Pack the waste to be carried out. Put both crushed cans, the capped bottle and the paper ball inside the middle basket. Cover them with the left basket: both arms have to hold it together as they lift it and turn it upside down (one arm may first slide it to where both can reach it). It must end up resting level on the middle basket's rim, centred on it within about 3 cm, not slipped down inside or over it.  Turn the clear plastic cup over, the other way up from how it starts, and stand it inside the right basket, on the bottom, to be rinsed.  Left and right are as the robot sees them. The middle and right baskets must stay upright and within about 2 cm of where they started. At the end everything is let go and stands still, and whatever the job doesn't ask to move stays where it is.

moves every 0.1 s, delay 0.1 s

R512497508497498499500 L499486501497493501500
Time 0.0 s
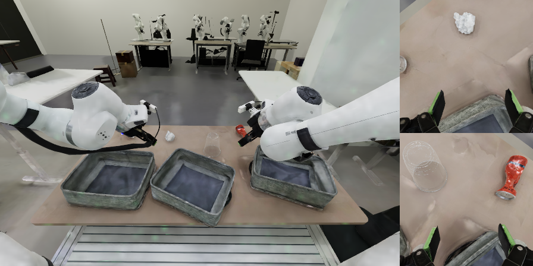C537 R556614391481585549578483560087e605506267 L444615389519586547586508450086e397507263

R524493515494497498500 L497472502495485502500
R531490521493496497500 L489471510494483503500
R527490519493496497500 L481484517494483502500
R526493518493496498495 L475501525493484501500
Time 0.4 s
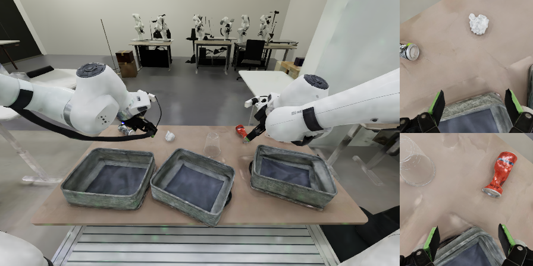C537 R566611397482589542575485565087e607506270 L439606392508590543595507469086e400507262

R528492519493496498495 L478502526493484502500
R528491519494495497495 L480501524493484501494
R527492519494495497500 L478502523494484501494
R528494519493496497500 L477503524494484500494
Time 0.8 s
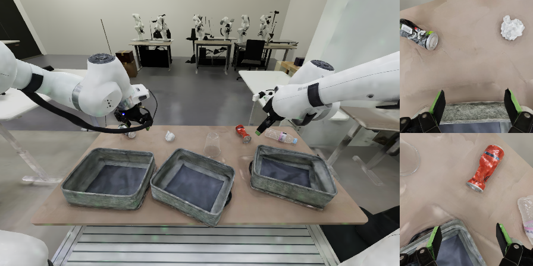C537 R580608405484594531569488571081e607506276 L428607403497594534600505495080e403507275

R529495520493496497500 L478503524494484500500
R528497520493496496500 L479502524494484499500
R529499520494496497500 L478502524494483499500
R530502520494496497495 L477503524494484498500
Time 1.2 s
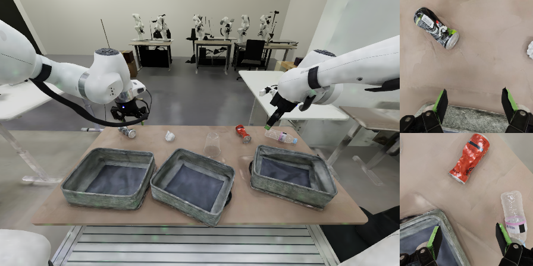C537 R593607413487597521565492576080e605508286 L419608413491597524598504519079e403508287

R529503519494496497495 L477503525494484498500
R528504519493496496500 L478503524494484497500
R528504520494496496500 L479502524494484497500
R529505520494496496500 L479502524494484497500
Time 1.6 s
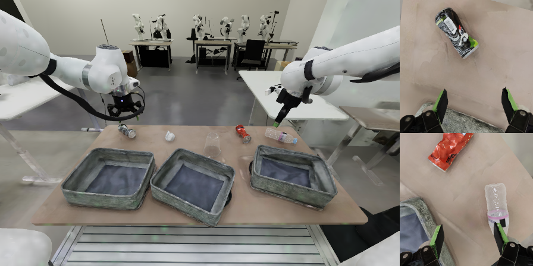C537 R603609420492599513560495580076e603511296 L410610422491598515592503539079e401512299

R529506519494496496500 L479502524494484497500
R527509519494496496500 L479503524495484496500
R526512519494496496500 L479503524496484495500
R520522513494497496500 L480508523496484495500
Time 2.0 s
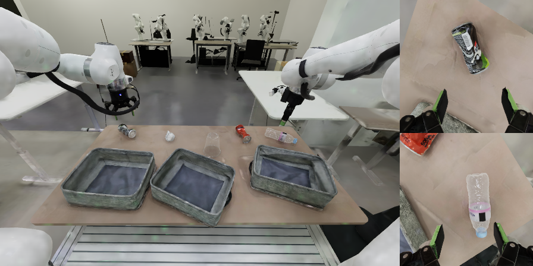C537 R616615427498600503555499583076e601517310 L400612432494600506578501563079e399519313

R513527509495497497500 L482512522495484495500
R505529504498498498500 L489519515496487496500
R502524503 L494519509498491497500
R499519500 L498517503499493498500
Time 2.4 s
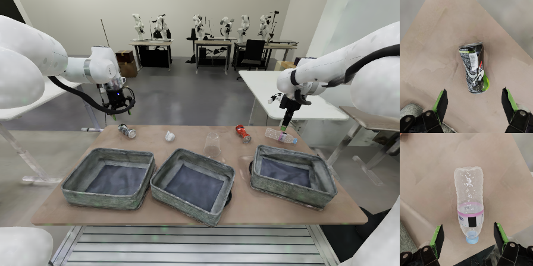C537 R619626429501600500553500585076e600521317 L395619438499600500566500575079e397524321

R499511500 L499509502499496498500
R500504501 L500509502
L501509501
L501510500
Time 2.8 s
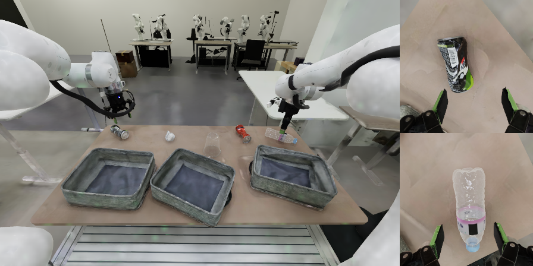C537 R619628429501600500553500585076e600521318 L395623438500600499564500577079e397526323

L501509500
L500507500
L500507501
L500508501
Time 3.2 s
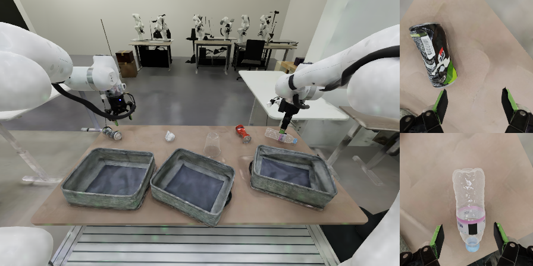C537 R619628429500600500553500585076e600521317 L395626438500600499564500577079e397526324

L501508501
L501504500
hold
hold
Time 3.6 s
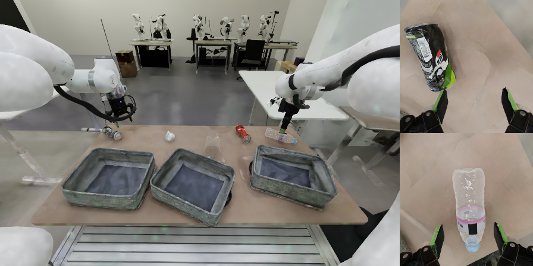C537 R619628429500600500553500585076e600522318 L395628438500600499564500577079e396527324

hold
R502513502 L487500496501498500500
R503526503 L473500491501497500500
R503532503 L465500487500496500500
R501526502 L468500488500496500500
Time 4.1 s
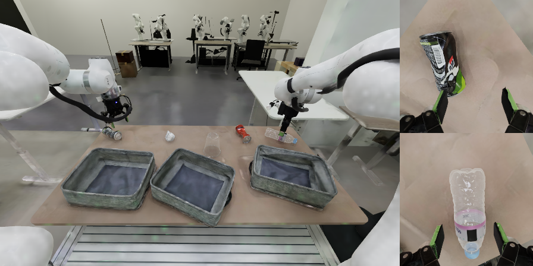C537 R620636430500600499553500585076e600523320 L385628435500600500561500579079e395525322

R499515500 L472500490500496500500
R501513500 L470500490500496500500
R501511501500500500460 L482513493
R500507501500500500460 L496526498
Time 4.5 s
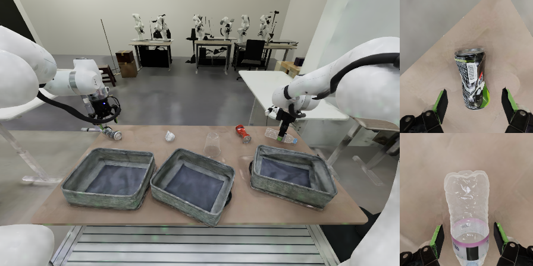C537 R620642429500600499553500585073e600525323 L373628431500600500557501582079e392524321

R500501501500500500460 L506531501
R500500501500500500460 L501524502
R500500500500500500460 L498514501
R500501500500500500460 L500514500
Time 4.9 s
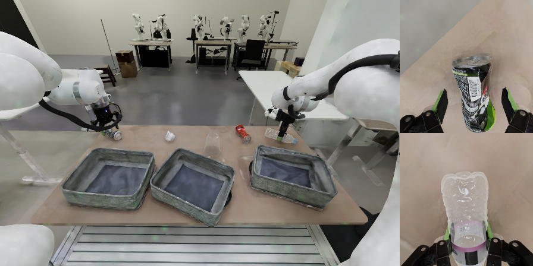C537 R619642430500600500553500585045e600526323 L375639432500600500557501582079e392526324

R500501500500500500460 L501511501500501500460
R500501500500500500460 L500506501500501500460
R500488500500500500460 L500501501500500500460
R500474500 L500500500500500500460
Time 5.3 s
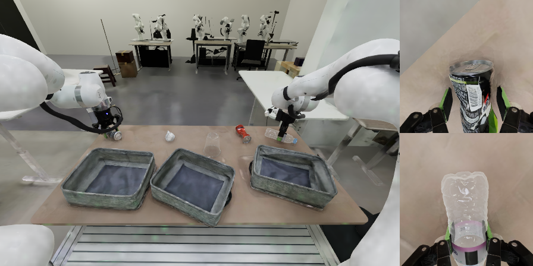C537 R619640430500600500553500585045e600524321 L375642432500600500557500582053e392527325

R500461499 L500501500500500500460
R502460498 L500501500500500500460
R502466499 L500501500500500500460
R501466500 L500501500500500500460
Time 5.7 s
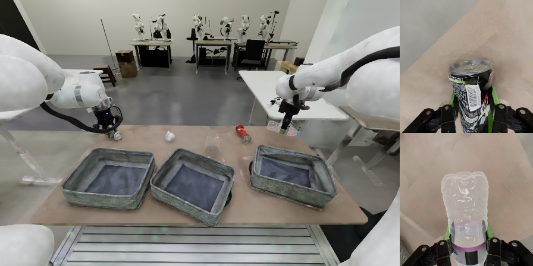C537 R619626430499600500553501585045e601521317 L375642432500600500557500582044e392527325

R500463500 L500501500500500500460
R501462499
R502478499
R502494499 L500487500
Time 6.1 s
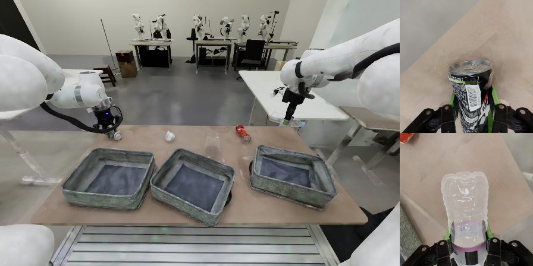C537 R619612430499600500553501585045e602519314 L375642432500600500557500582044e392527324

R501503500 L500474500
L500461499
R501498500 L500459498
L500466499
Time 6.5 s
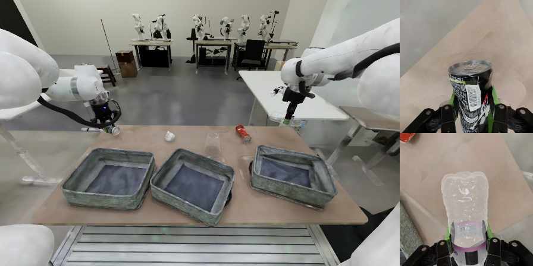C537 R619613430500600500553501585045e602519314 L375628432500600500557500582044e392524321

L500479500
L500483499
L500483499
L501479499
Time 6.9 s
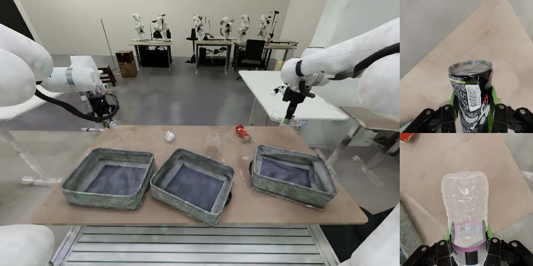C537 R620613430500600500553500585045e602519314 L375621432500600500557500582044e393522319

L501482499
L500489499
L500491500
L500489499
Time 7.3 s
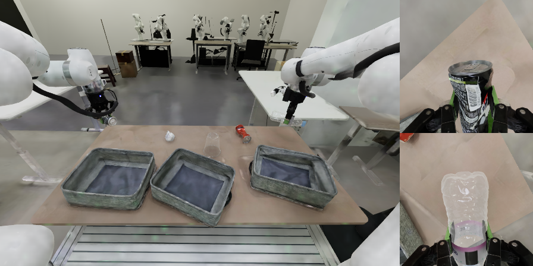C537 R620613430500600500553500585045e602519314 L375617432500600500557500582044e393522318

L500489499
L500490499
L500490499
L500493499
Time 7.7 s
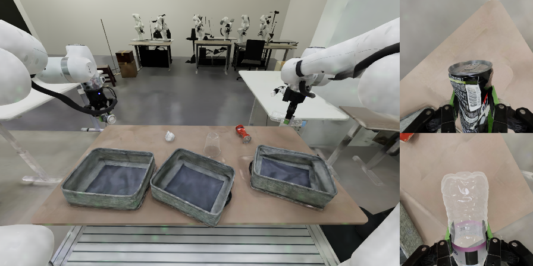C537 R620613430500600500553500585045e602519314 L375614432500600500557500582044e393521317

L500496499
hold
L500498500
L500497500
L500498499
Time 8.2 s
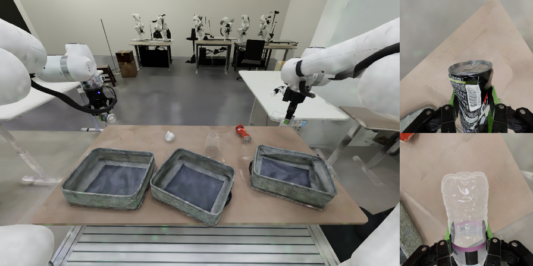C537 R620613430500600500553500585045e602519314 L375613432500600500557500582044e393521317

hold
hold
hold
L511493492500503500490
L521487485500507500490
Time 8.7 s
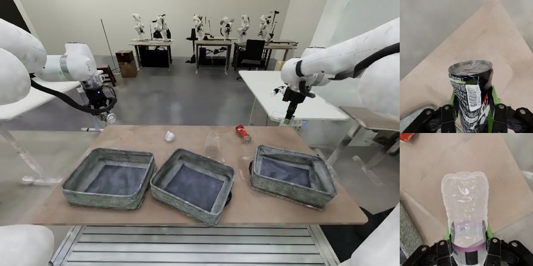C537 R620613430500600500553500585045e602519314 L376613431500600500559500581044e394520315

L528483479500509500490
L525486479500509500490
L524493480500508500490
L527495480500508500490
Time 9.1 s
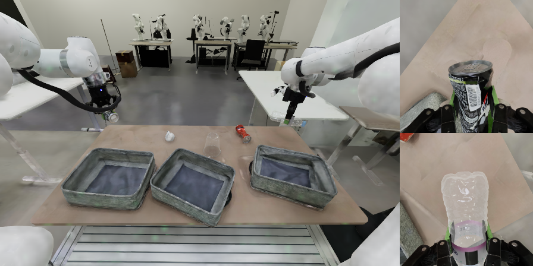C537 R620613430500600500553500585045e602519314 L387606423500600499569501573044e396515307

L528496480501509500490
L527498480501509500490
L526501480501508500490
L527501480500508500490
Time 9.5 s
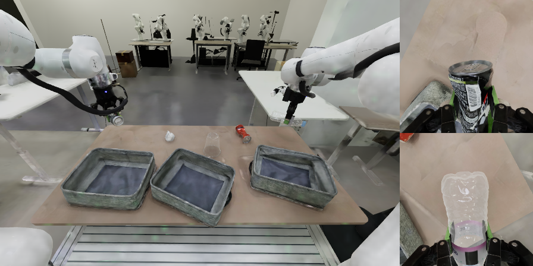C537 R620613430500600500553500585045e602519314 L399605414500600500577500563044e399511298

L527500480500509500490
L527500480500509500490
L527501480501508500490
L528501480501508500490
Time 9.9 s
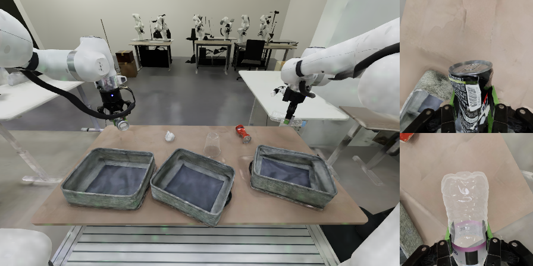C537 R620613430500600500553500585045e602519314 L410605405500600499585500553044e401509291

L527500480501508500490
L527500480500508500490
L528501480500509499490
L528501480500509499490
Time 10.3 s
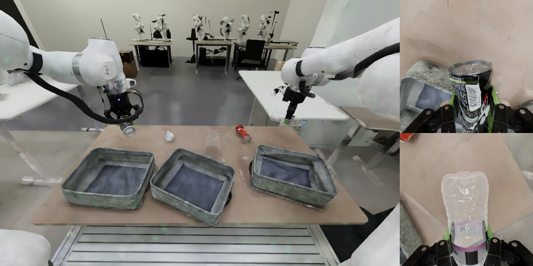C537 R620613430500600500553500585045e602519314 L422605397500600499591501542044e402507284

L528500480501508500490
L527500480501508500490
L528500480501509500490
L527500481500508499490
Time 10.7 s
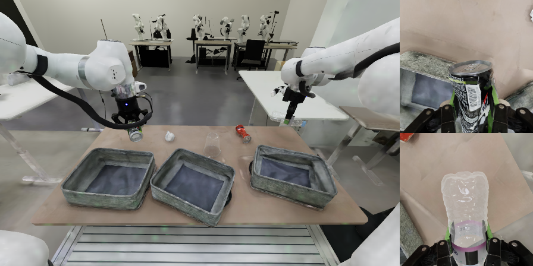C537 R620613430500600500553500585045e602519314 L435605387500600500596500528044e403507277

L528500481500508500490
L528500480500509500490
L528500479500509500490
L527500479500508499490
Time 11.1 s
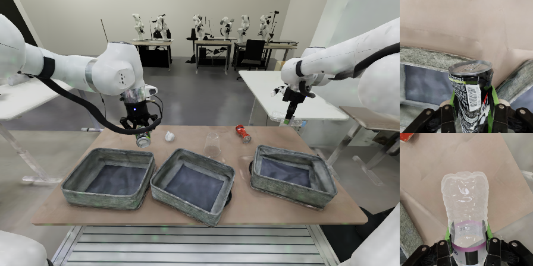C537 R620613430500600500553500585045e602519314 L447605378500600500599500516044e404506272

L527500480500508500490
L527500480500508500490
L528500480500508500490
L527500480500508500490
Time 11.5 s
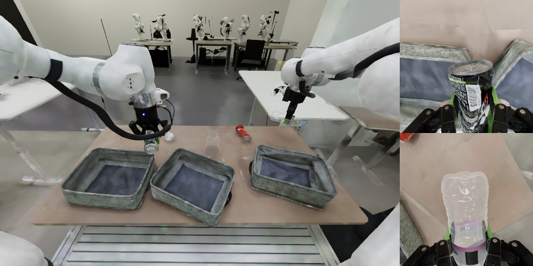C537 R620613430500600500553500585045e602519314 L458605370500600500600500504044e404506269

L528500480500509500490
L529500479500509499490
L527500479500508499490
L526500480500508500490
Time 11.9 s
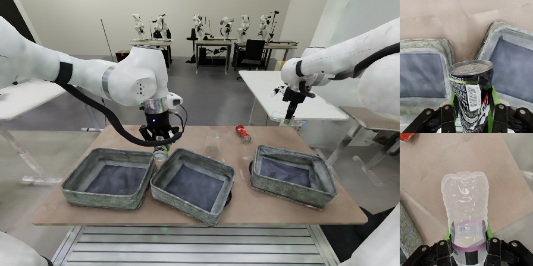C537 R620613430500600500553500585045e602519314 L468605362500600500600500492044e405506267

L528500481500509500490
L529500480500509500490
L529500481500508500490
L529500481500508500490
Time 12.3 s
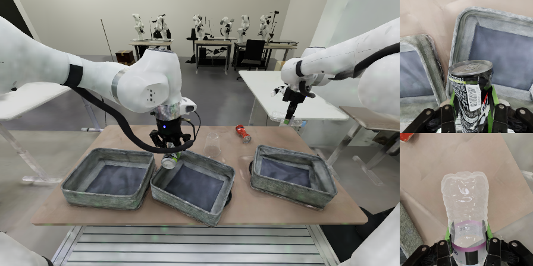C537 R620613430500600500553500585045e602519314 L480605353500600500598500479044e405506266

L529501481500508500490
L529502481500508500490
L526511483500508499490
L523519486500508499490
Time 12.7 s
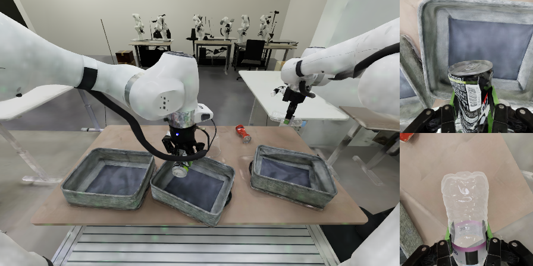C537 R620613430500600500553500585045e602519314 L491606345500600500595500468044e407507268

L514529492500509500490
L509533496500509500490
L504535500500505500490
L502535501
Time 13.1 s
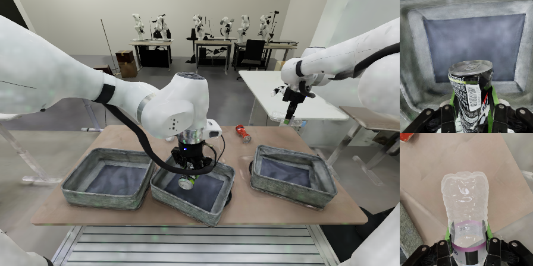C537 R620613430500600500553500585045e602519314 L495621342500600499591500458044e411507274

L502531501
L502526501
L501521502
L501512502
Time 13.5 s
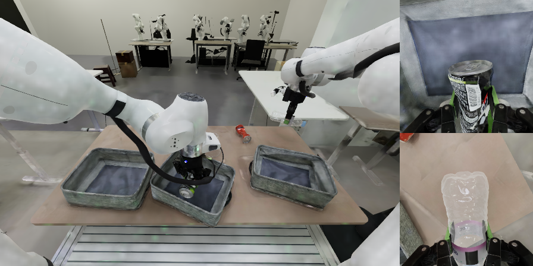C537 R620613430500600500553500585045e602519314 L495631342500600500591500458044e413508279

L501509501
L501509501
L501512500
L502511501
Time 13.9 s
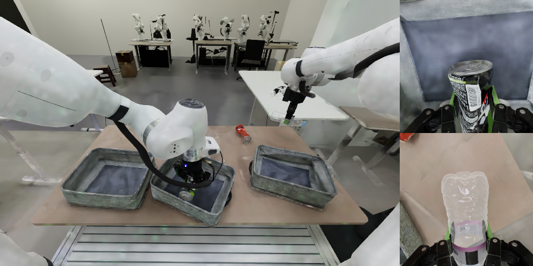C537 R620613430500600500553500585045e602519314 L495635342500600500591500457044e414508281

L501508501
L501507501
L501508501
L502508501
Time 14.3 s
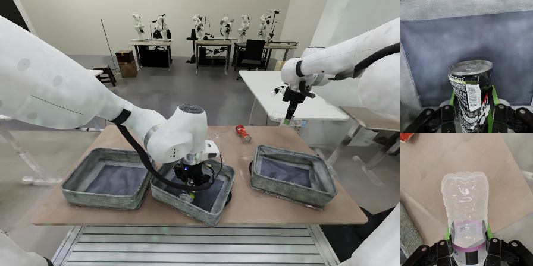C537 R620613430500600500553500585045e602519314 L495638342500600500591500457044e415509283

L501505501
L501502501
hold
hold
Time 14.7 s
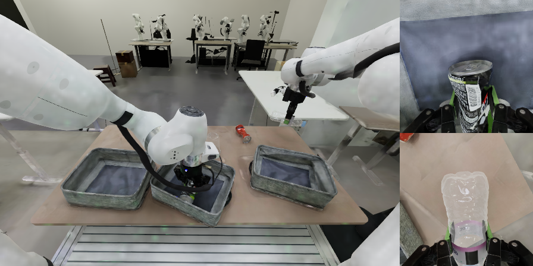C537 R620613430500600500553500585045e602519314 L495639342500600500591500458044e416509284

hold
hold
hold
R490494492501504500490 L501501500500500500514
R480487484501509499490 L500502500500500500514
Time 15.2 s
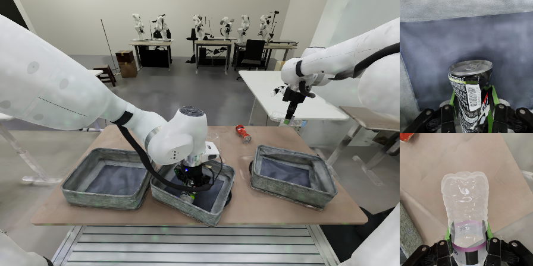C537 R619613429500600500555501583045e601518312 L495639342500600500591500458044e416509284

R473483477501510499490 L500502500500500500514
R475486477501509499490 L500501501500500500509
R481494481500508499490 L500485500
R483497485501507499490 L500470500
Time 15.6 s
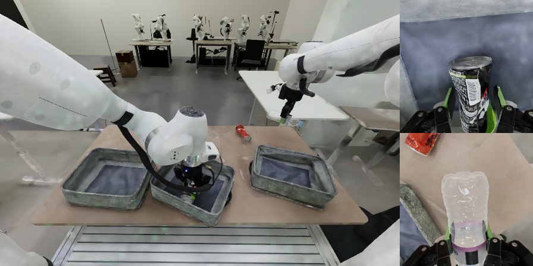C537 R607606419501600500567499574045e601513302 L495636343500600500591500458058e414508281

R484497487501506500490 L499459499
R490498491501503500490 L499474497
R490499491500504500490 L500479498
R486501490500506499490 L500474499
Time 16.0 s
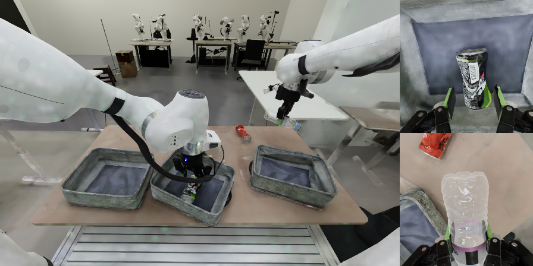C537 R602606415501600501572499569045e602511297 L495624343500600500591500458058e411507275

R482500486501506499490 L500461499
R488498490501503499490 L499472497
R490499489501504500490 L497479502
R486502488500506500490 L495476509
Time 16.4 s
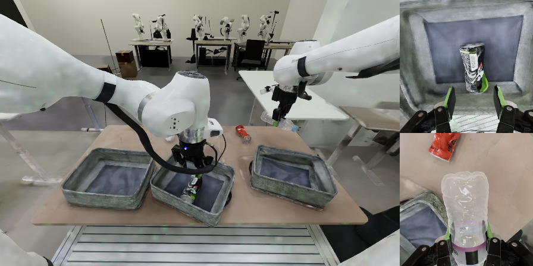C537 R596606410502600501577498563045e602509292 L495613344500600501591501458058e409507271

R480501485501506499490 L495466511
R478499482501508499490 L492474516
R477500480501509499490 L489488524
R474501477501509499490 L485499533499500500506
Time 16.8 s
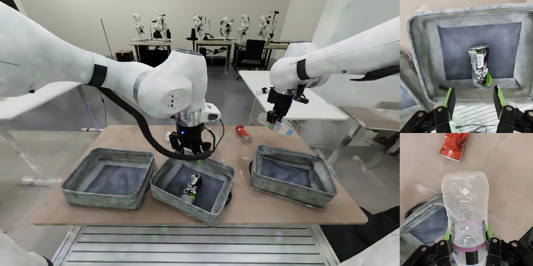C537 R588605403503600501583497555045e603508288 L492604351500600501591500458058e408507272

R473500478501510499490 L487502532499501500506
R474500478501510499490 L488503530499501500506
R474500478501509499490 L487503531
R474501477501509499490 L487503533
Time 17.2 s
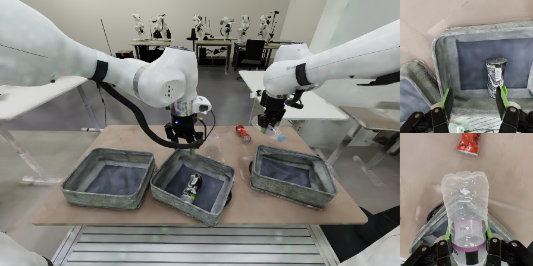C537 R577606394504600501590496543045e604507281 L486605364500600500591500458066e410507278

R474500478501510499490 L488503531
R474500478501510499490 L488503531
R473500478500509499490 L487503532
R474500477500509499490 L487503532500500500505
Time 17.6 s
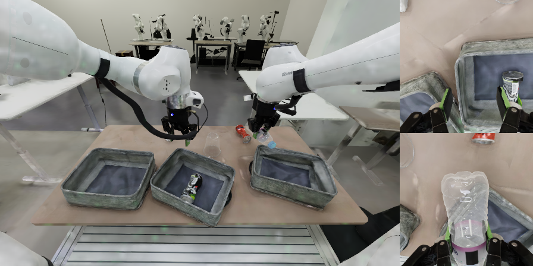C537 R565606384505600501595494529045e604506276 L480607378500600500591500458066e411509286

R475499478500510499490 L488503532500500500505
R474500477501510499490 L488502531500501500506
R473500477501509499490 L487503532
R473500477500509499490 L487503531
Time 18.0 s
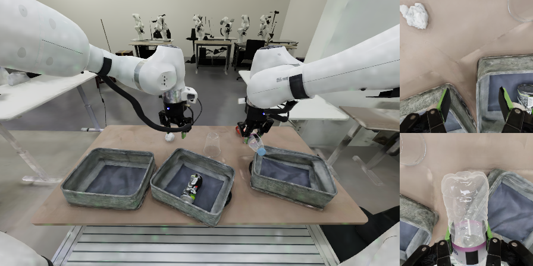C537 R554606375507600501599493516045e604506273 L475608391500600500591500458073e412511295

R473500477500510499490 L487503531
R473500478500510500490 L487502531
R473500477500510500490 L487502532
R474499477500510499490 L487503532
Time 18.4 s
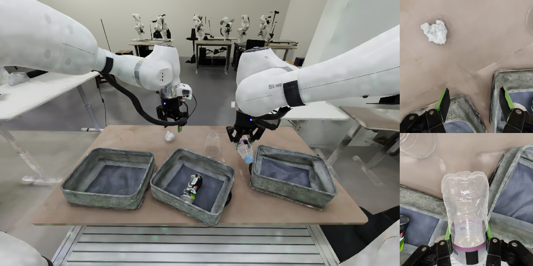C537 R543606366508600500600492501045e603506271 L469609405500600500591500458073e413515303

R473499477500509499490 L488503531
R472499477500509499490 L487503531
R473500478499510499490 L487503531
R473500478499510499490 L488507531
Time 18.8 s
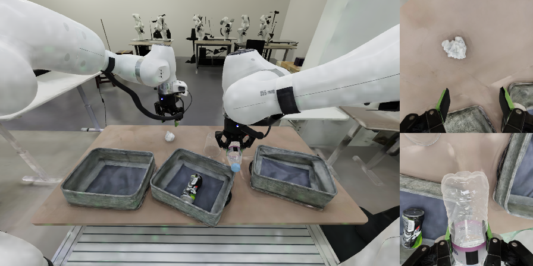C537 R531606355510599499598490485045e601506270 L463611420500600500591500458073e413520314

R471500478499509500490 L489511529
R472500478500509500490 L492521521
R473501478500510499490 L494528514
R474509480499510499490 L499533506
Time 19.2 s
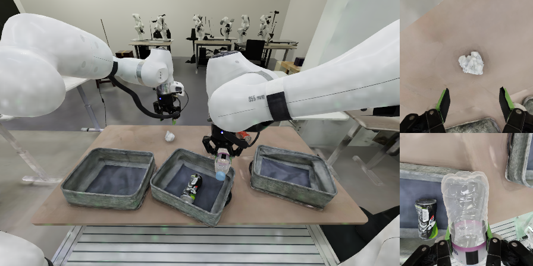C537 R520606345511599497595489471045e598506271 L460621428500600499591500458073e414526321

R476517482499510499490 L500534502
R484527489499510499490 L501519499
R490532493500509500490 L500505500
R496536499500506500490 L500495500
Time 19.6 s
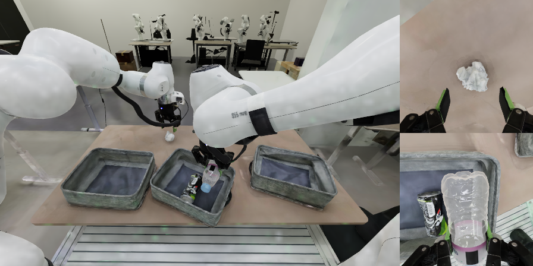C537 R514615341512599495591487459045e594507274 L460628428500600500590500457073e415528323

R498536500 L500498498
R498521501
R499518502
R499517501
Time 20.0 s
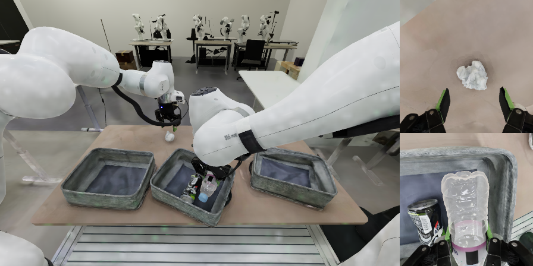C537 R514626341511599494590487458045e591507279 L460628428500600500590500457073e415527323

R499524501
R498515501
R499509502
R500508501
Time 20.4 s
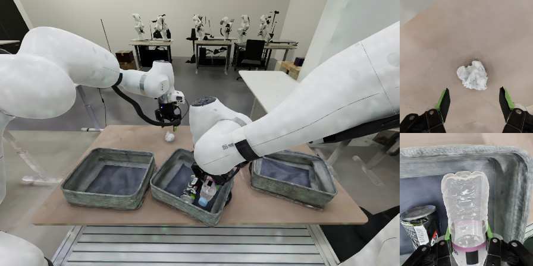C537 R514633341512599494590487458045e589508282 L460628428500600500590500457073e415527323

R500512500
R499511501
R498507501
R499507501
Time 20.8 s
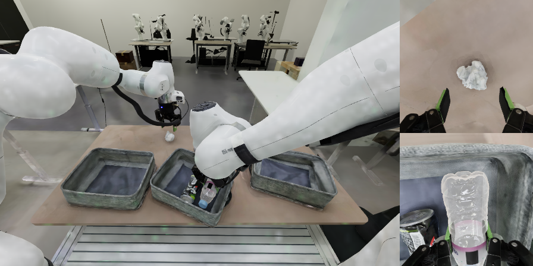C537 R514636341512599494590487458045e588509283 L460628428500600500590500457073e415527323

R499508501
R499509501
R499505501
R499502501
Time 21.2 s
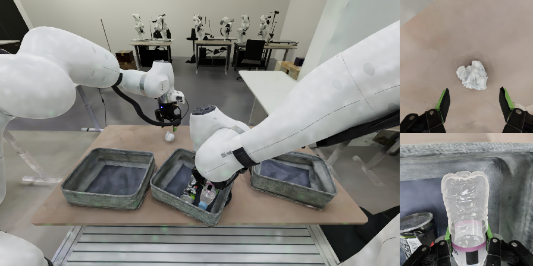C537 R514639341512599494590487458045e587509284 L460628428500600500590500457073e415527323

hold
hold
hold
R499501501500500501514 L500513502
R499502501500500500514 L501527503
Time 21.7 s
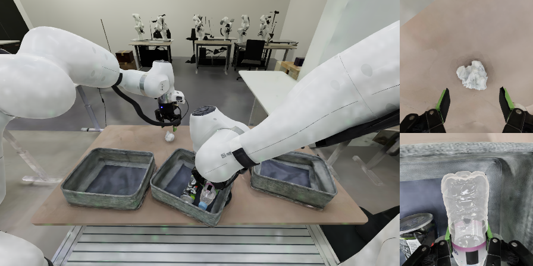C537 R514639341511599495590488458045e587509284 L460628427500600499590500457073e415528324

R500502500500500500514 L502532504
R499501499500500500507 L501527503
R499485500 L500513501
R500470500 L500509501
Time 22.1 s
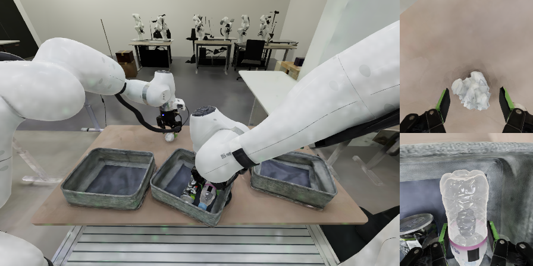C537 R514639341511599495590488458058e588509283 L460639428500600499590500457073e416531326

R501459499 L501509502
R501474498 L500507502
R499479499 L500505502501500500460
R499475500 L500502502501500500460
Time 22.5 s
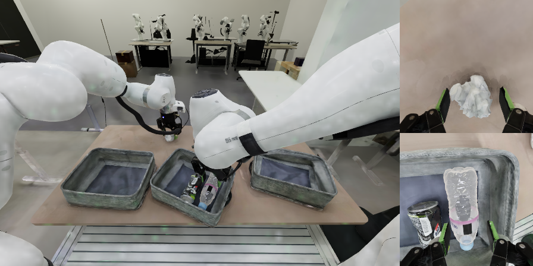C537 R514624341511599495590488458058e592507276 L460642428500600500590500457066e416532327

R499461500 L500503501500500500460
R501473498 L500502501500500500460
R503479503499497501500 L500501501500500500460
R505477509499495501500 L500501501500500500460
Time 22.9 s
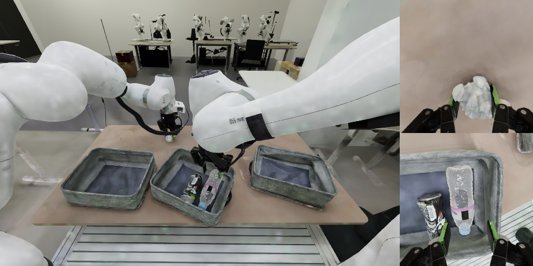C537 R514613342511599496591488460058e595506273 L460642428500600499590500457046e416532327

R506466511500495501500 L500501501500500500460
R510474516500495501505 L500501501500500500460
R513489523500495501505
R518500532499495501505
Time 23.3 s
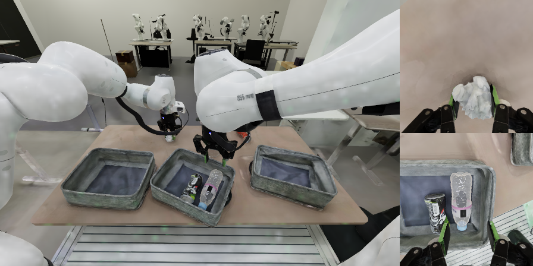C537 R518604349510599497593490466063e597506272 L460643428500600499590500457046e416532327

R516501532500494501500
R515503530500494501500 L500486500
R516503531500494501500 L500472500
R513503527500495501500 L500461499
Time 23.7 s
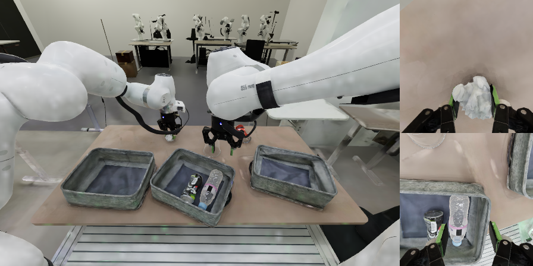C537 R526605362509600497596491474064e596507276 L460638429500600500590500457046e416531326

R511502523500496501500 L500462498
R509502519500496501500 L501466499
R511502521500496501505 L500466499
R511503522500496501505 L500464498
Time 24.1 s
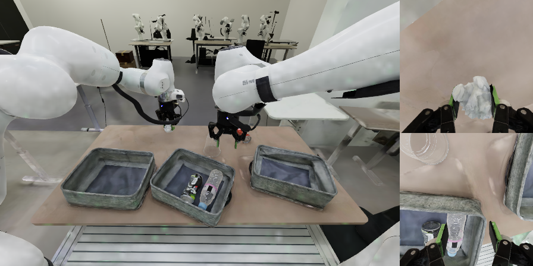C537 R531606370508600498598492479066e596507280 L460622429500600500590500457046e415527322

R510503521500496500500 L500464498
R505501513 L501478498
R508501517500497501500 L501493499
R513502524500495501500 L501504499
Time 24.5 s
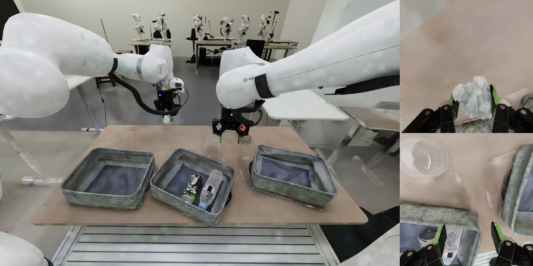C537 R534606377507600499598493484069e595508284 L460612428500600499590500457046e414525320

R519503534500495501500 L501502500
R516505533500494501500
R514503531500494501504
R516502530500494501500
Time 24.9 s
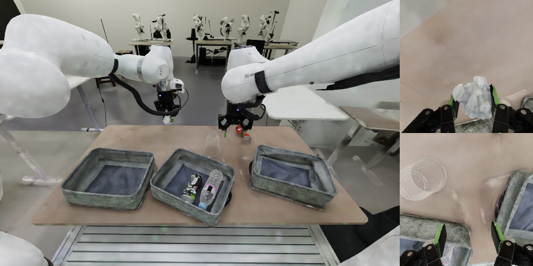C537 R541608390506600500599494492069e594509290 L460613429500600500590500457046e414525321

R516502532500494501506
R515504531500495501500
R515504531499495502500
R516503531499494502500
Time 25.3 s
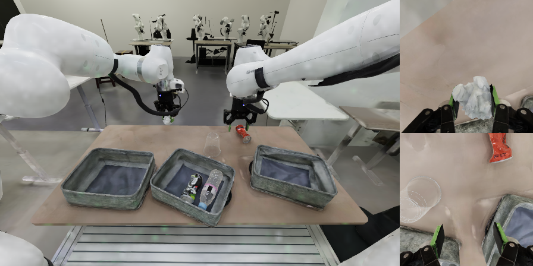C537 R549609403505600500600495500075e593511297 L460613428500600499590500457046e414525320

R516502532499494502500
R515502531500494501500
R514503530499494501500
R515503530499495501500
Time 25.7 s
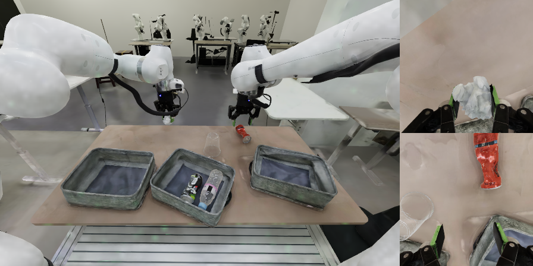C537 R557610417503600500599497510075e592516306 L460613428500600499590500457046e415525320

R516503531499495502500
R516503531500494502500
R515507529499494501500
R513511529499495501500
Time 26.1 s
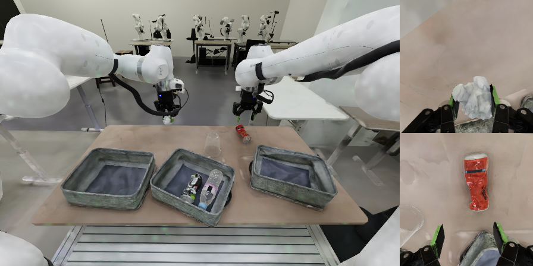C537 R563612428501600501599498517075e592520314 L460613428500600499590500457046e415525320

R506508518499497501500
R504513510500497501500
R502516504500497501500
R503521506500497501500
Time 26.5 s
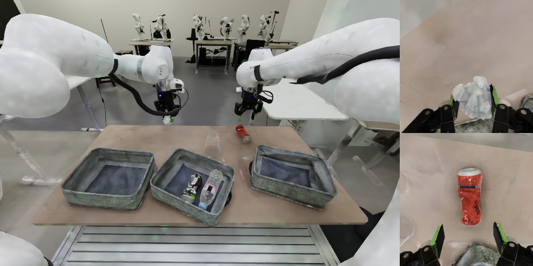C537 R566617434501600500598499521075e592524320 L460613428500600499590500457046e415525320

R502514505
R499508502
R497507500
R499512499
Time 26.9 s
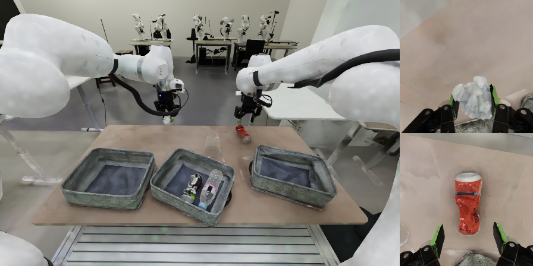C537 R566623435500600500597500523075e592526322 L460613428500600499590500457046e415525320

R499511500
R499507500
R499506500
R499508500
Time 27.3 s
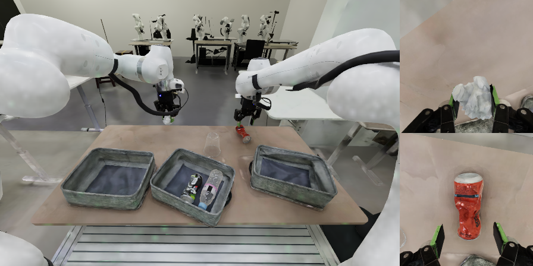C537 R567626435500600500597500523075e591526322 L460613428500600499590500457046e415525320

R499509501
R499505501
R499502500
hold
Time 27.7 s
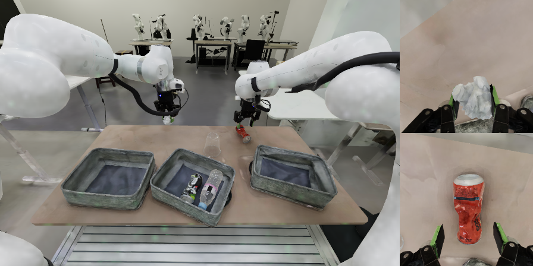C537 R566628435500600500597500523075e591527323 L460613428500600499590500457046e415525320

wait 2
R499513504500503500500 L507493489
R499525508500505500500 L515487478
R499531508500504500500 L520483470
R499525505 L519486471
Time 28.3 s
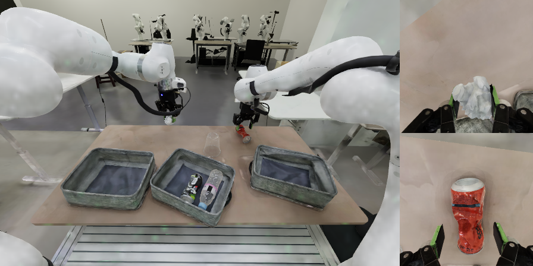C537 R566638437500600500598500518075e591530326 L466608420500600500590500457046e415521315

R500514501 L517492473
R500512500 L518495472
R500511500500500500460 L520497470
R500507501500500500460 L520498470
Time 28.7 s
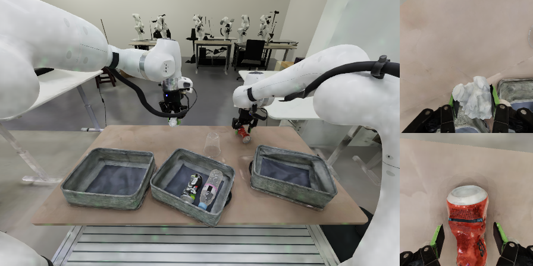C537 R566642437500600500598500518072e590532328 L473605409500600499590500457046e415517308

R500502500500500500460 L519500471
R500500500500500500460 L519500472
R500500500500500500460 L519501471
R500500500500500500460 L520500471
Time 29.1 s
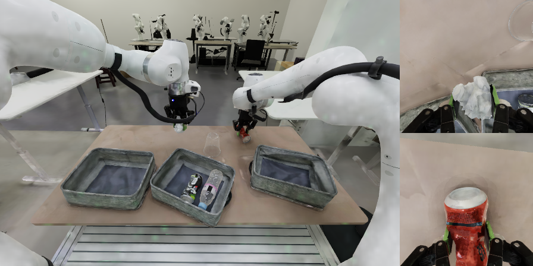C537 R566642437500600500598500518048e590532328 L481605397500600499590500457046e415514301

R500500500500500500460 L520500471
R500500500500500500460 L520500471
R500487500 L520501471
R500473500 L519500471
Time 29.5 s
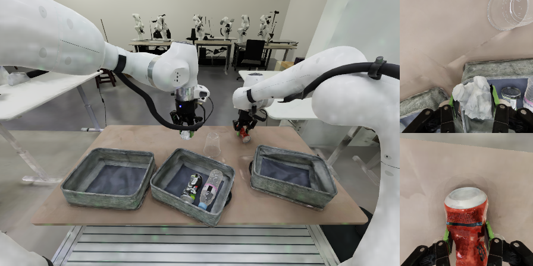C537 R566642437500600500598500518048e590531327 L490605385500600499590500457046e416512296

R500462499 L517500475
R500462499 L514500479
R500467500 L513500482
R500466501 L513501482
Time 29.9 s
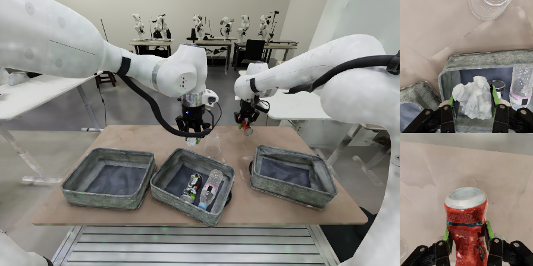C537 R566626437500600500598500518048e591528324 L496605375500600499590500457046e416511292

R501464500 L513501481
R501463500 L513502481
R501479500 L508501489
R500494500 L509508487
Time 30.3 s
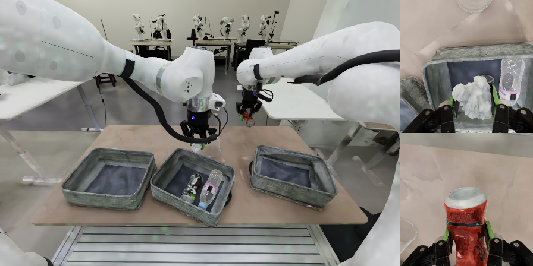C537 R566612437500600500598500518048e591526322 L501606368500600499590500457046e416510290

R501504500 L512517483
R500502501 L512529483
L508534491
L501536502
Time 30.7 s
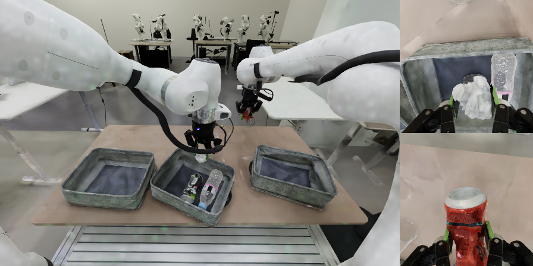C537 R566613437500600500598500518048e591526322 L504616362500600499590499457046e418511290

L501535502
L501520501
L501517501
L501517501
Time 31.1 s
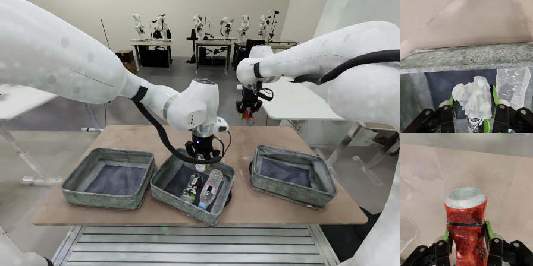C537 R566613437500600500598500518048e591526322 L504626362500600499590499457046e420513295

L501524501
L501515501
L501508502
L501507501
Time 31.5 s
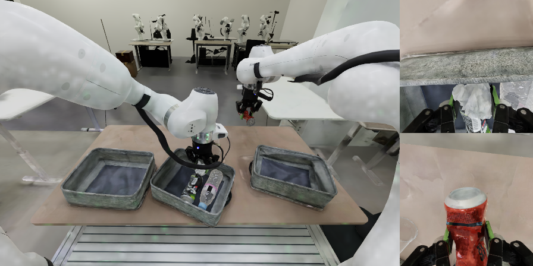C537 R566613437500600500598500518048e591526322 L504633362500600499590499457046e422514297

L501512500
L501511501
L501508501
L501506501
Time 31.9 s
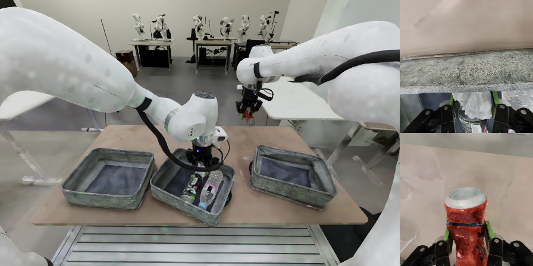C537 R566613437500600500598500518048e591526322 L504637362500600499590499457046e422515298

L501508500
L501508501
L501505501
L501502501
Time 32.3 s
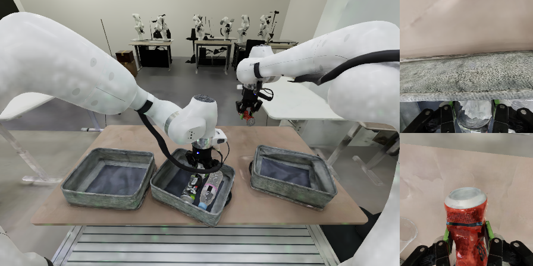C537 R566613437500600500598500518048e591526322 L504640362500600499590499457046e423515299

hold
hold
hold
L501501501501500500514
L501502501501500500514
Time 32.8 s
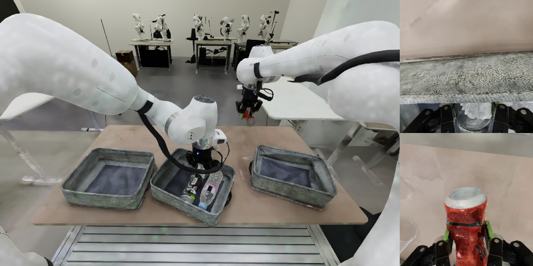C537 R566613437500600500598500518048e591525321 L504639362500600500590500457046e423515299

R491493491500502500490 L500502500500500500514
R482487482500504501490 L500501500500500500509
R479485477500504501490 L501485500
R484489481500503501490 L501470500
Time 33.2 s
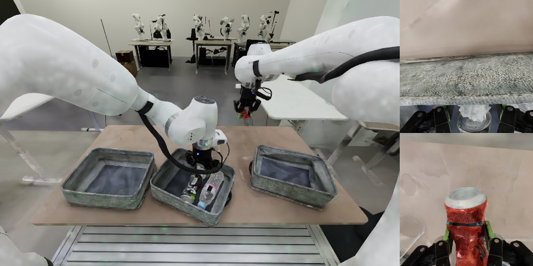C537 R559608431499600500599501513048e591523317 L505637363501600501590500457060e422514297

R487494485500503501490 L499459499
R490497491 L499475498
R489496489500502501490 L500479499
R488497487500503501490 L501475499
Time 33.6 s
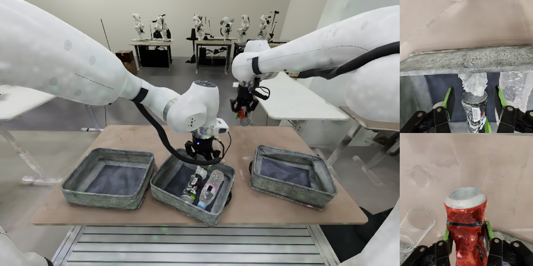C537 R555607426499600499600502509048e590519313 L505625363500600501590500457060e419512292

R483497483500503501490 L500461499
R488497488 L498473498
R487499486500503501490 L498478499496498494500
R483500482500505501490 L498475501493496488500
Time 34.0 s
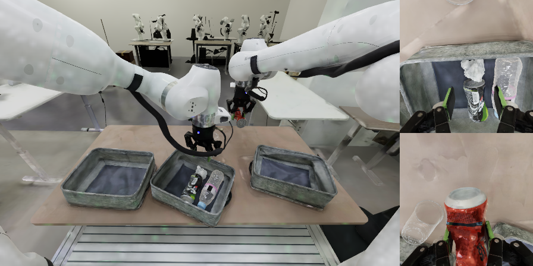C537 R550606422498600499600502506048e590518310 L505615362503600499591497459060e417510289

R483499483 L495475502495498490500
R483499482501503501490 L489478501496498490494
R483501481501504501490 L489481503494497486494
R474502474500505501490 L477478512493496481493
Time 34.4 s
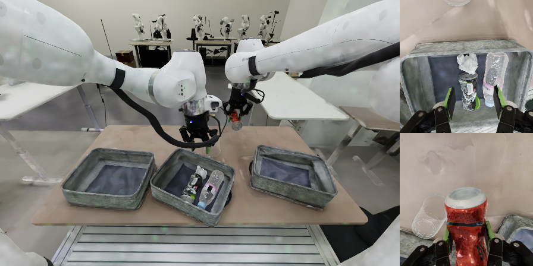C537 R542606414497600499600503501048e590515305 L502604364521597492591477464053e412508284

R473499472500505501490 L471481512493496482500
R477500476501505501490 L474490509493496482495
R476501476501505502490 L473492511494496482500
R474501474500505502490 L471491513495496482495
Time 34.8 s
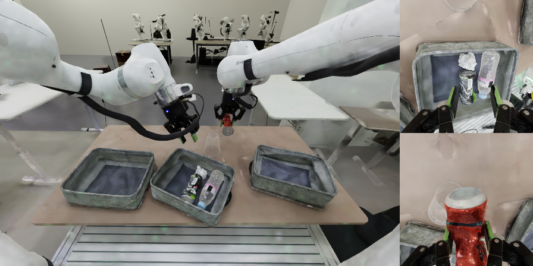C537 R531606403496600500600504493048e589513300 L490598370546587485584452474048e406507280

R476500474500505502490 L471490512495497482500
R476500475501505501490 L473490512495497482495
R475500474501505501490 L472490513495496482500
R475500475500505501490 L472490513496496482495
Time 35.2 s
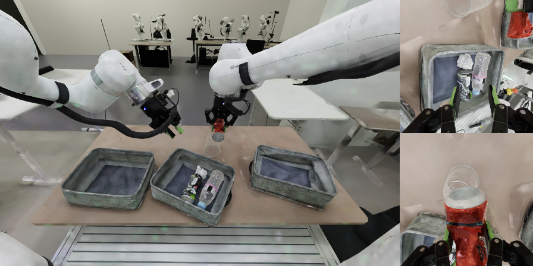C537 R519605391494600501599506485048e589511295 L476594377570569483568428485042e402507280

R477500476500505501490 L473490513497496481500
R477501476500505502490 L473491514497496481500
R475501474501505502490 L472491514497496481500
R475500475501505502490 L472490515497496482500
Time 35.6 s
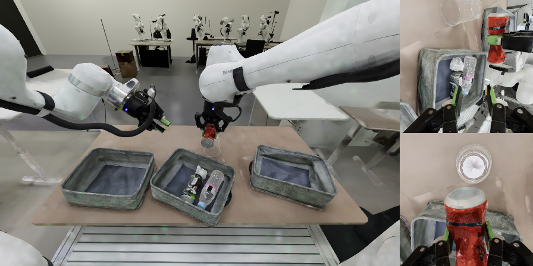C537 R510606383493600501597507479048e588510291 L466591382585550485550414492040e399507284

R476500475501505501490 L472489515498496481500
R476500476500505501490 L472489515498497481500
R476501476500505501490 L472490515498496481500
R476500476501505501490 L471489516499496482500
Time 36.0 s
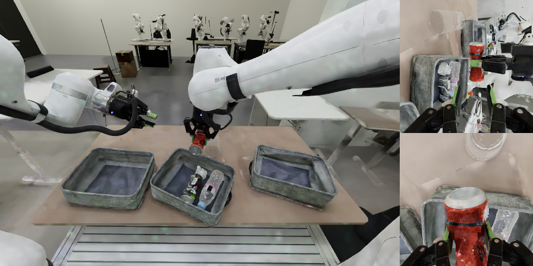C537 R499606372492600502596509472048e587510289 L453587388596526490525403498040e397510293

R476500475501505501490 L472488515499496481500
R476501475501505501490 L471489515499496481500
R476502476500505501490 L470490517500496481500
R478510479501505501490 L470489516500496481500
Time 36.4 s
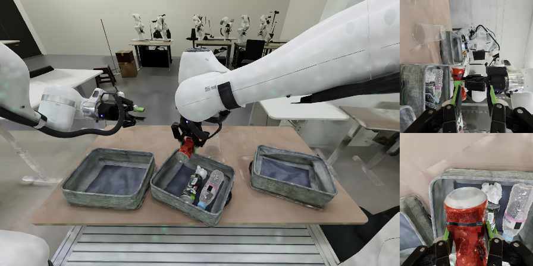C537 R489606362491600503593510465048e585510287 L441583395600499497499400501040e395514304

R480517481501505501490 L470488516500496481500
R487528488501505502490 L483494509501498489500
R492533493501505502490 L496498503501500497500
R498536499501503501490 L504496500
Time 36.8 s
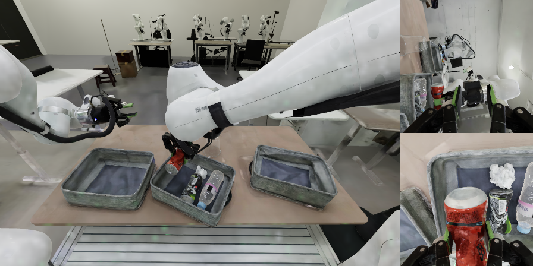C537 R483615356489599505590512459048e582511288 L433580399598482500482402500040e392518312

R499536500 L501498500
R500520501
R500518501
R501517500
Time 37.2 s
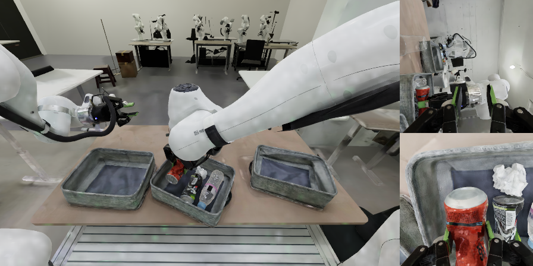C537 R482626356489599505590512458048e579513292 L434580399598483500483402500040e392518312

R500524500
R500515502
R500508501
R501507500
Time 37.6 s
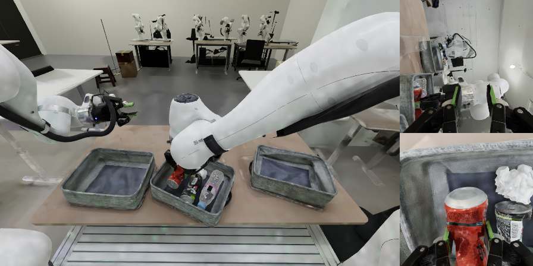C537 R482633356489599505590512458048e577514294 L434580399598483500483402500040e392518312

R501512500
R500511501
R500508501
R500506500
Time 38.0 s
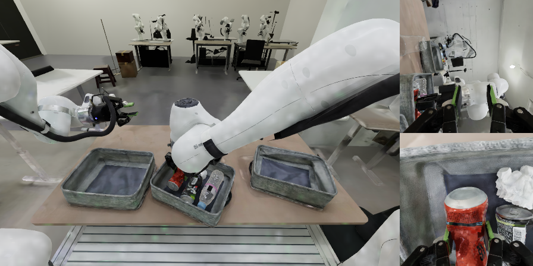C537 R482636356489599505590512458048e576515295 L434580399598483500483402500040e392518312

R501508501
R500509501
R500505501
hold
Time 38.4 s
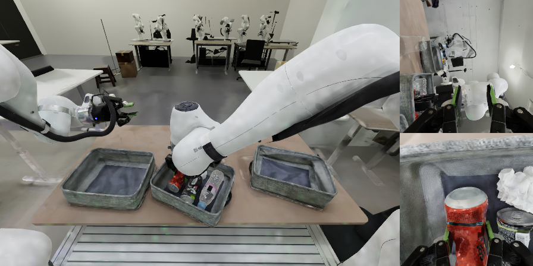C537 R482639356489599505590512458048e575516296 L434580399598483500483402500040e392518312

hold
hold
hold
hold
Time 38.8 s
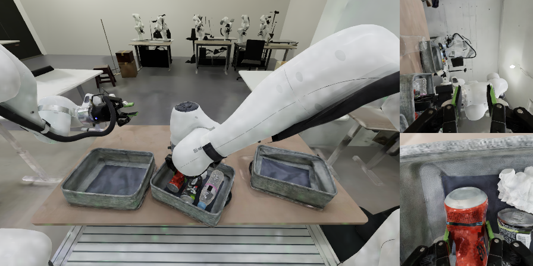C537 R482639356489599505590512458048e575516296 L434580399598483500483402500040e392518312

R501501500500501500514
R500502500500501500514
R500502500500500500514
R500501500500500500508
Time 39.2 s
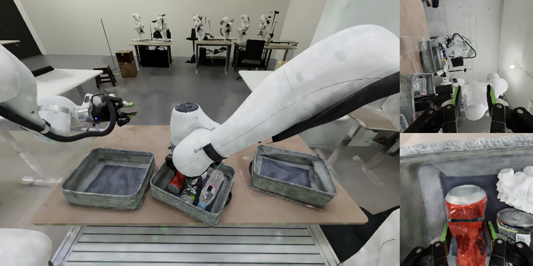C537 R483639356489599505590512457062e576515295 L434580399598483500483402500040e392518312

R500477501
R500454501
R501437499
R501441497
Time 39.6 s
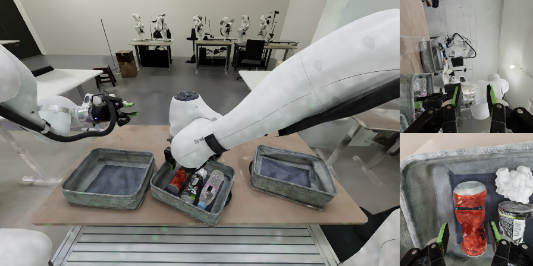C537 R483620356489599506590513457062e580512291 L434580399598483500483402500040e392518312

R504450505498500499506
R509451513498500498506
R516465521498500497508
R518482524498499498500
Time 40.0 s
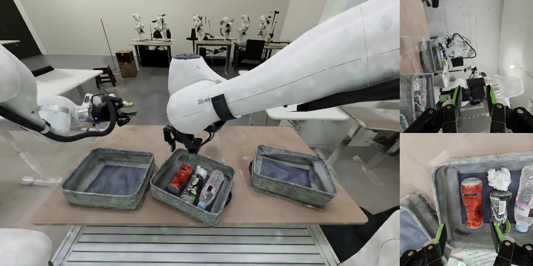C537 R486603361491599505590510457068e585510287 L434580399598483500483402500040e392518312

R519499527498499498508
R519500528
R518498527498500498507
R519498527
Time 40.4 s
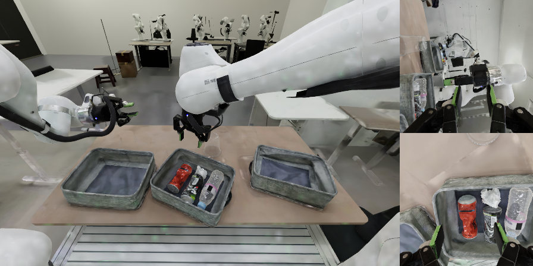C537 R495603372493600504590508457077e585511290 L434580399598483500483402500040e392518312

R519500529498500498507
R519500528499500498505
R519499528499500498506
R519499528
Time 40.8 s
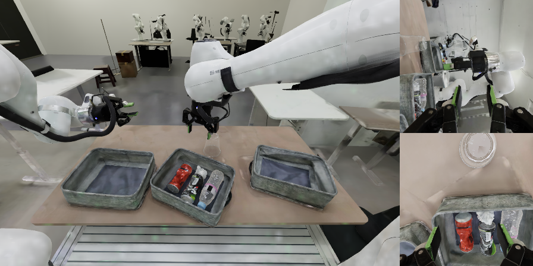C537 R503602384496600503590505457085e585512295 L434580399598483500483402500040e392518312

R520499529498499498500
R520500529
R519500529498500498500
R520501528
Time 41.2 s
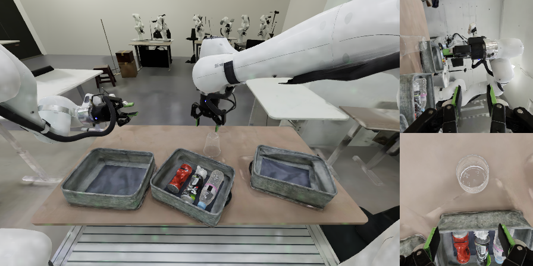C537 R512602396498600501590502457087e584514300 L434580399598483500483402500040e392518312

R511500516
R508505513499500499500
R508510511
R511512517499500498500
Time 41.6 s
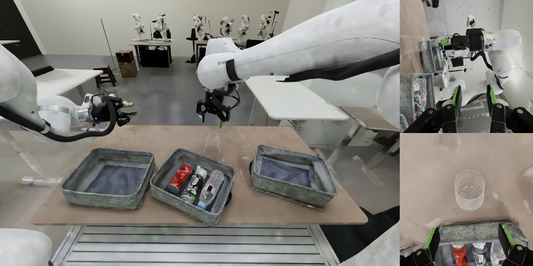C537 R518605403500600500590500457087e583516304 L434580399598483500483402500040e392518312

R506507511
R499506502
R499508498
R501512500
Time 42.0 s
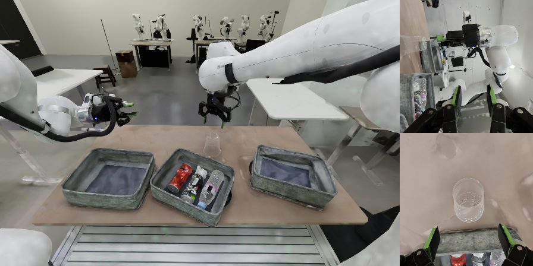C537 R519608404501600499590499457087e583518306 L434580399598483500483402500040e392518312

R501510502
R500508501
R500507501
R500508501
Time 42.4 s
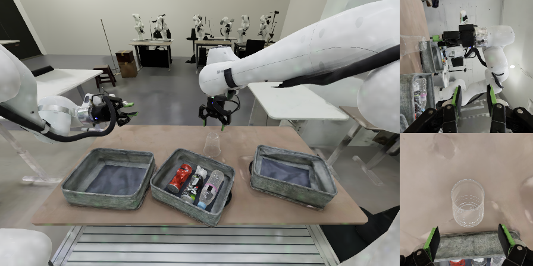C537 R519611405500600499590499457087e582518307 L434580399598483500483402500040e392518312

R500508501
R500505501
R500502501
hold
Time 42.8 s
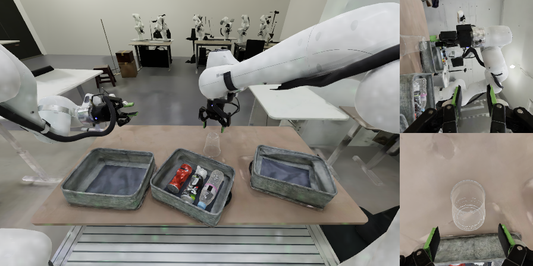C537 R519613405500600500590499457087e582518308 L434580399598483500483402500040e392518312

hold
R500512502
R500523504
R500527504
R500520502
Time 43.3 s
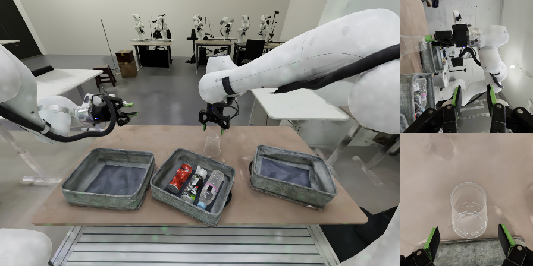C537 R519621406501600499590499457087e581520309 L434580399598483500483402500040e392518312

R500512500
R500512499
R500510500500500501460
R500506500500500501460
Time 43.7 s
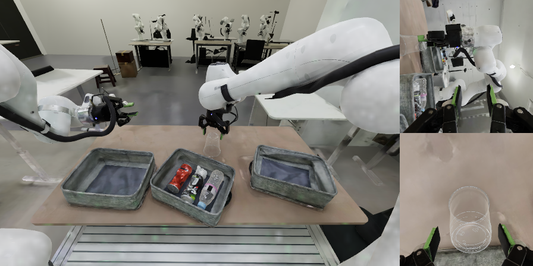C537 R519626406500600499590499457084e581521311 L434580399598483500483402500040e392518312

R500501500500500500460
R500500499500500500460
R500500499500500500460
R500500499500500500460
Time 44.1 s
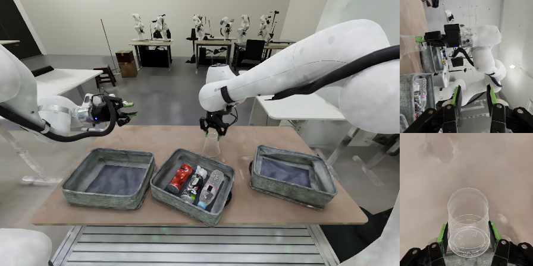C537 R519626406500600500590500457061e580521311 L434580399598483500483402500040e392518312

R500500499500500500460
R500500499500500500460
R500490499
R500479500
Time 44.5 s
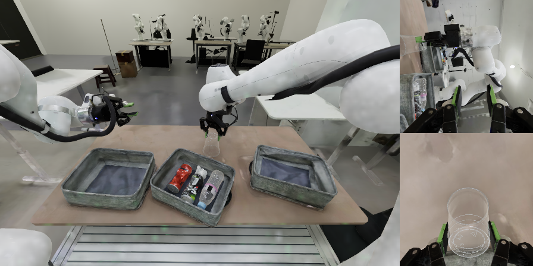C537 R519625406500600500590500457061e581520310 L434580399598483500483402500040e392518312

R500465499
R500459499
R499476499
R499493500
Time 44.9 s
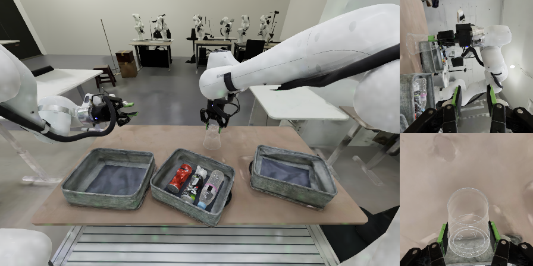C537 R519611406500600500590500457061e582518308 L434580399598483500483402500040e392518312

R499506501
R499502501
R500498500
hold
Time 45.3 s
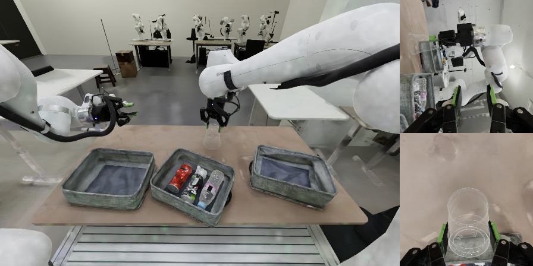C537 R519612406500600500590500457061e582518308 L434580399598483500483402500040e392518312

hold
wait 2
R499485500
R499470501500499501490
R500463500
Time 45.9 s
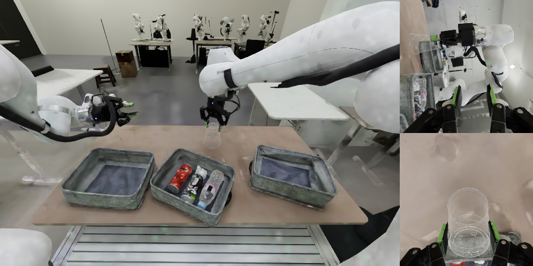C537 R519607406500600500591500458061e583517306 L434580399598483500483402500040e392518312

R500474499503498508490
R499487500506496514490
R501490499508495517490
R501487496507495516490
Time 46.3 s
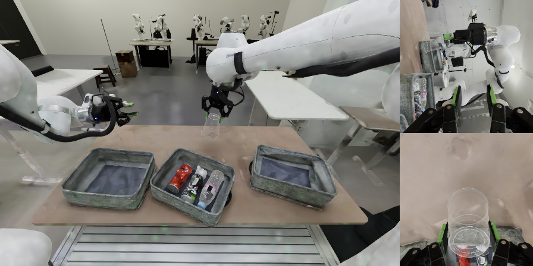C537 R519598407483598507591518463061e588514300 L434580399598483500483402500040e392518312

R498486497506495517490
R500487498506495517490
R500487498506495517490
R498486497506495517490
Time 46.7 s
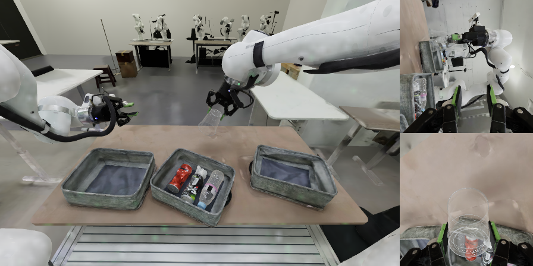C537 R518591406460591513586542472061e594510292 L434580399598483500483402500040e393518312

R499486497505495517490 L514499500
R501486497505496518490 L527499500
R501486496504495518490 L537499501
R501486496504495517490 L535499501
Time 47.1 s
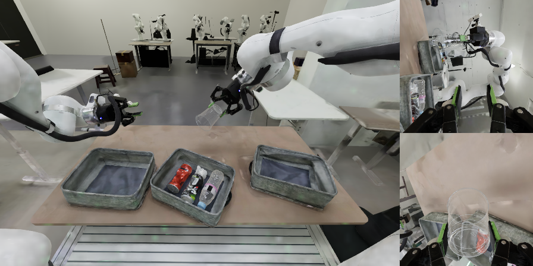C537 R518585405437576515574565481061e597508287 L443579399598482499482402500040e394517311

R501486496504495517490 L531499501
R501485495504495518490 L532499500
R502486494503495518490 L533499500
R502486495503495518490 L533498500
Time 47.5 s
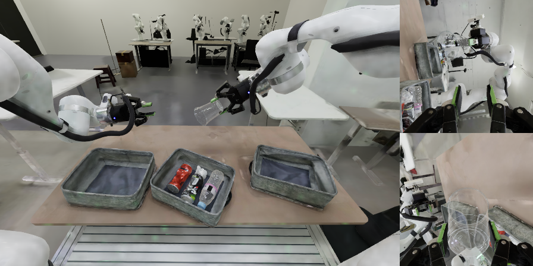C537 R518579404419557514556582490061e599507285 L456579398598482499482402500040e398516309

R502486495503495518490 L532498501
R502486494502495518490 L533499501
R502486494502495517490 L532499501
R502487495502495517490 L532499500
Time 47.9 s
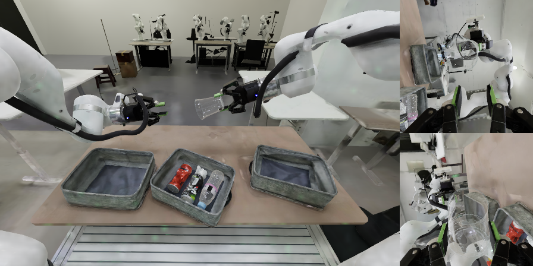C537 R519572402406534509534594496061e601508286 L470579399598482499482402500040e401515308

R502487494501495517490 L532499500
R503487494501495518490 L533499500
R503486495501495518490 L533499501
R502487494500495518490 L532499502
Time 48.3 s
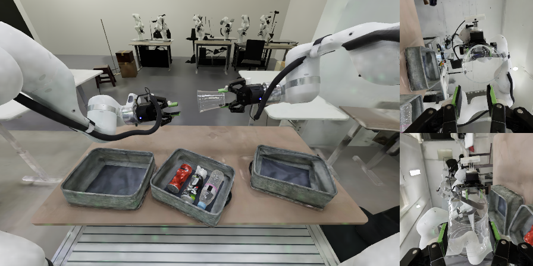C537 R520566399400509503509600500061e601509290 L483578398598482499482402500040e404515306

R501493497500497510490 L528498502499491500500
L525497503497484500500
L523496498496480501500
R499500498 L523494498497481501500
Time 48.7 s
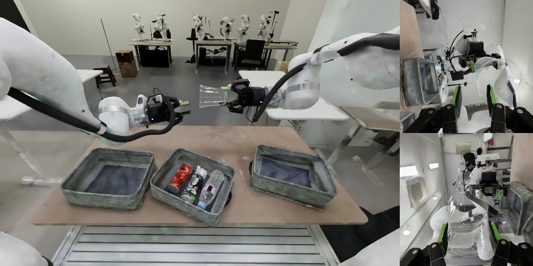C537 R521564399400500500500600500061e601509293 L495576399596483520483401500040e407512300

R500503499 L513498501498488500500
L511499501498490500500
L508499503498490500500
L514498499498489500500
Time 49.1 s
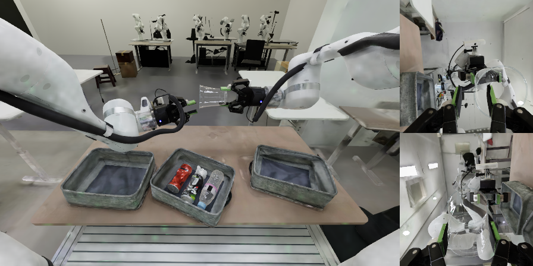C537 R521565399400500500500600500061e601509293 L499576400593484534483402500040e407510293

L511498497498492500500
L505499501499496500500
L505499500
L507499500
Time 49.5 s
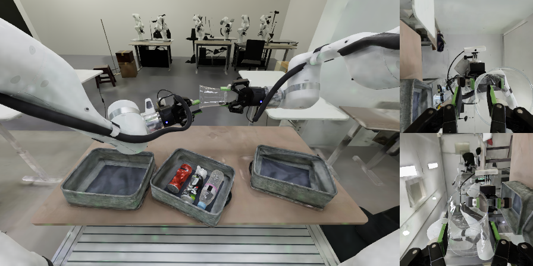C537 R521565399400500500500600500061e601509293 L503575400590484540482402500040e408509290

L508500500
L507500501
L505500501
L502501501500499500460
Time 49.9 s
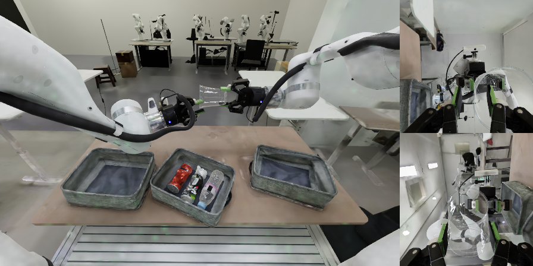C537 R521565399400500500500600500061e601509293 L506574400590484540482402500040e408509290

L500501500500499500460
L500501500499499500463
L500501499499499501472
L500500499500500501481
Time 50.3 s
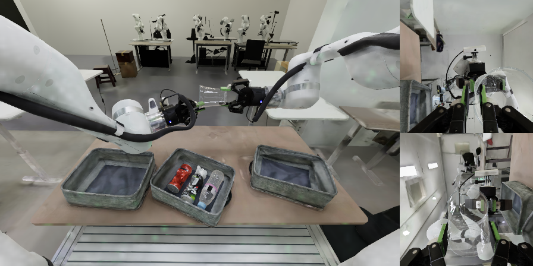C537 R521565399400501500501600500061e601509293 L506574400590484541482402500009e408509290

R499498500 L500501499500500501490
R499498500 L500502499500500500493
R499498500 L500502499499500500493
R499498500 L501502499499500500493
R500498500
R500498500
R500498500
R500498500
R500498500
R499498500
L501502499
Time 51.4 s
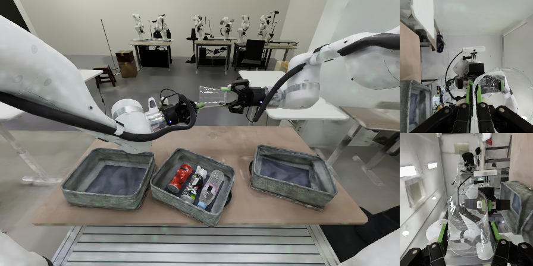C537 R521565399400500500500600500061e601509293 L506574400590484541482402500006e408509290

L501502499
L501502499
L501502499
L501503499
L501503499
L501503499
L501503499
L501503499
L501503499
L501503499
R500500499500500500526 L501503499
R500500499500500500526 L501503499
R500500499500500500526 L501503499
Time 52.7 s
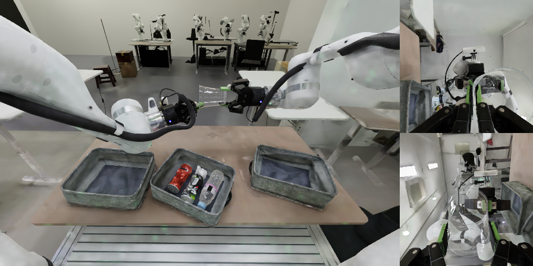C537 R520563398400499500499600501073e601509293 L506575399590485541483402501005e408509290

R503505501499500499519 L501499501501500500495
R504507502499500499510 L500497502501500500495
R503506500 L499496502501500499495
R501503499 L498498501
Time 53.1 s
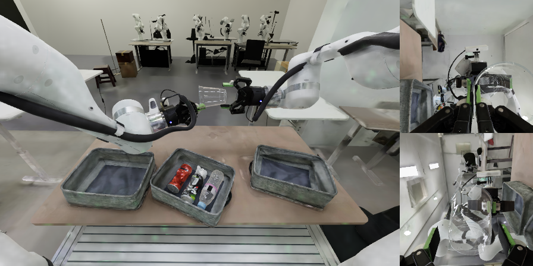C537 R520564399400499500499600500087e601509293 L506575400590485541483401500005e408509290

hold
hold
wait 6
R514500500
R528500500
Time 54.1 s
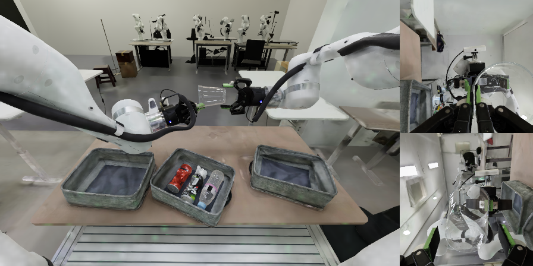C537 R522565399400500500500600500087e602509293 L506575400590484540482402500004e408509290

R537500500500500499500
R534500499500500497500
R530502500500500491500 L514501493498502508495
R531503501500500486500 L527502487497503515495
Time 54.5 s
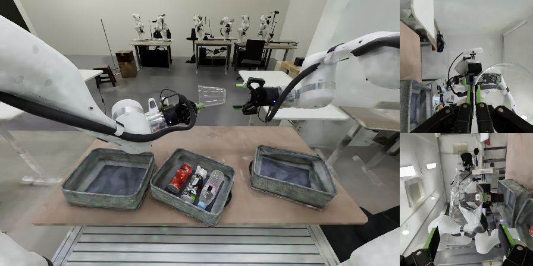C537 R537566399400505500505600500087e604509291 L507576399591487539486401501004e409509289

R532504503500500483500 L536499484496503519495
R531505504500500483500 L534499485497503518495
R531508505500500484500 L531504487497504518495
R532508505500500484500 L531502488497504517495
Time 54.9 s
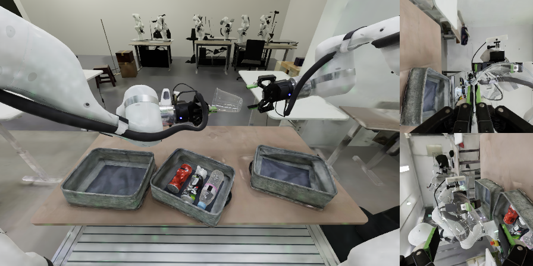C537 R552568400405532500532595499087e606508288 L523576391593516533516401504004e410508285

R531509505500500484500 L533502487498503518495
R531508505500500483500 L533503487499503518495
R531509505500500484500 L532502487499503518495
R531508506500500484500 L531502487499504518495
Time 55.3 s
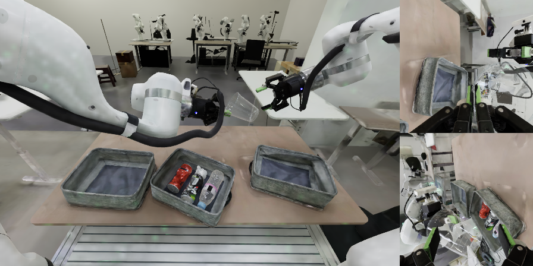C537 R564572402414551500551586499087e607508287 L535577385588537529537407504004e414509285

R532508506500500484500 L531502487500503518495
R531509506500499483500 L530502488501503517495
R517505504500499491500 L519501493501501511495
R518505505500500491500 L517501495501501510495
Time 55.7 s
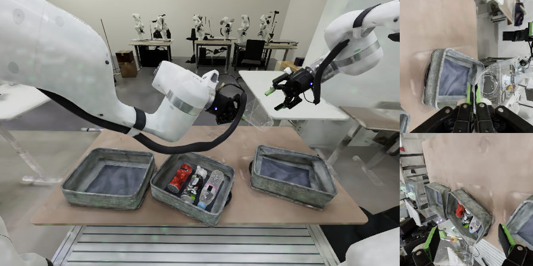C537 R576575404426568500568574500087e608508287 L546578379579555525557418500004e419510287

R512504503500500494500 L511500496501501507495
R520504505501500490500 L520499491501502510495
R511503502500500494500 L513500496501501508495
R519505504500500490500 L521500492501501512495
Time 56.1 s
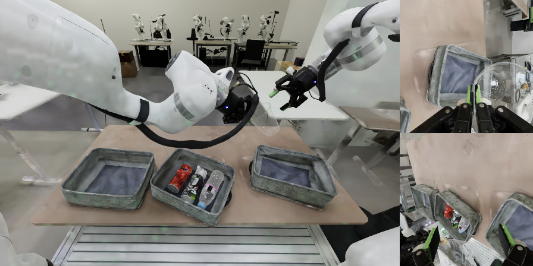C537 R583577405435576500576565499087e608508288 L552578376572565524567426497004e422512289

R525507505500500487500 L527500489503503514495
R533508508501500483500 L535500486504503517495
R531508507501500484500 L534499488505503517495
R531509506500500484500 L531502490505503517495
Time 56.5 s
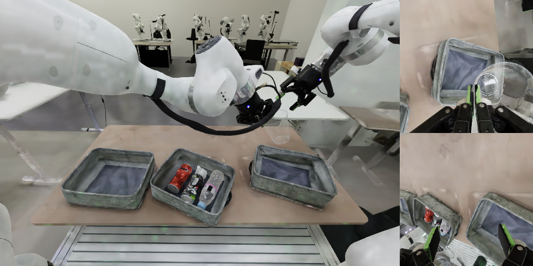C537 R597580407455589500589545500087e607508289 L565580370555580525583446487004e430516293

R531509506500500484500 L532502488505503517495
R531508507500500484500 L531510489506503516495
R531508507500500484500 L529517491507502516495
R531508507500500484500 L520525494508503516495
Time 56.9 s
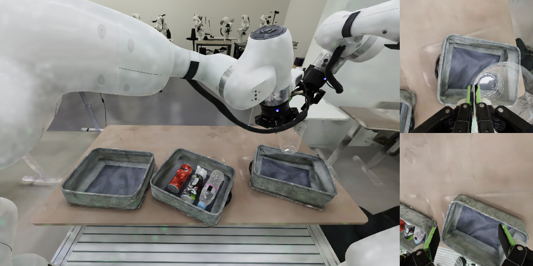C537 R609583409474597500597526499087e607509291 L574585365538588529592467480004e441523296

R531508507501500484500 L514528496508503516495
R531508507501500484500 L507530499505502510495
R531508506500500484500 L504531501503501505495
R516505505500499490500 L501533502
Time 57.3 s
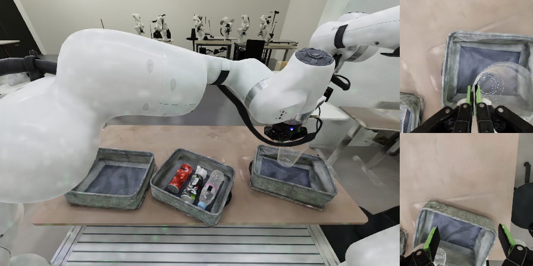C537 R624587411499600499600501499087e607509293 L577600364523591535596485474004e452531297

R503502503500499497500 L502533500
R497498501 L503531498
L502525500
R498499501 L502518500
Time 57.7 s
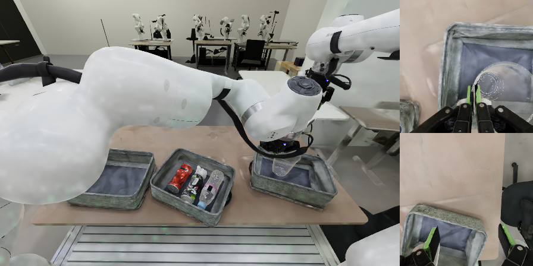C537 R624587411500600499600500500087e607509293 L577612364523591535595486474004e453533298

R497500501 L503509499
R498500500 L503508499
L502508499
L502510499
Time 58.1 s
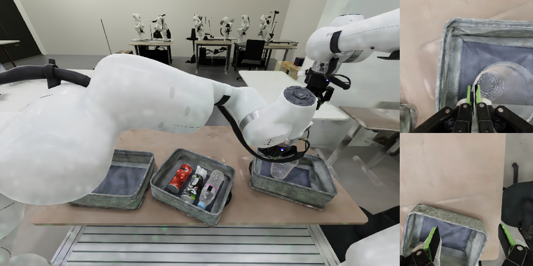C537 R624587411500600499600500500087e607509293 L577616364523591535596486474004e454534298

L503508499
L503506500
L503506499
L503506499
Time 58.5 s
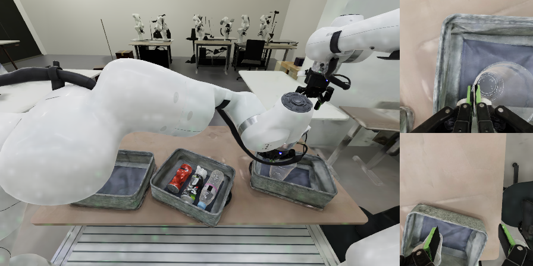C537 R624587411500600499600500500087e607509293 L577620364523591535595486474004e455535299

L502506499
L502503500
L502501499
L503498499
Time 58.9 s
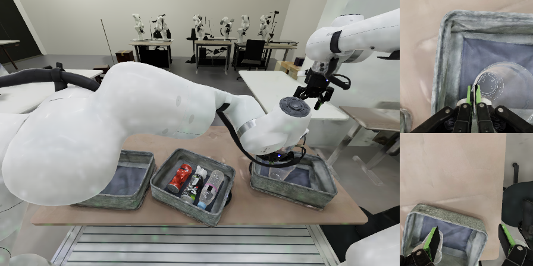C537 R624587411500600499600500500087e607509293 L577622364524591535595485474004e455536299

L503498499
L502498499
L502498499
L502499499
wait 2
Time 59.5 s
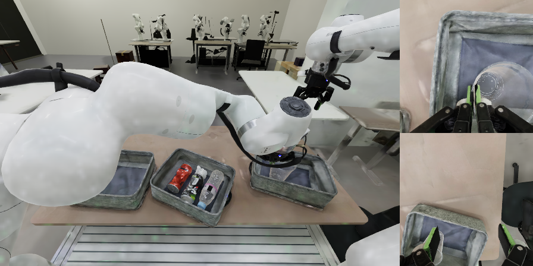C537 R624587411500600499600500500087e607509293 L578621364524590535595485474004e455536299

hold
L500501500500500500525
L500502500500500500525
L500502500500500500524
L500501500500500499515
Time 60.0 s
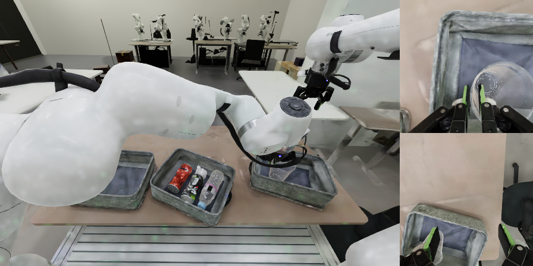C537 R624587411500600499600500500087e607509293 L578622364524590535595485474023e455535298

R492501496501499500500 L500485500500502500509
R483501492 L499471500500504500500
R478502489502498500500 L498460499499505501500
R488501493 L497476499499504501500
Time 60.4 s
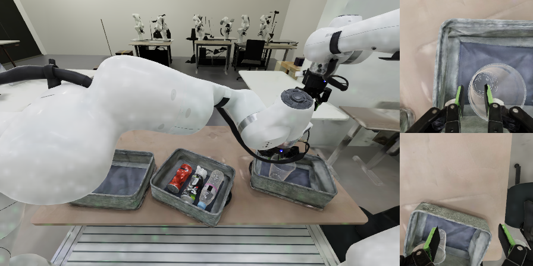C537 R618587409499600501600501502087e606508290 L578611364526590535594485470032e453533298

R486503492501498499500 L489484500499506501500
R479503489501498499500 L480483500499510501500
R479502490 L479481501499508500500
R480501488502498500500 L475489501499508500507
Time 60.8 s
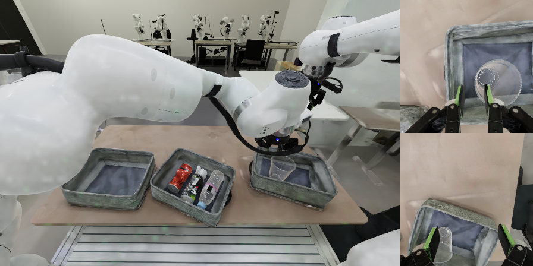C537 R609588405500600503600500505087e606507283 L571603365528591532590486459033e445526297

R477503488502497500500 L473502498499510500507
R466504484502496500500 L465501501499511500507
R467503483502497500500 L461496502500511500500
R472503485502497500500 L465499499500511500505
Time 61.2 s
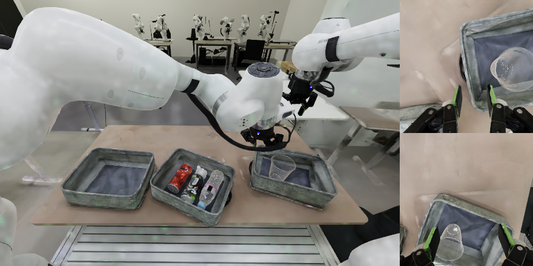C537 R597589399499600506599501511087e606506276 L557602366532591527583487446042e435519295

R471504485502497500500 L466502499500511500500
R468504484502497500500 L465501501499511500506
R469503484502497500500 L465499501499511500500
R470503485502497500500 L465500501500511500507
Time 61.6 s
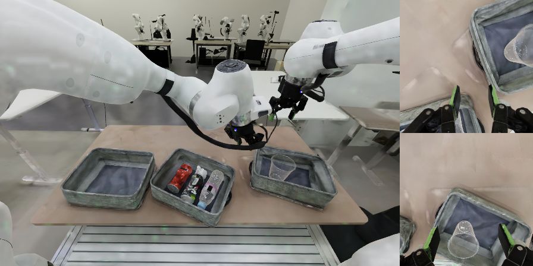C537 R583591392498600508599500516087e606506270 L542603368535591522574488434048e425514291

R470503485502497500500 L465500500500511500500
R469503485502497500500 L465500500500511500505
R469503484502497500500 L465499501500510500500
R469503484502497500500 L465500501500510500505
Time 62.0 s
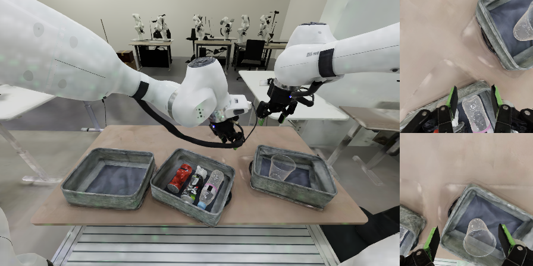C537 R570592386498599511598500521087e606506265 L528603369537591518563489423053e417510286

R469503485502497501500 L466500500500511500500
R469503485502496501500 L465499500500511500506
R469503485502496501500 L465499501500511501500
R468503484502497501500 L465499501500511501505
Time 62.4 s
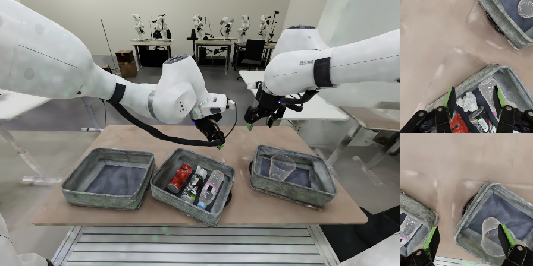C537 R559593380496599513597500526087e606506262 L515603370538591513552490415059e411508282

R468503485502497501500 L466500501500511500500
R469503485502497500500 L465500501500511500506
R469503485501497500500 L464500501500511500500
R469502485501497501500 L465498501500511500506
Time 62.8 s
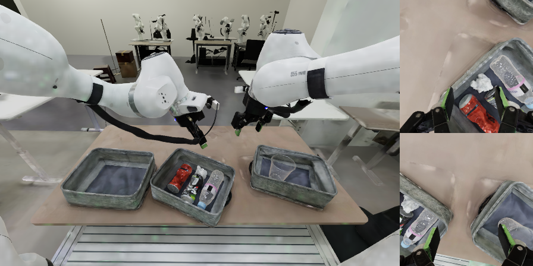C537 R545594374495599516595500531087e605507260 L500603371539592507538491408067e406507278

R468502485502497501500 L466499501500511500500
R468503485502497501500 L466500500500510500505
R468504484502497501500 L466500501500510500500
R469503485502497501500 L465499501501511500506
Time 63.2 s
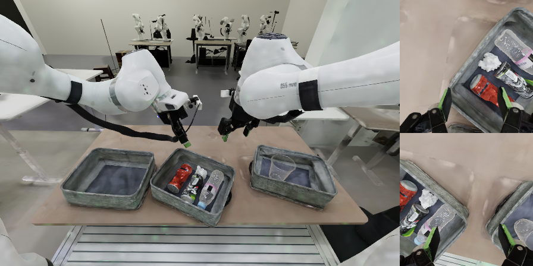C537 R532595367493598518594500535087e604507260 L486603372539592502524492403072e401506274

R468503486502497501500 L465498501501511500500
R467503485501497501500 L466499501500511499506
R468503486501496501500 L465500501500511500500
R468503486501496501500 L465500502500511500506
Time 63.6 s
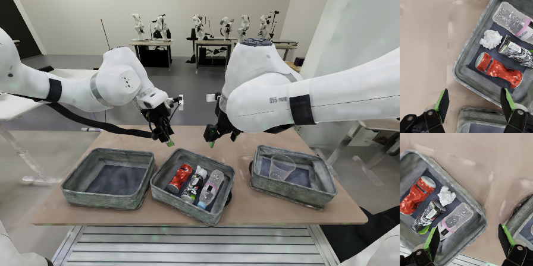C537 R519597361491597520591500541087e603507260 L471602374539592497508493401079e397506272

R467503486502497501500 L466499501501511500500
R467502485502497500500 L465498501501511500505
R467502486502497500500 L465499501500510500500
R468502486501497501500 L465499501500511500500
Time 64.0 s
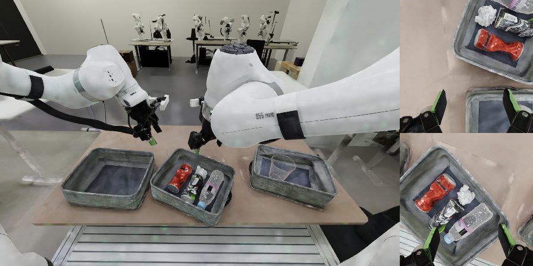C537 R504598353488597522589500546087e600506263 L454602375538592491491494401084e394506271

R468503487502497501500 L466499503501511500500
R468503487502497501500 L466499503501511500500
R467503486502497501500 L466499502500511500500
R467502486501497501500 L465498502500511500500
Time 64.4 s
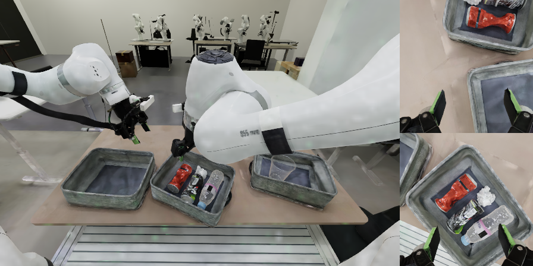C537 R492599348486596524587501550087e596506266 L442602376536592487477496403084e392506271

R467502486502497500500 L465499503500511500500
R467502486502497500500 L465499503500511500500
R467503487502497501500 L465500503500511500500
R468503487501496501500 L465499503501510500500
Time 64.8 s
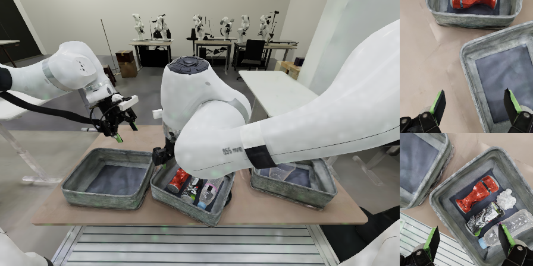C537 R477601341483595526584500555087e591507272 L425602377533593482461496408084e391507273

R467503486501496501500 L466499503501510499500
R467505486502497501500 L466499503501511499500
R467507487502497501500 L465500503500511500500
R469511487502497501500 L466503503500511500500
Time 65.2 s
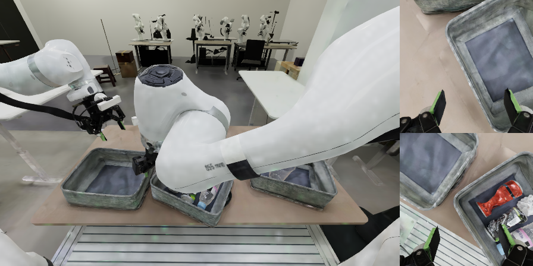C537 R466603335480594527581500559087e586508277 L412602378531593479449498414084e391507276

R469512488502497501500 L466504503500511500500
R471516488502497501500 L467508503500511499500
R471519488502497501500 L468511503500511499500
R474518491502497501500 L472514503500510500500
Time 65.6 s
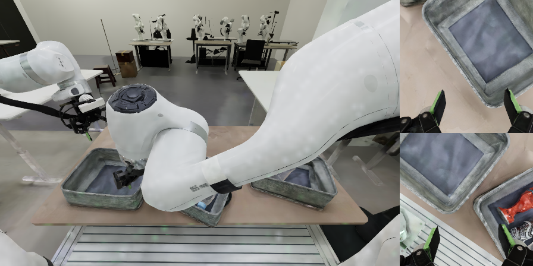C537 R454609329478593528578500563087e579511284 L398605379528593475436499423084e391507281

R478515493 L477513502501508500500
R483511495501499501500 L484510502501507499500
R490506498 L491506501500504499500
R496502500 L492506502500503500500
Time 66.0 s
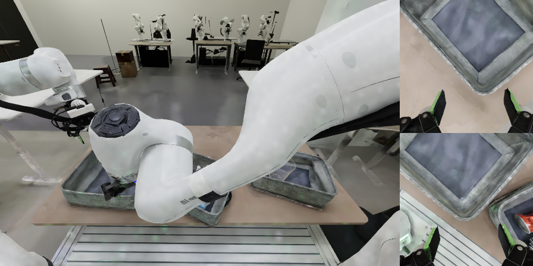C537 R447615326476593528576500565087e574514289 L390610380526593473430499429084e392508285

R500499502 L494505502500504500500
R500499502 L491506501500504500500
L492506501
L494504502500502500500
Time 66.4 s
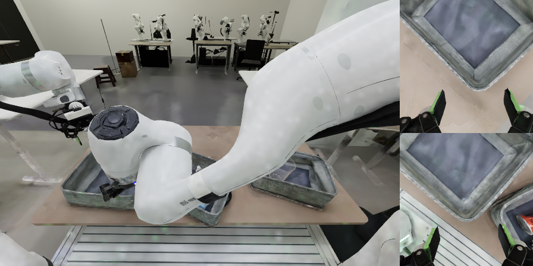C537 R447614326476593528576500565087e573514289 L387612380525593472427499432084e393508287

L495504501501503499500
L494504501501503499500
L494504501
L497503501500501500500
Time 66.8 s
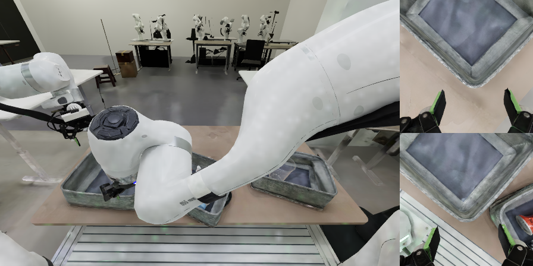C537 R447614327476593528576500565087e573514289 L385614380524593472425500434084e393508288

L500502501
hold
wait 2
R497515502 L502514498
R495529503500499500500 L503529495
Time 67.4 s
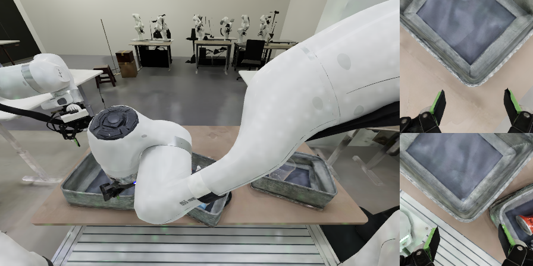C537 R447615327476593529577500564087e572515291 L385615380524593472424500435084e394509290

R492536504 L505537494
R492530505 L505531496
R494520504 L505521497
R495518502 L504519497
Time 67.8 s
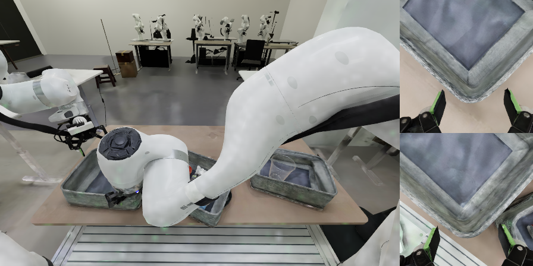C537 R445630328476593528576500565087e566520296 L386629378524593471424499435084e395509292

R496510504500500501491 L505511497500500499493
R495502504500500501491 L505503498500500500493
R495497503500500500486 L505498498500500500487
R496499502500500500492 L505499496500500500493
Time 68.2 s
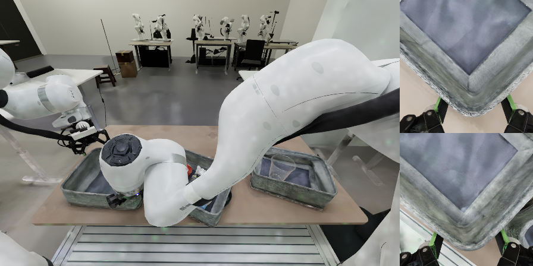C537 R443631329476593529576500565074e565521297 L387631378523593472424500435073e395509293

R497500503500500500494 L504500495500500499494
R495500505 L509501492
R495499505 L509501492
R495499505 L509501492
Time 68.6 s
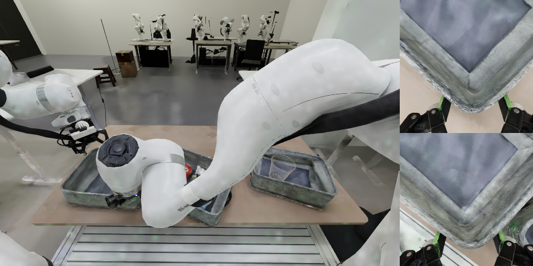C537 R444631329477593529576499565071e564521297 L387631378523594473424500435070e395509292

R493493505 L507495492
R491487505 L505489492
R489482506 L503483492
R489479506 L504482493
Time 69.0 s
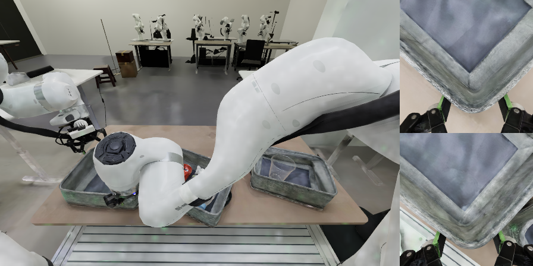C537 R442628329477593528576499565071e564521296 L385626378523594474424500435070e394509291

R493486506 L507490493497500498500
R495492505 L509498492497500499500
R496497505 L510501492
R495496506 L509501492
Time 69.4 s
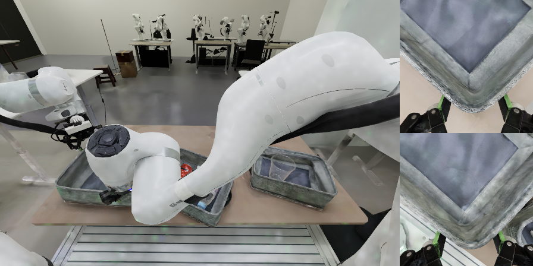C537 R442626329477593528576499565071e565521296 L385625378523594473424500435070e394509290

R495496506 L509500493
R495495506 L509500493
R495495506 L509500493
R495495506 L509500493
R495495506 L509500493
R495495506 L509500493
R495495506 L509500493
R495495506 L509500493
R495495506 L509500493
R497490510499498502500 L508496495496498497500
R500484515499496503500 L508493496495496497500
R503475522498494504500 L508486499492494496500
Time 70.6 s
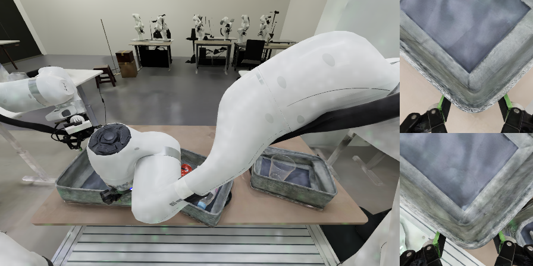C537 R442624331476593527574500567071e567520296 L384623378524593472426499433070e394509291

R505471524497493504500 L510483500490494495500
R505468526496493504500 L510481501489493494500
R504468526496493504500 L510481501490493494500
R503474521497494503500 L510483499492494495500
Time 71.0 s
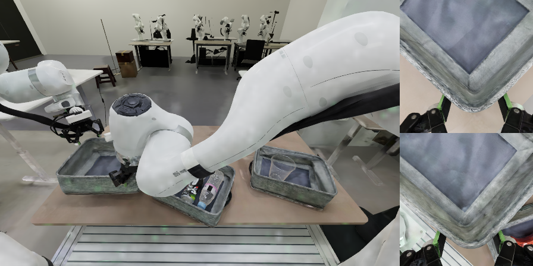C537 R446614340472594520568505573071e573517296 L384617381531588465433494426070e396511298

R503471524496493504500 L511479499490493494500
R505466528496491505500 L511476500488491493500
R507460534495490506500 L513472502487490492500
R507460531495491505500 L515471501488490492500
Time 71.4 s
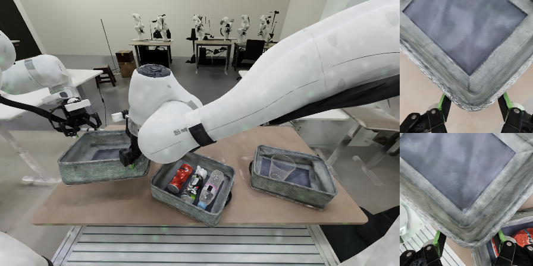C537 R451601351466594511559511580071e578515297 L384609383541581458443487419070e396514304

R506463529495490506500 L515469498488489492500
R506463529495490507500 L515468497487488491500
R507464528495491508500 L518468495487488490500
R508465526494491509500 L520467495487488490500
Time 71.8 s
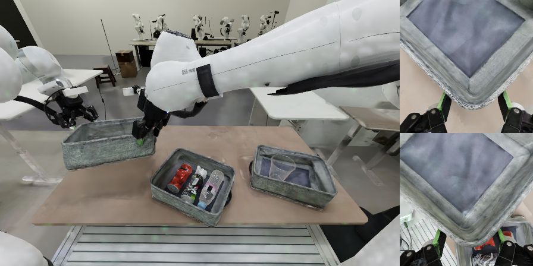C537 R457587363460592500546520586071e583514299 L387598383555570455456478413070e395516310

R508468523494491511500 L521467492487488491500
R508472519493491511500 L522466491487488491500
R508476515493492511500 L524469489487488491500
R508477512493493512500 L524470487487487491500
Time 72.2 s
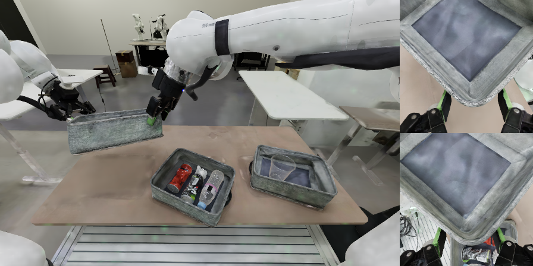C537 R464575373449585484531535589071e587514302 L392585379572553455471464411070e393516309

R508481507492494513500 L526472485487487492500
R508484504491495513500 L527473485486488492500
R508487501489497513500 L527476486486488493500
R508488499489498513500 L527477486486489493500
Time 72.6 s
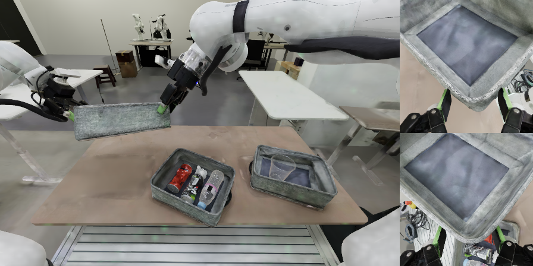C537 R471570376438572470519551584071e592515305 L400576372583538460483448416070e391513302

R508491496488499512500 L528480486486489493500
R508492494488500512500 L527480487486489493500
R507493493487502511500 L527483489485490493500
R507494491486502510500 L527484490485490493500
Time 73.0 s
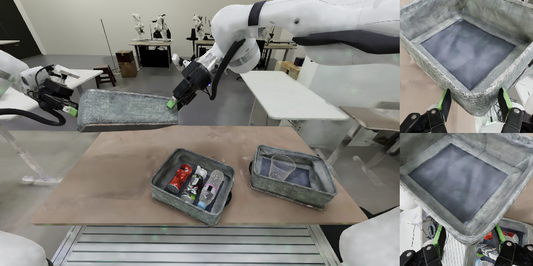C537 R477568375429558460512565575071e595515306 L406570367591525466490434425070e390510294

R507495490486503509500 L526487492485490493500
R506495491486504509500 L526488493485490494500
R506496489485505508500 L525489495484491494500
R506496488485505506500 L525490496484492494500
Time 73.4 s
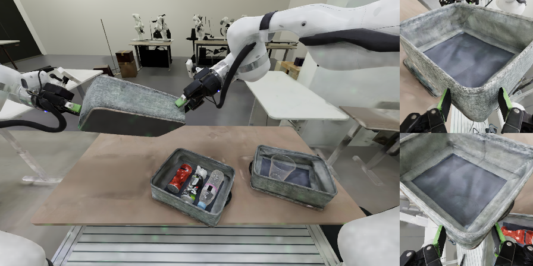C537 R483567373422541453508581558071e598514305 L413565363596511475494419441070e388508284

R505495489485506505500 L524492497484492494500
R504495490485506505500 L524493497484492495500
R504496490485507505500 L523494498484492496500
R504497490484507504500 L523495499484492496500
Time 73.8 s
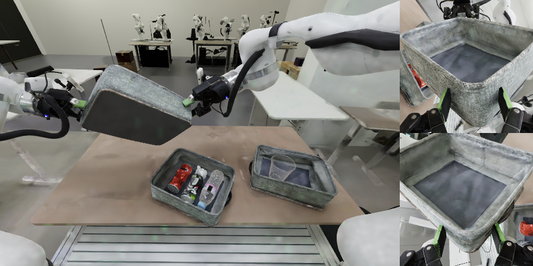C537 R489567370416527453507592538071e600512301 L419562361599500485494408462070e387507276

R504496490484508503500 L523496501484493496500
R503495490484508502500 L523497501483493496500
R503496491484509502500 L523498501483493497500
R503496491485508502500 L523498501483493498500
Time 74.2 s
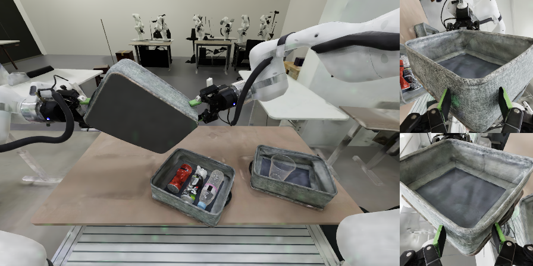C537 R494567367411514457509599514071e599510296 L425561362600493498492401485070e386507266

R502497492485509501500 L522499501483494499500
R502497492484509500500 L522501502483494499500
R502497492484509499500 L522503502483494499500
R502497491484508499500 L521503502483494500500
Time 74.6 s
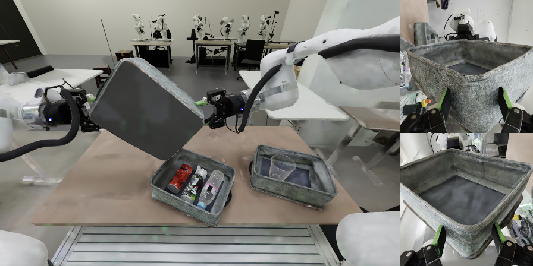C537 R499567365406506466510599490071e596508287 L430561363599492511491401510070e386508256

R501497492484509499500 L521502502483495501500
R501498493484509499500 L521503502483496501500
R501499493484509498500 L521505501483496501500
R501499493484509497500 L521505501483495502500
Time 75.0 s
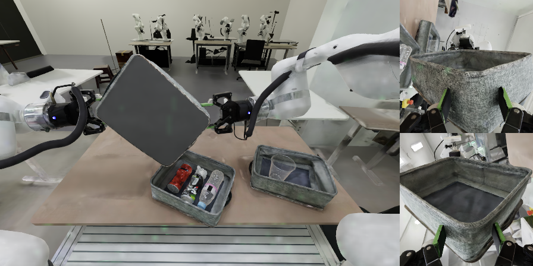C537 R503568363403502477510593465071e592507277 L434563365598497521490407534070e388510247

R501499493485509497500 L521505500483495503500
R501499493485509496500 L521505499483496503500
R500501494484509496500 L520506499482497503500
R500501495485509496500 L521507499482497504500
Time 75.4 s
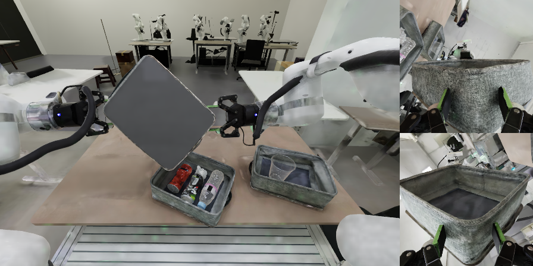C537 R507569362401505491509580440071e586508263 L438566367595510530490420559070e391513238

R501502494485508495500 L521507498483497505500
R501503494485508494500 L521508496483497505500
R502504494485507493500 L521509495483497505500
R502504494485507493500 L520509495483497506500
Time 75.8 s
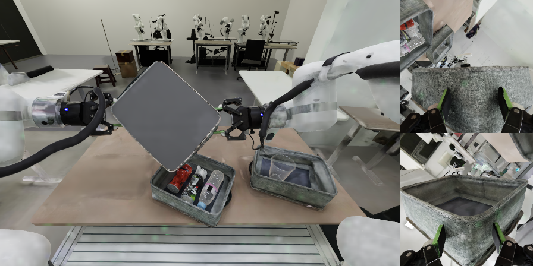C537 R511570361401512500508565425071e583510253 L442569367592523533490434575070e394515234

R504506495486506492500 L521510493484497507500
R504508494486505492500 L521510493484497508500
R504510494486504491500 L521512491484497508500
R504511494487504490500 L520512490484497508500
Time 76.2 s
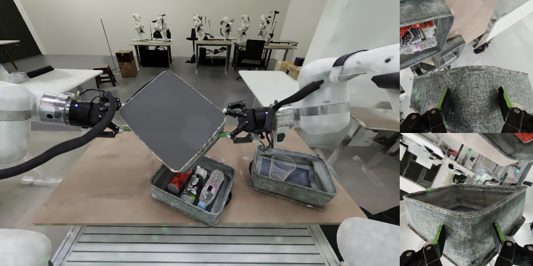C537 R516575359404526505507544411071e581513245 L446575366584544531490454589070e398516231

R505512494487503489500 L520512489484497508500
R505512493488502489500 L520513487484497509500
R506515494489501488500 L520514486485496510500e515506492
R506516495489500487500 L520515484486495510500e516507490
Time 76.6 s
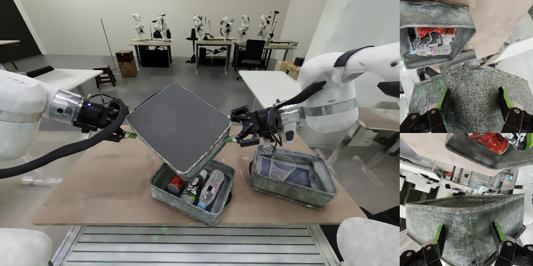C537 R521581357410543502510526404071e580515242 L451583362574562526489473596070e403518228

R506517495490499486500 L520516482486494510500
R506519495490497486500 L519518480486494510500
R506521496491496486500 L520519479487494511500
R506522496492495486500 L520519478487494511500
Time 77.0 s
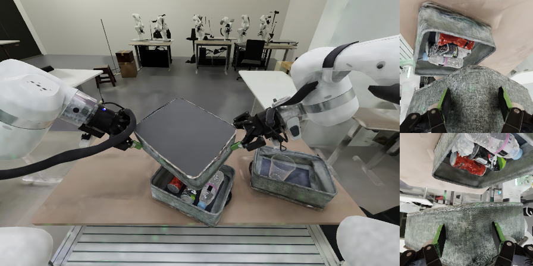C537 R527590355421561492517510402071e579514246 L455592355560578519482490598070e409521224

R505521496494495486500 L519518478489494510500
R502517497495495488500 L517515480491495508500
R499513498496496491500 L515511484493496506500
R496507499498498497500 L513504490495498503500
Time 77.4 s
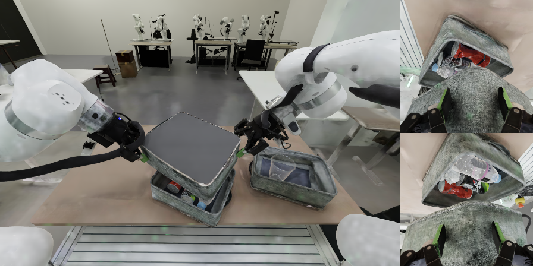C537 R531597354433573483524500403071e579512250 L458599348548587514475499597070e412523222

R495506499499498497500 L512502492496499502500
R495506498499498496500 L513503491496499502500
R496507499498497496500 L513504491496498502500
R495504499498498498500 L512502492497499501500
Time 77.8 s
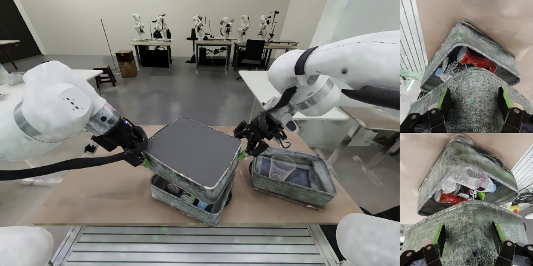C537 R532600354438576481527498404071e579512253 L459601346544589511472502596070e413524221

R494504499498498498500 L512500493497499501500
R494504498499499498500 L511501493497499501500
R494504499499499498500 L511501493497499501500
R494504499499498498500 L511501494497499500500
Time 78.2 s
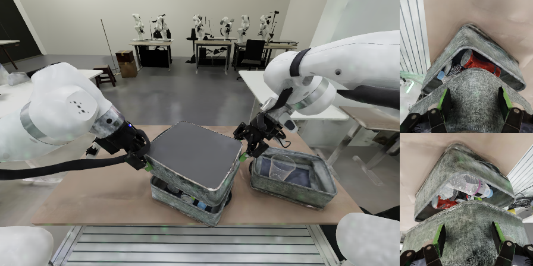C537 R533602353443579478529494405071e579511255 L461603344541591508470505595070e414524221

R493502500 L511499496
R492500500 L509497498
R492499499 L509496499
R492499498 L509496498
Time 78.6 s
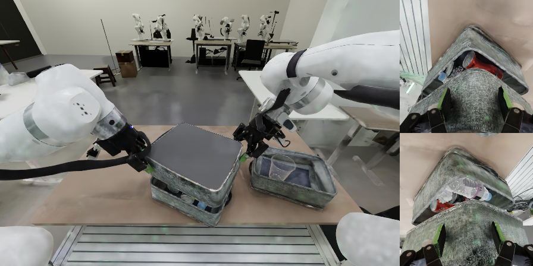C537 R534603354444580477530494405071e579511256 L461604343540591507469506595070e414524222

R492499498 L509496498
R492499498 L509496498
R492499499 L509496499
R492499499 L509496499
R492499499 L509496499
R492499498 L509496498
R492499498 L509496498
R492499498 L509496498
R492499498 L509496498
R492506498 L509503498
R492513497 L509510497
R492519498 L509516498
R492517499 L509515499
R492513499 L509511499
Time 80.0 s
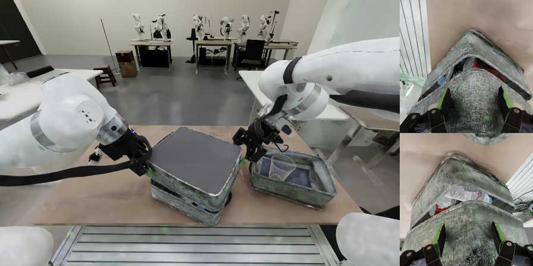C537 R534609353444580477530493405071e580510258 L461610343540591507469506595070e414523222

R491511499 L509508499
R491508499 L509505499
R492506499 L509504499
R492503499 L509501498
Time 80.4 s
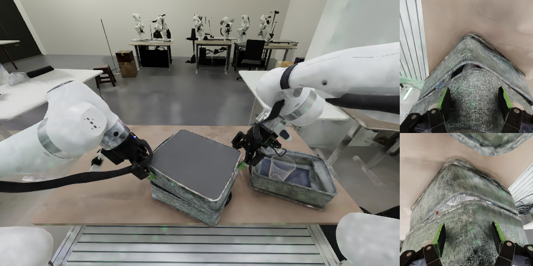C537 R534613353444580477531494405071e581510260 L461613343540591508469506595070e414522224

R492501499 L509499498
R494500499500501501506 L507498498500501499505
R497500499500501501506 L504498497500501499505
R500500500500501501515 L501498497500501499516
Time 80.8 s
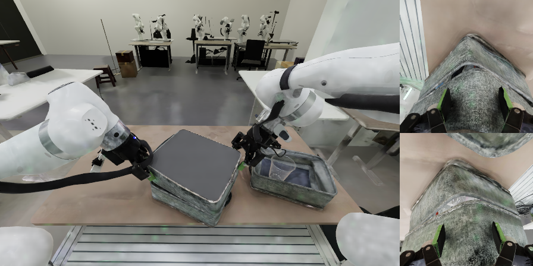C537 R533613353444579477531494405077e581510260 L461613343540591507470506595075e414522224

R505500502500501501510 L497499497500500499511
R509500502500500501508 L492499497500500499509
R512501502 L489500497
R518486503 L483483496e504512485
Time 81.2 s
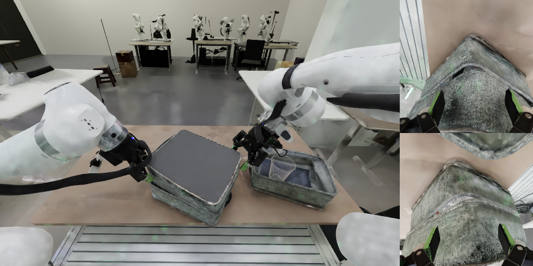C537 R536612354443579477530494405087e581510259 L459613342541591508470506595087e414524221

R523469504 L477468495e506517480
R519454502 L481454495
R511454500 L490454496
R505456499 L496454499
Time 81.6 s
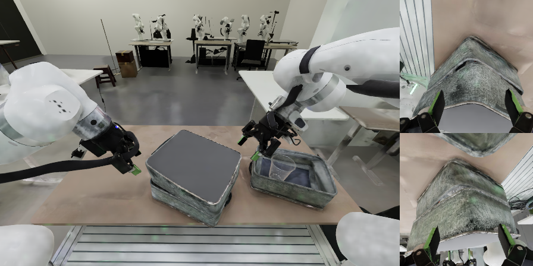C537 R542597355443579477530494405087e581511256 L452597341541591508470505595087e415529216

R506455501 L494453498
R505473500 L495472498
R502493500 L498492498
R500506499 L500505499
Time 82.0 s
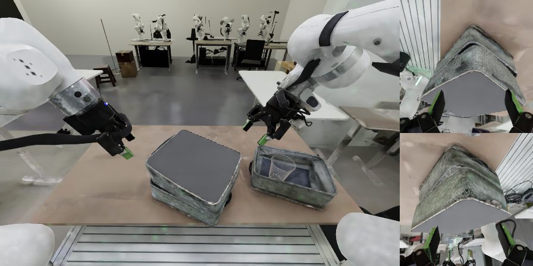C537 R544585355443579476530493405087e581511253 L450585340541591507470506595087e415529216

R500503501 L501502500
hold
hold
hold
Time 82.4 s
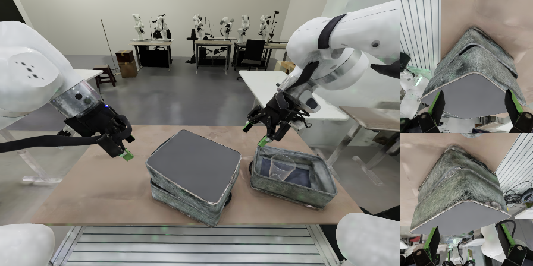C537 R544585355443579477530494405087e581511253 L451586340541591507470506595087e415529216

hold
hold
hold
hold
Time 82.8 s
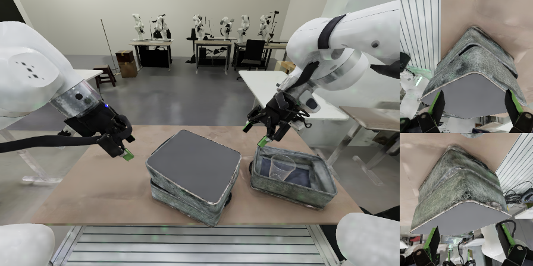C537 R544585355443579477530494405087e581511253 L451586340541591507470506595087e415529216

hold
hold
hold
hold
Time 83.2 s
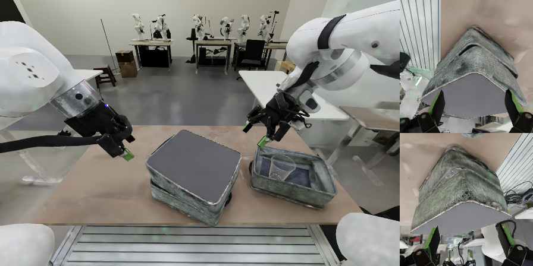C537 R544585355443579477530494405087e581511253 L451586340541591507470506595087e415529216

hold
hold
hold
hold
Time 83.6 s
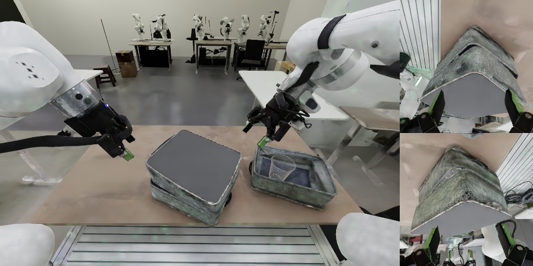C537 R544585355443579477530494405087e581511253 L451586340541591507470506595087e415529216

done
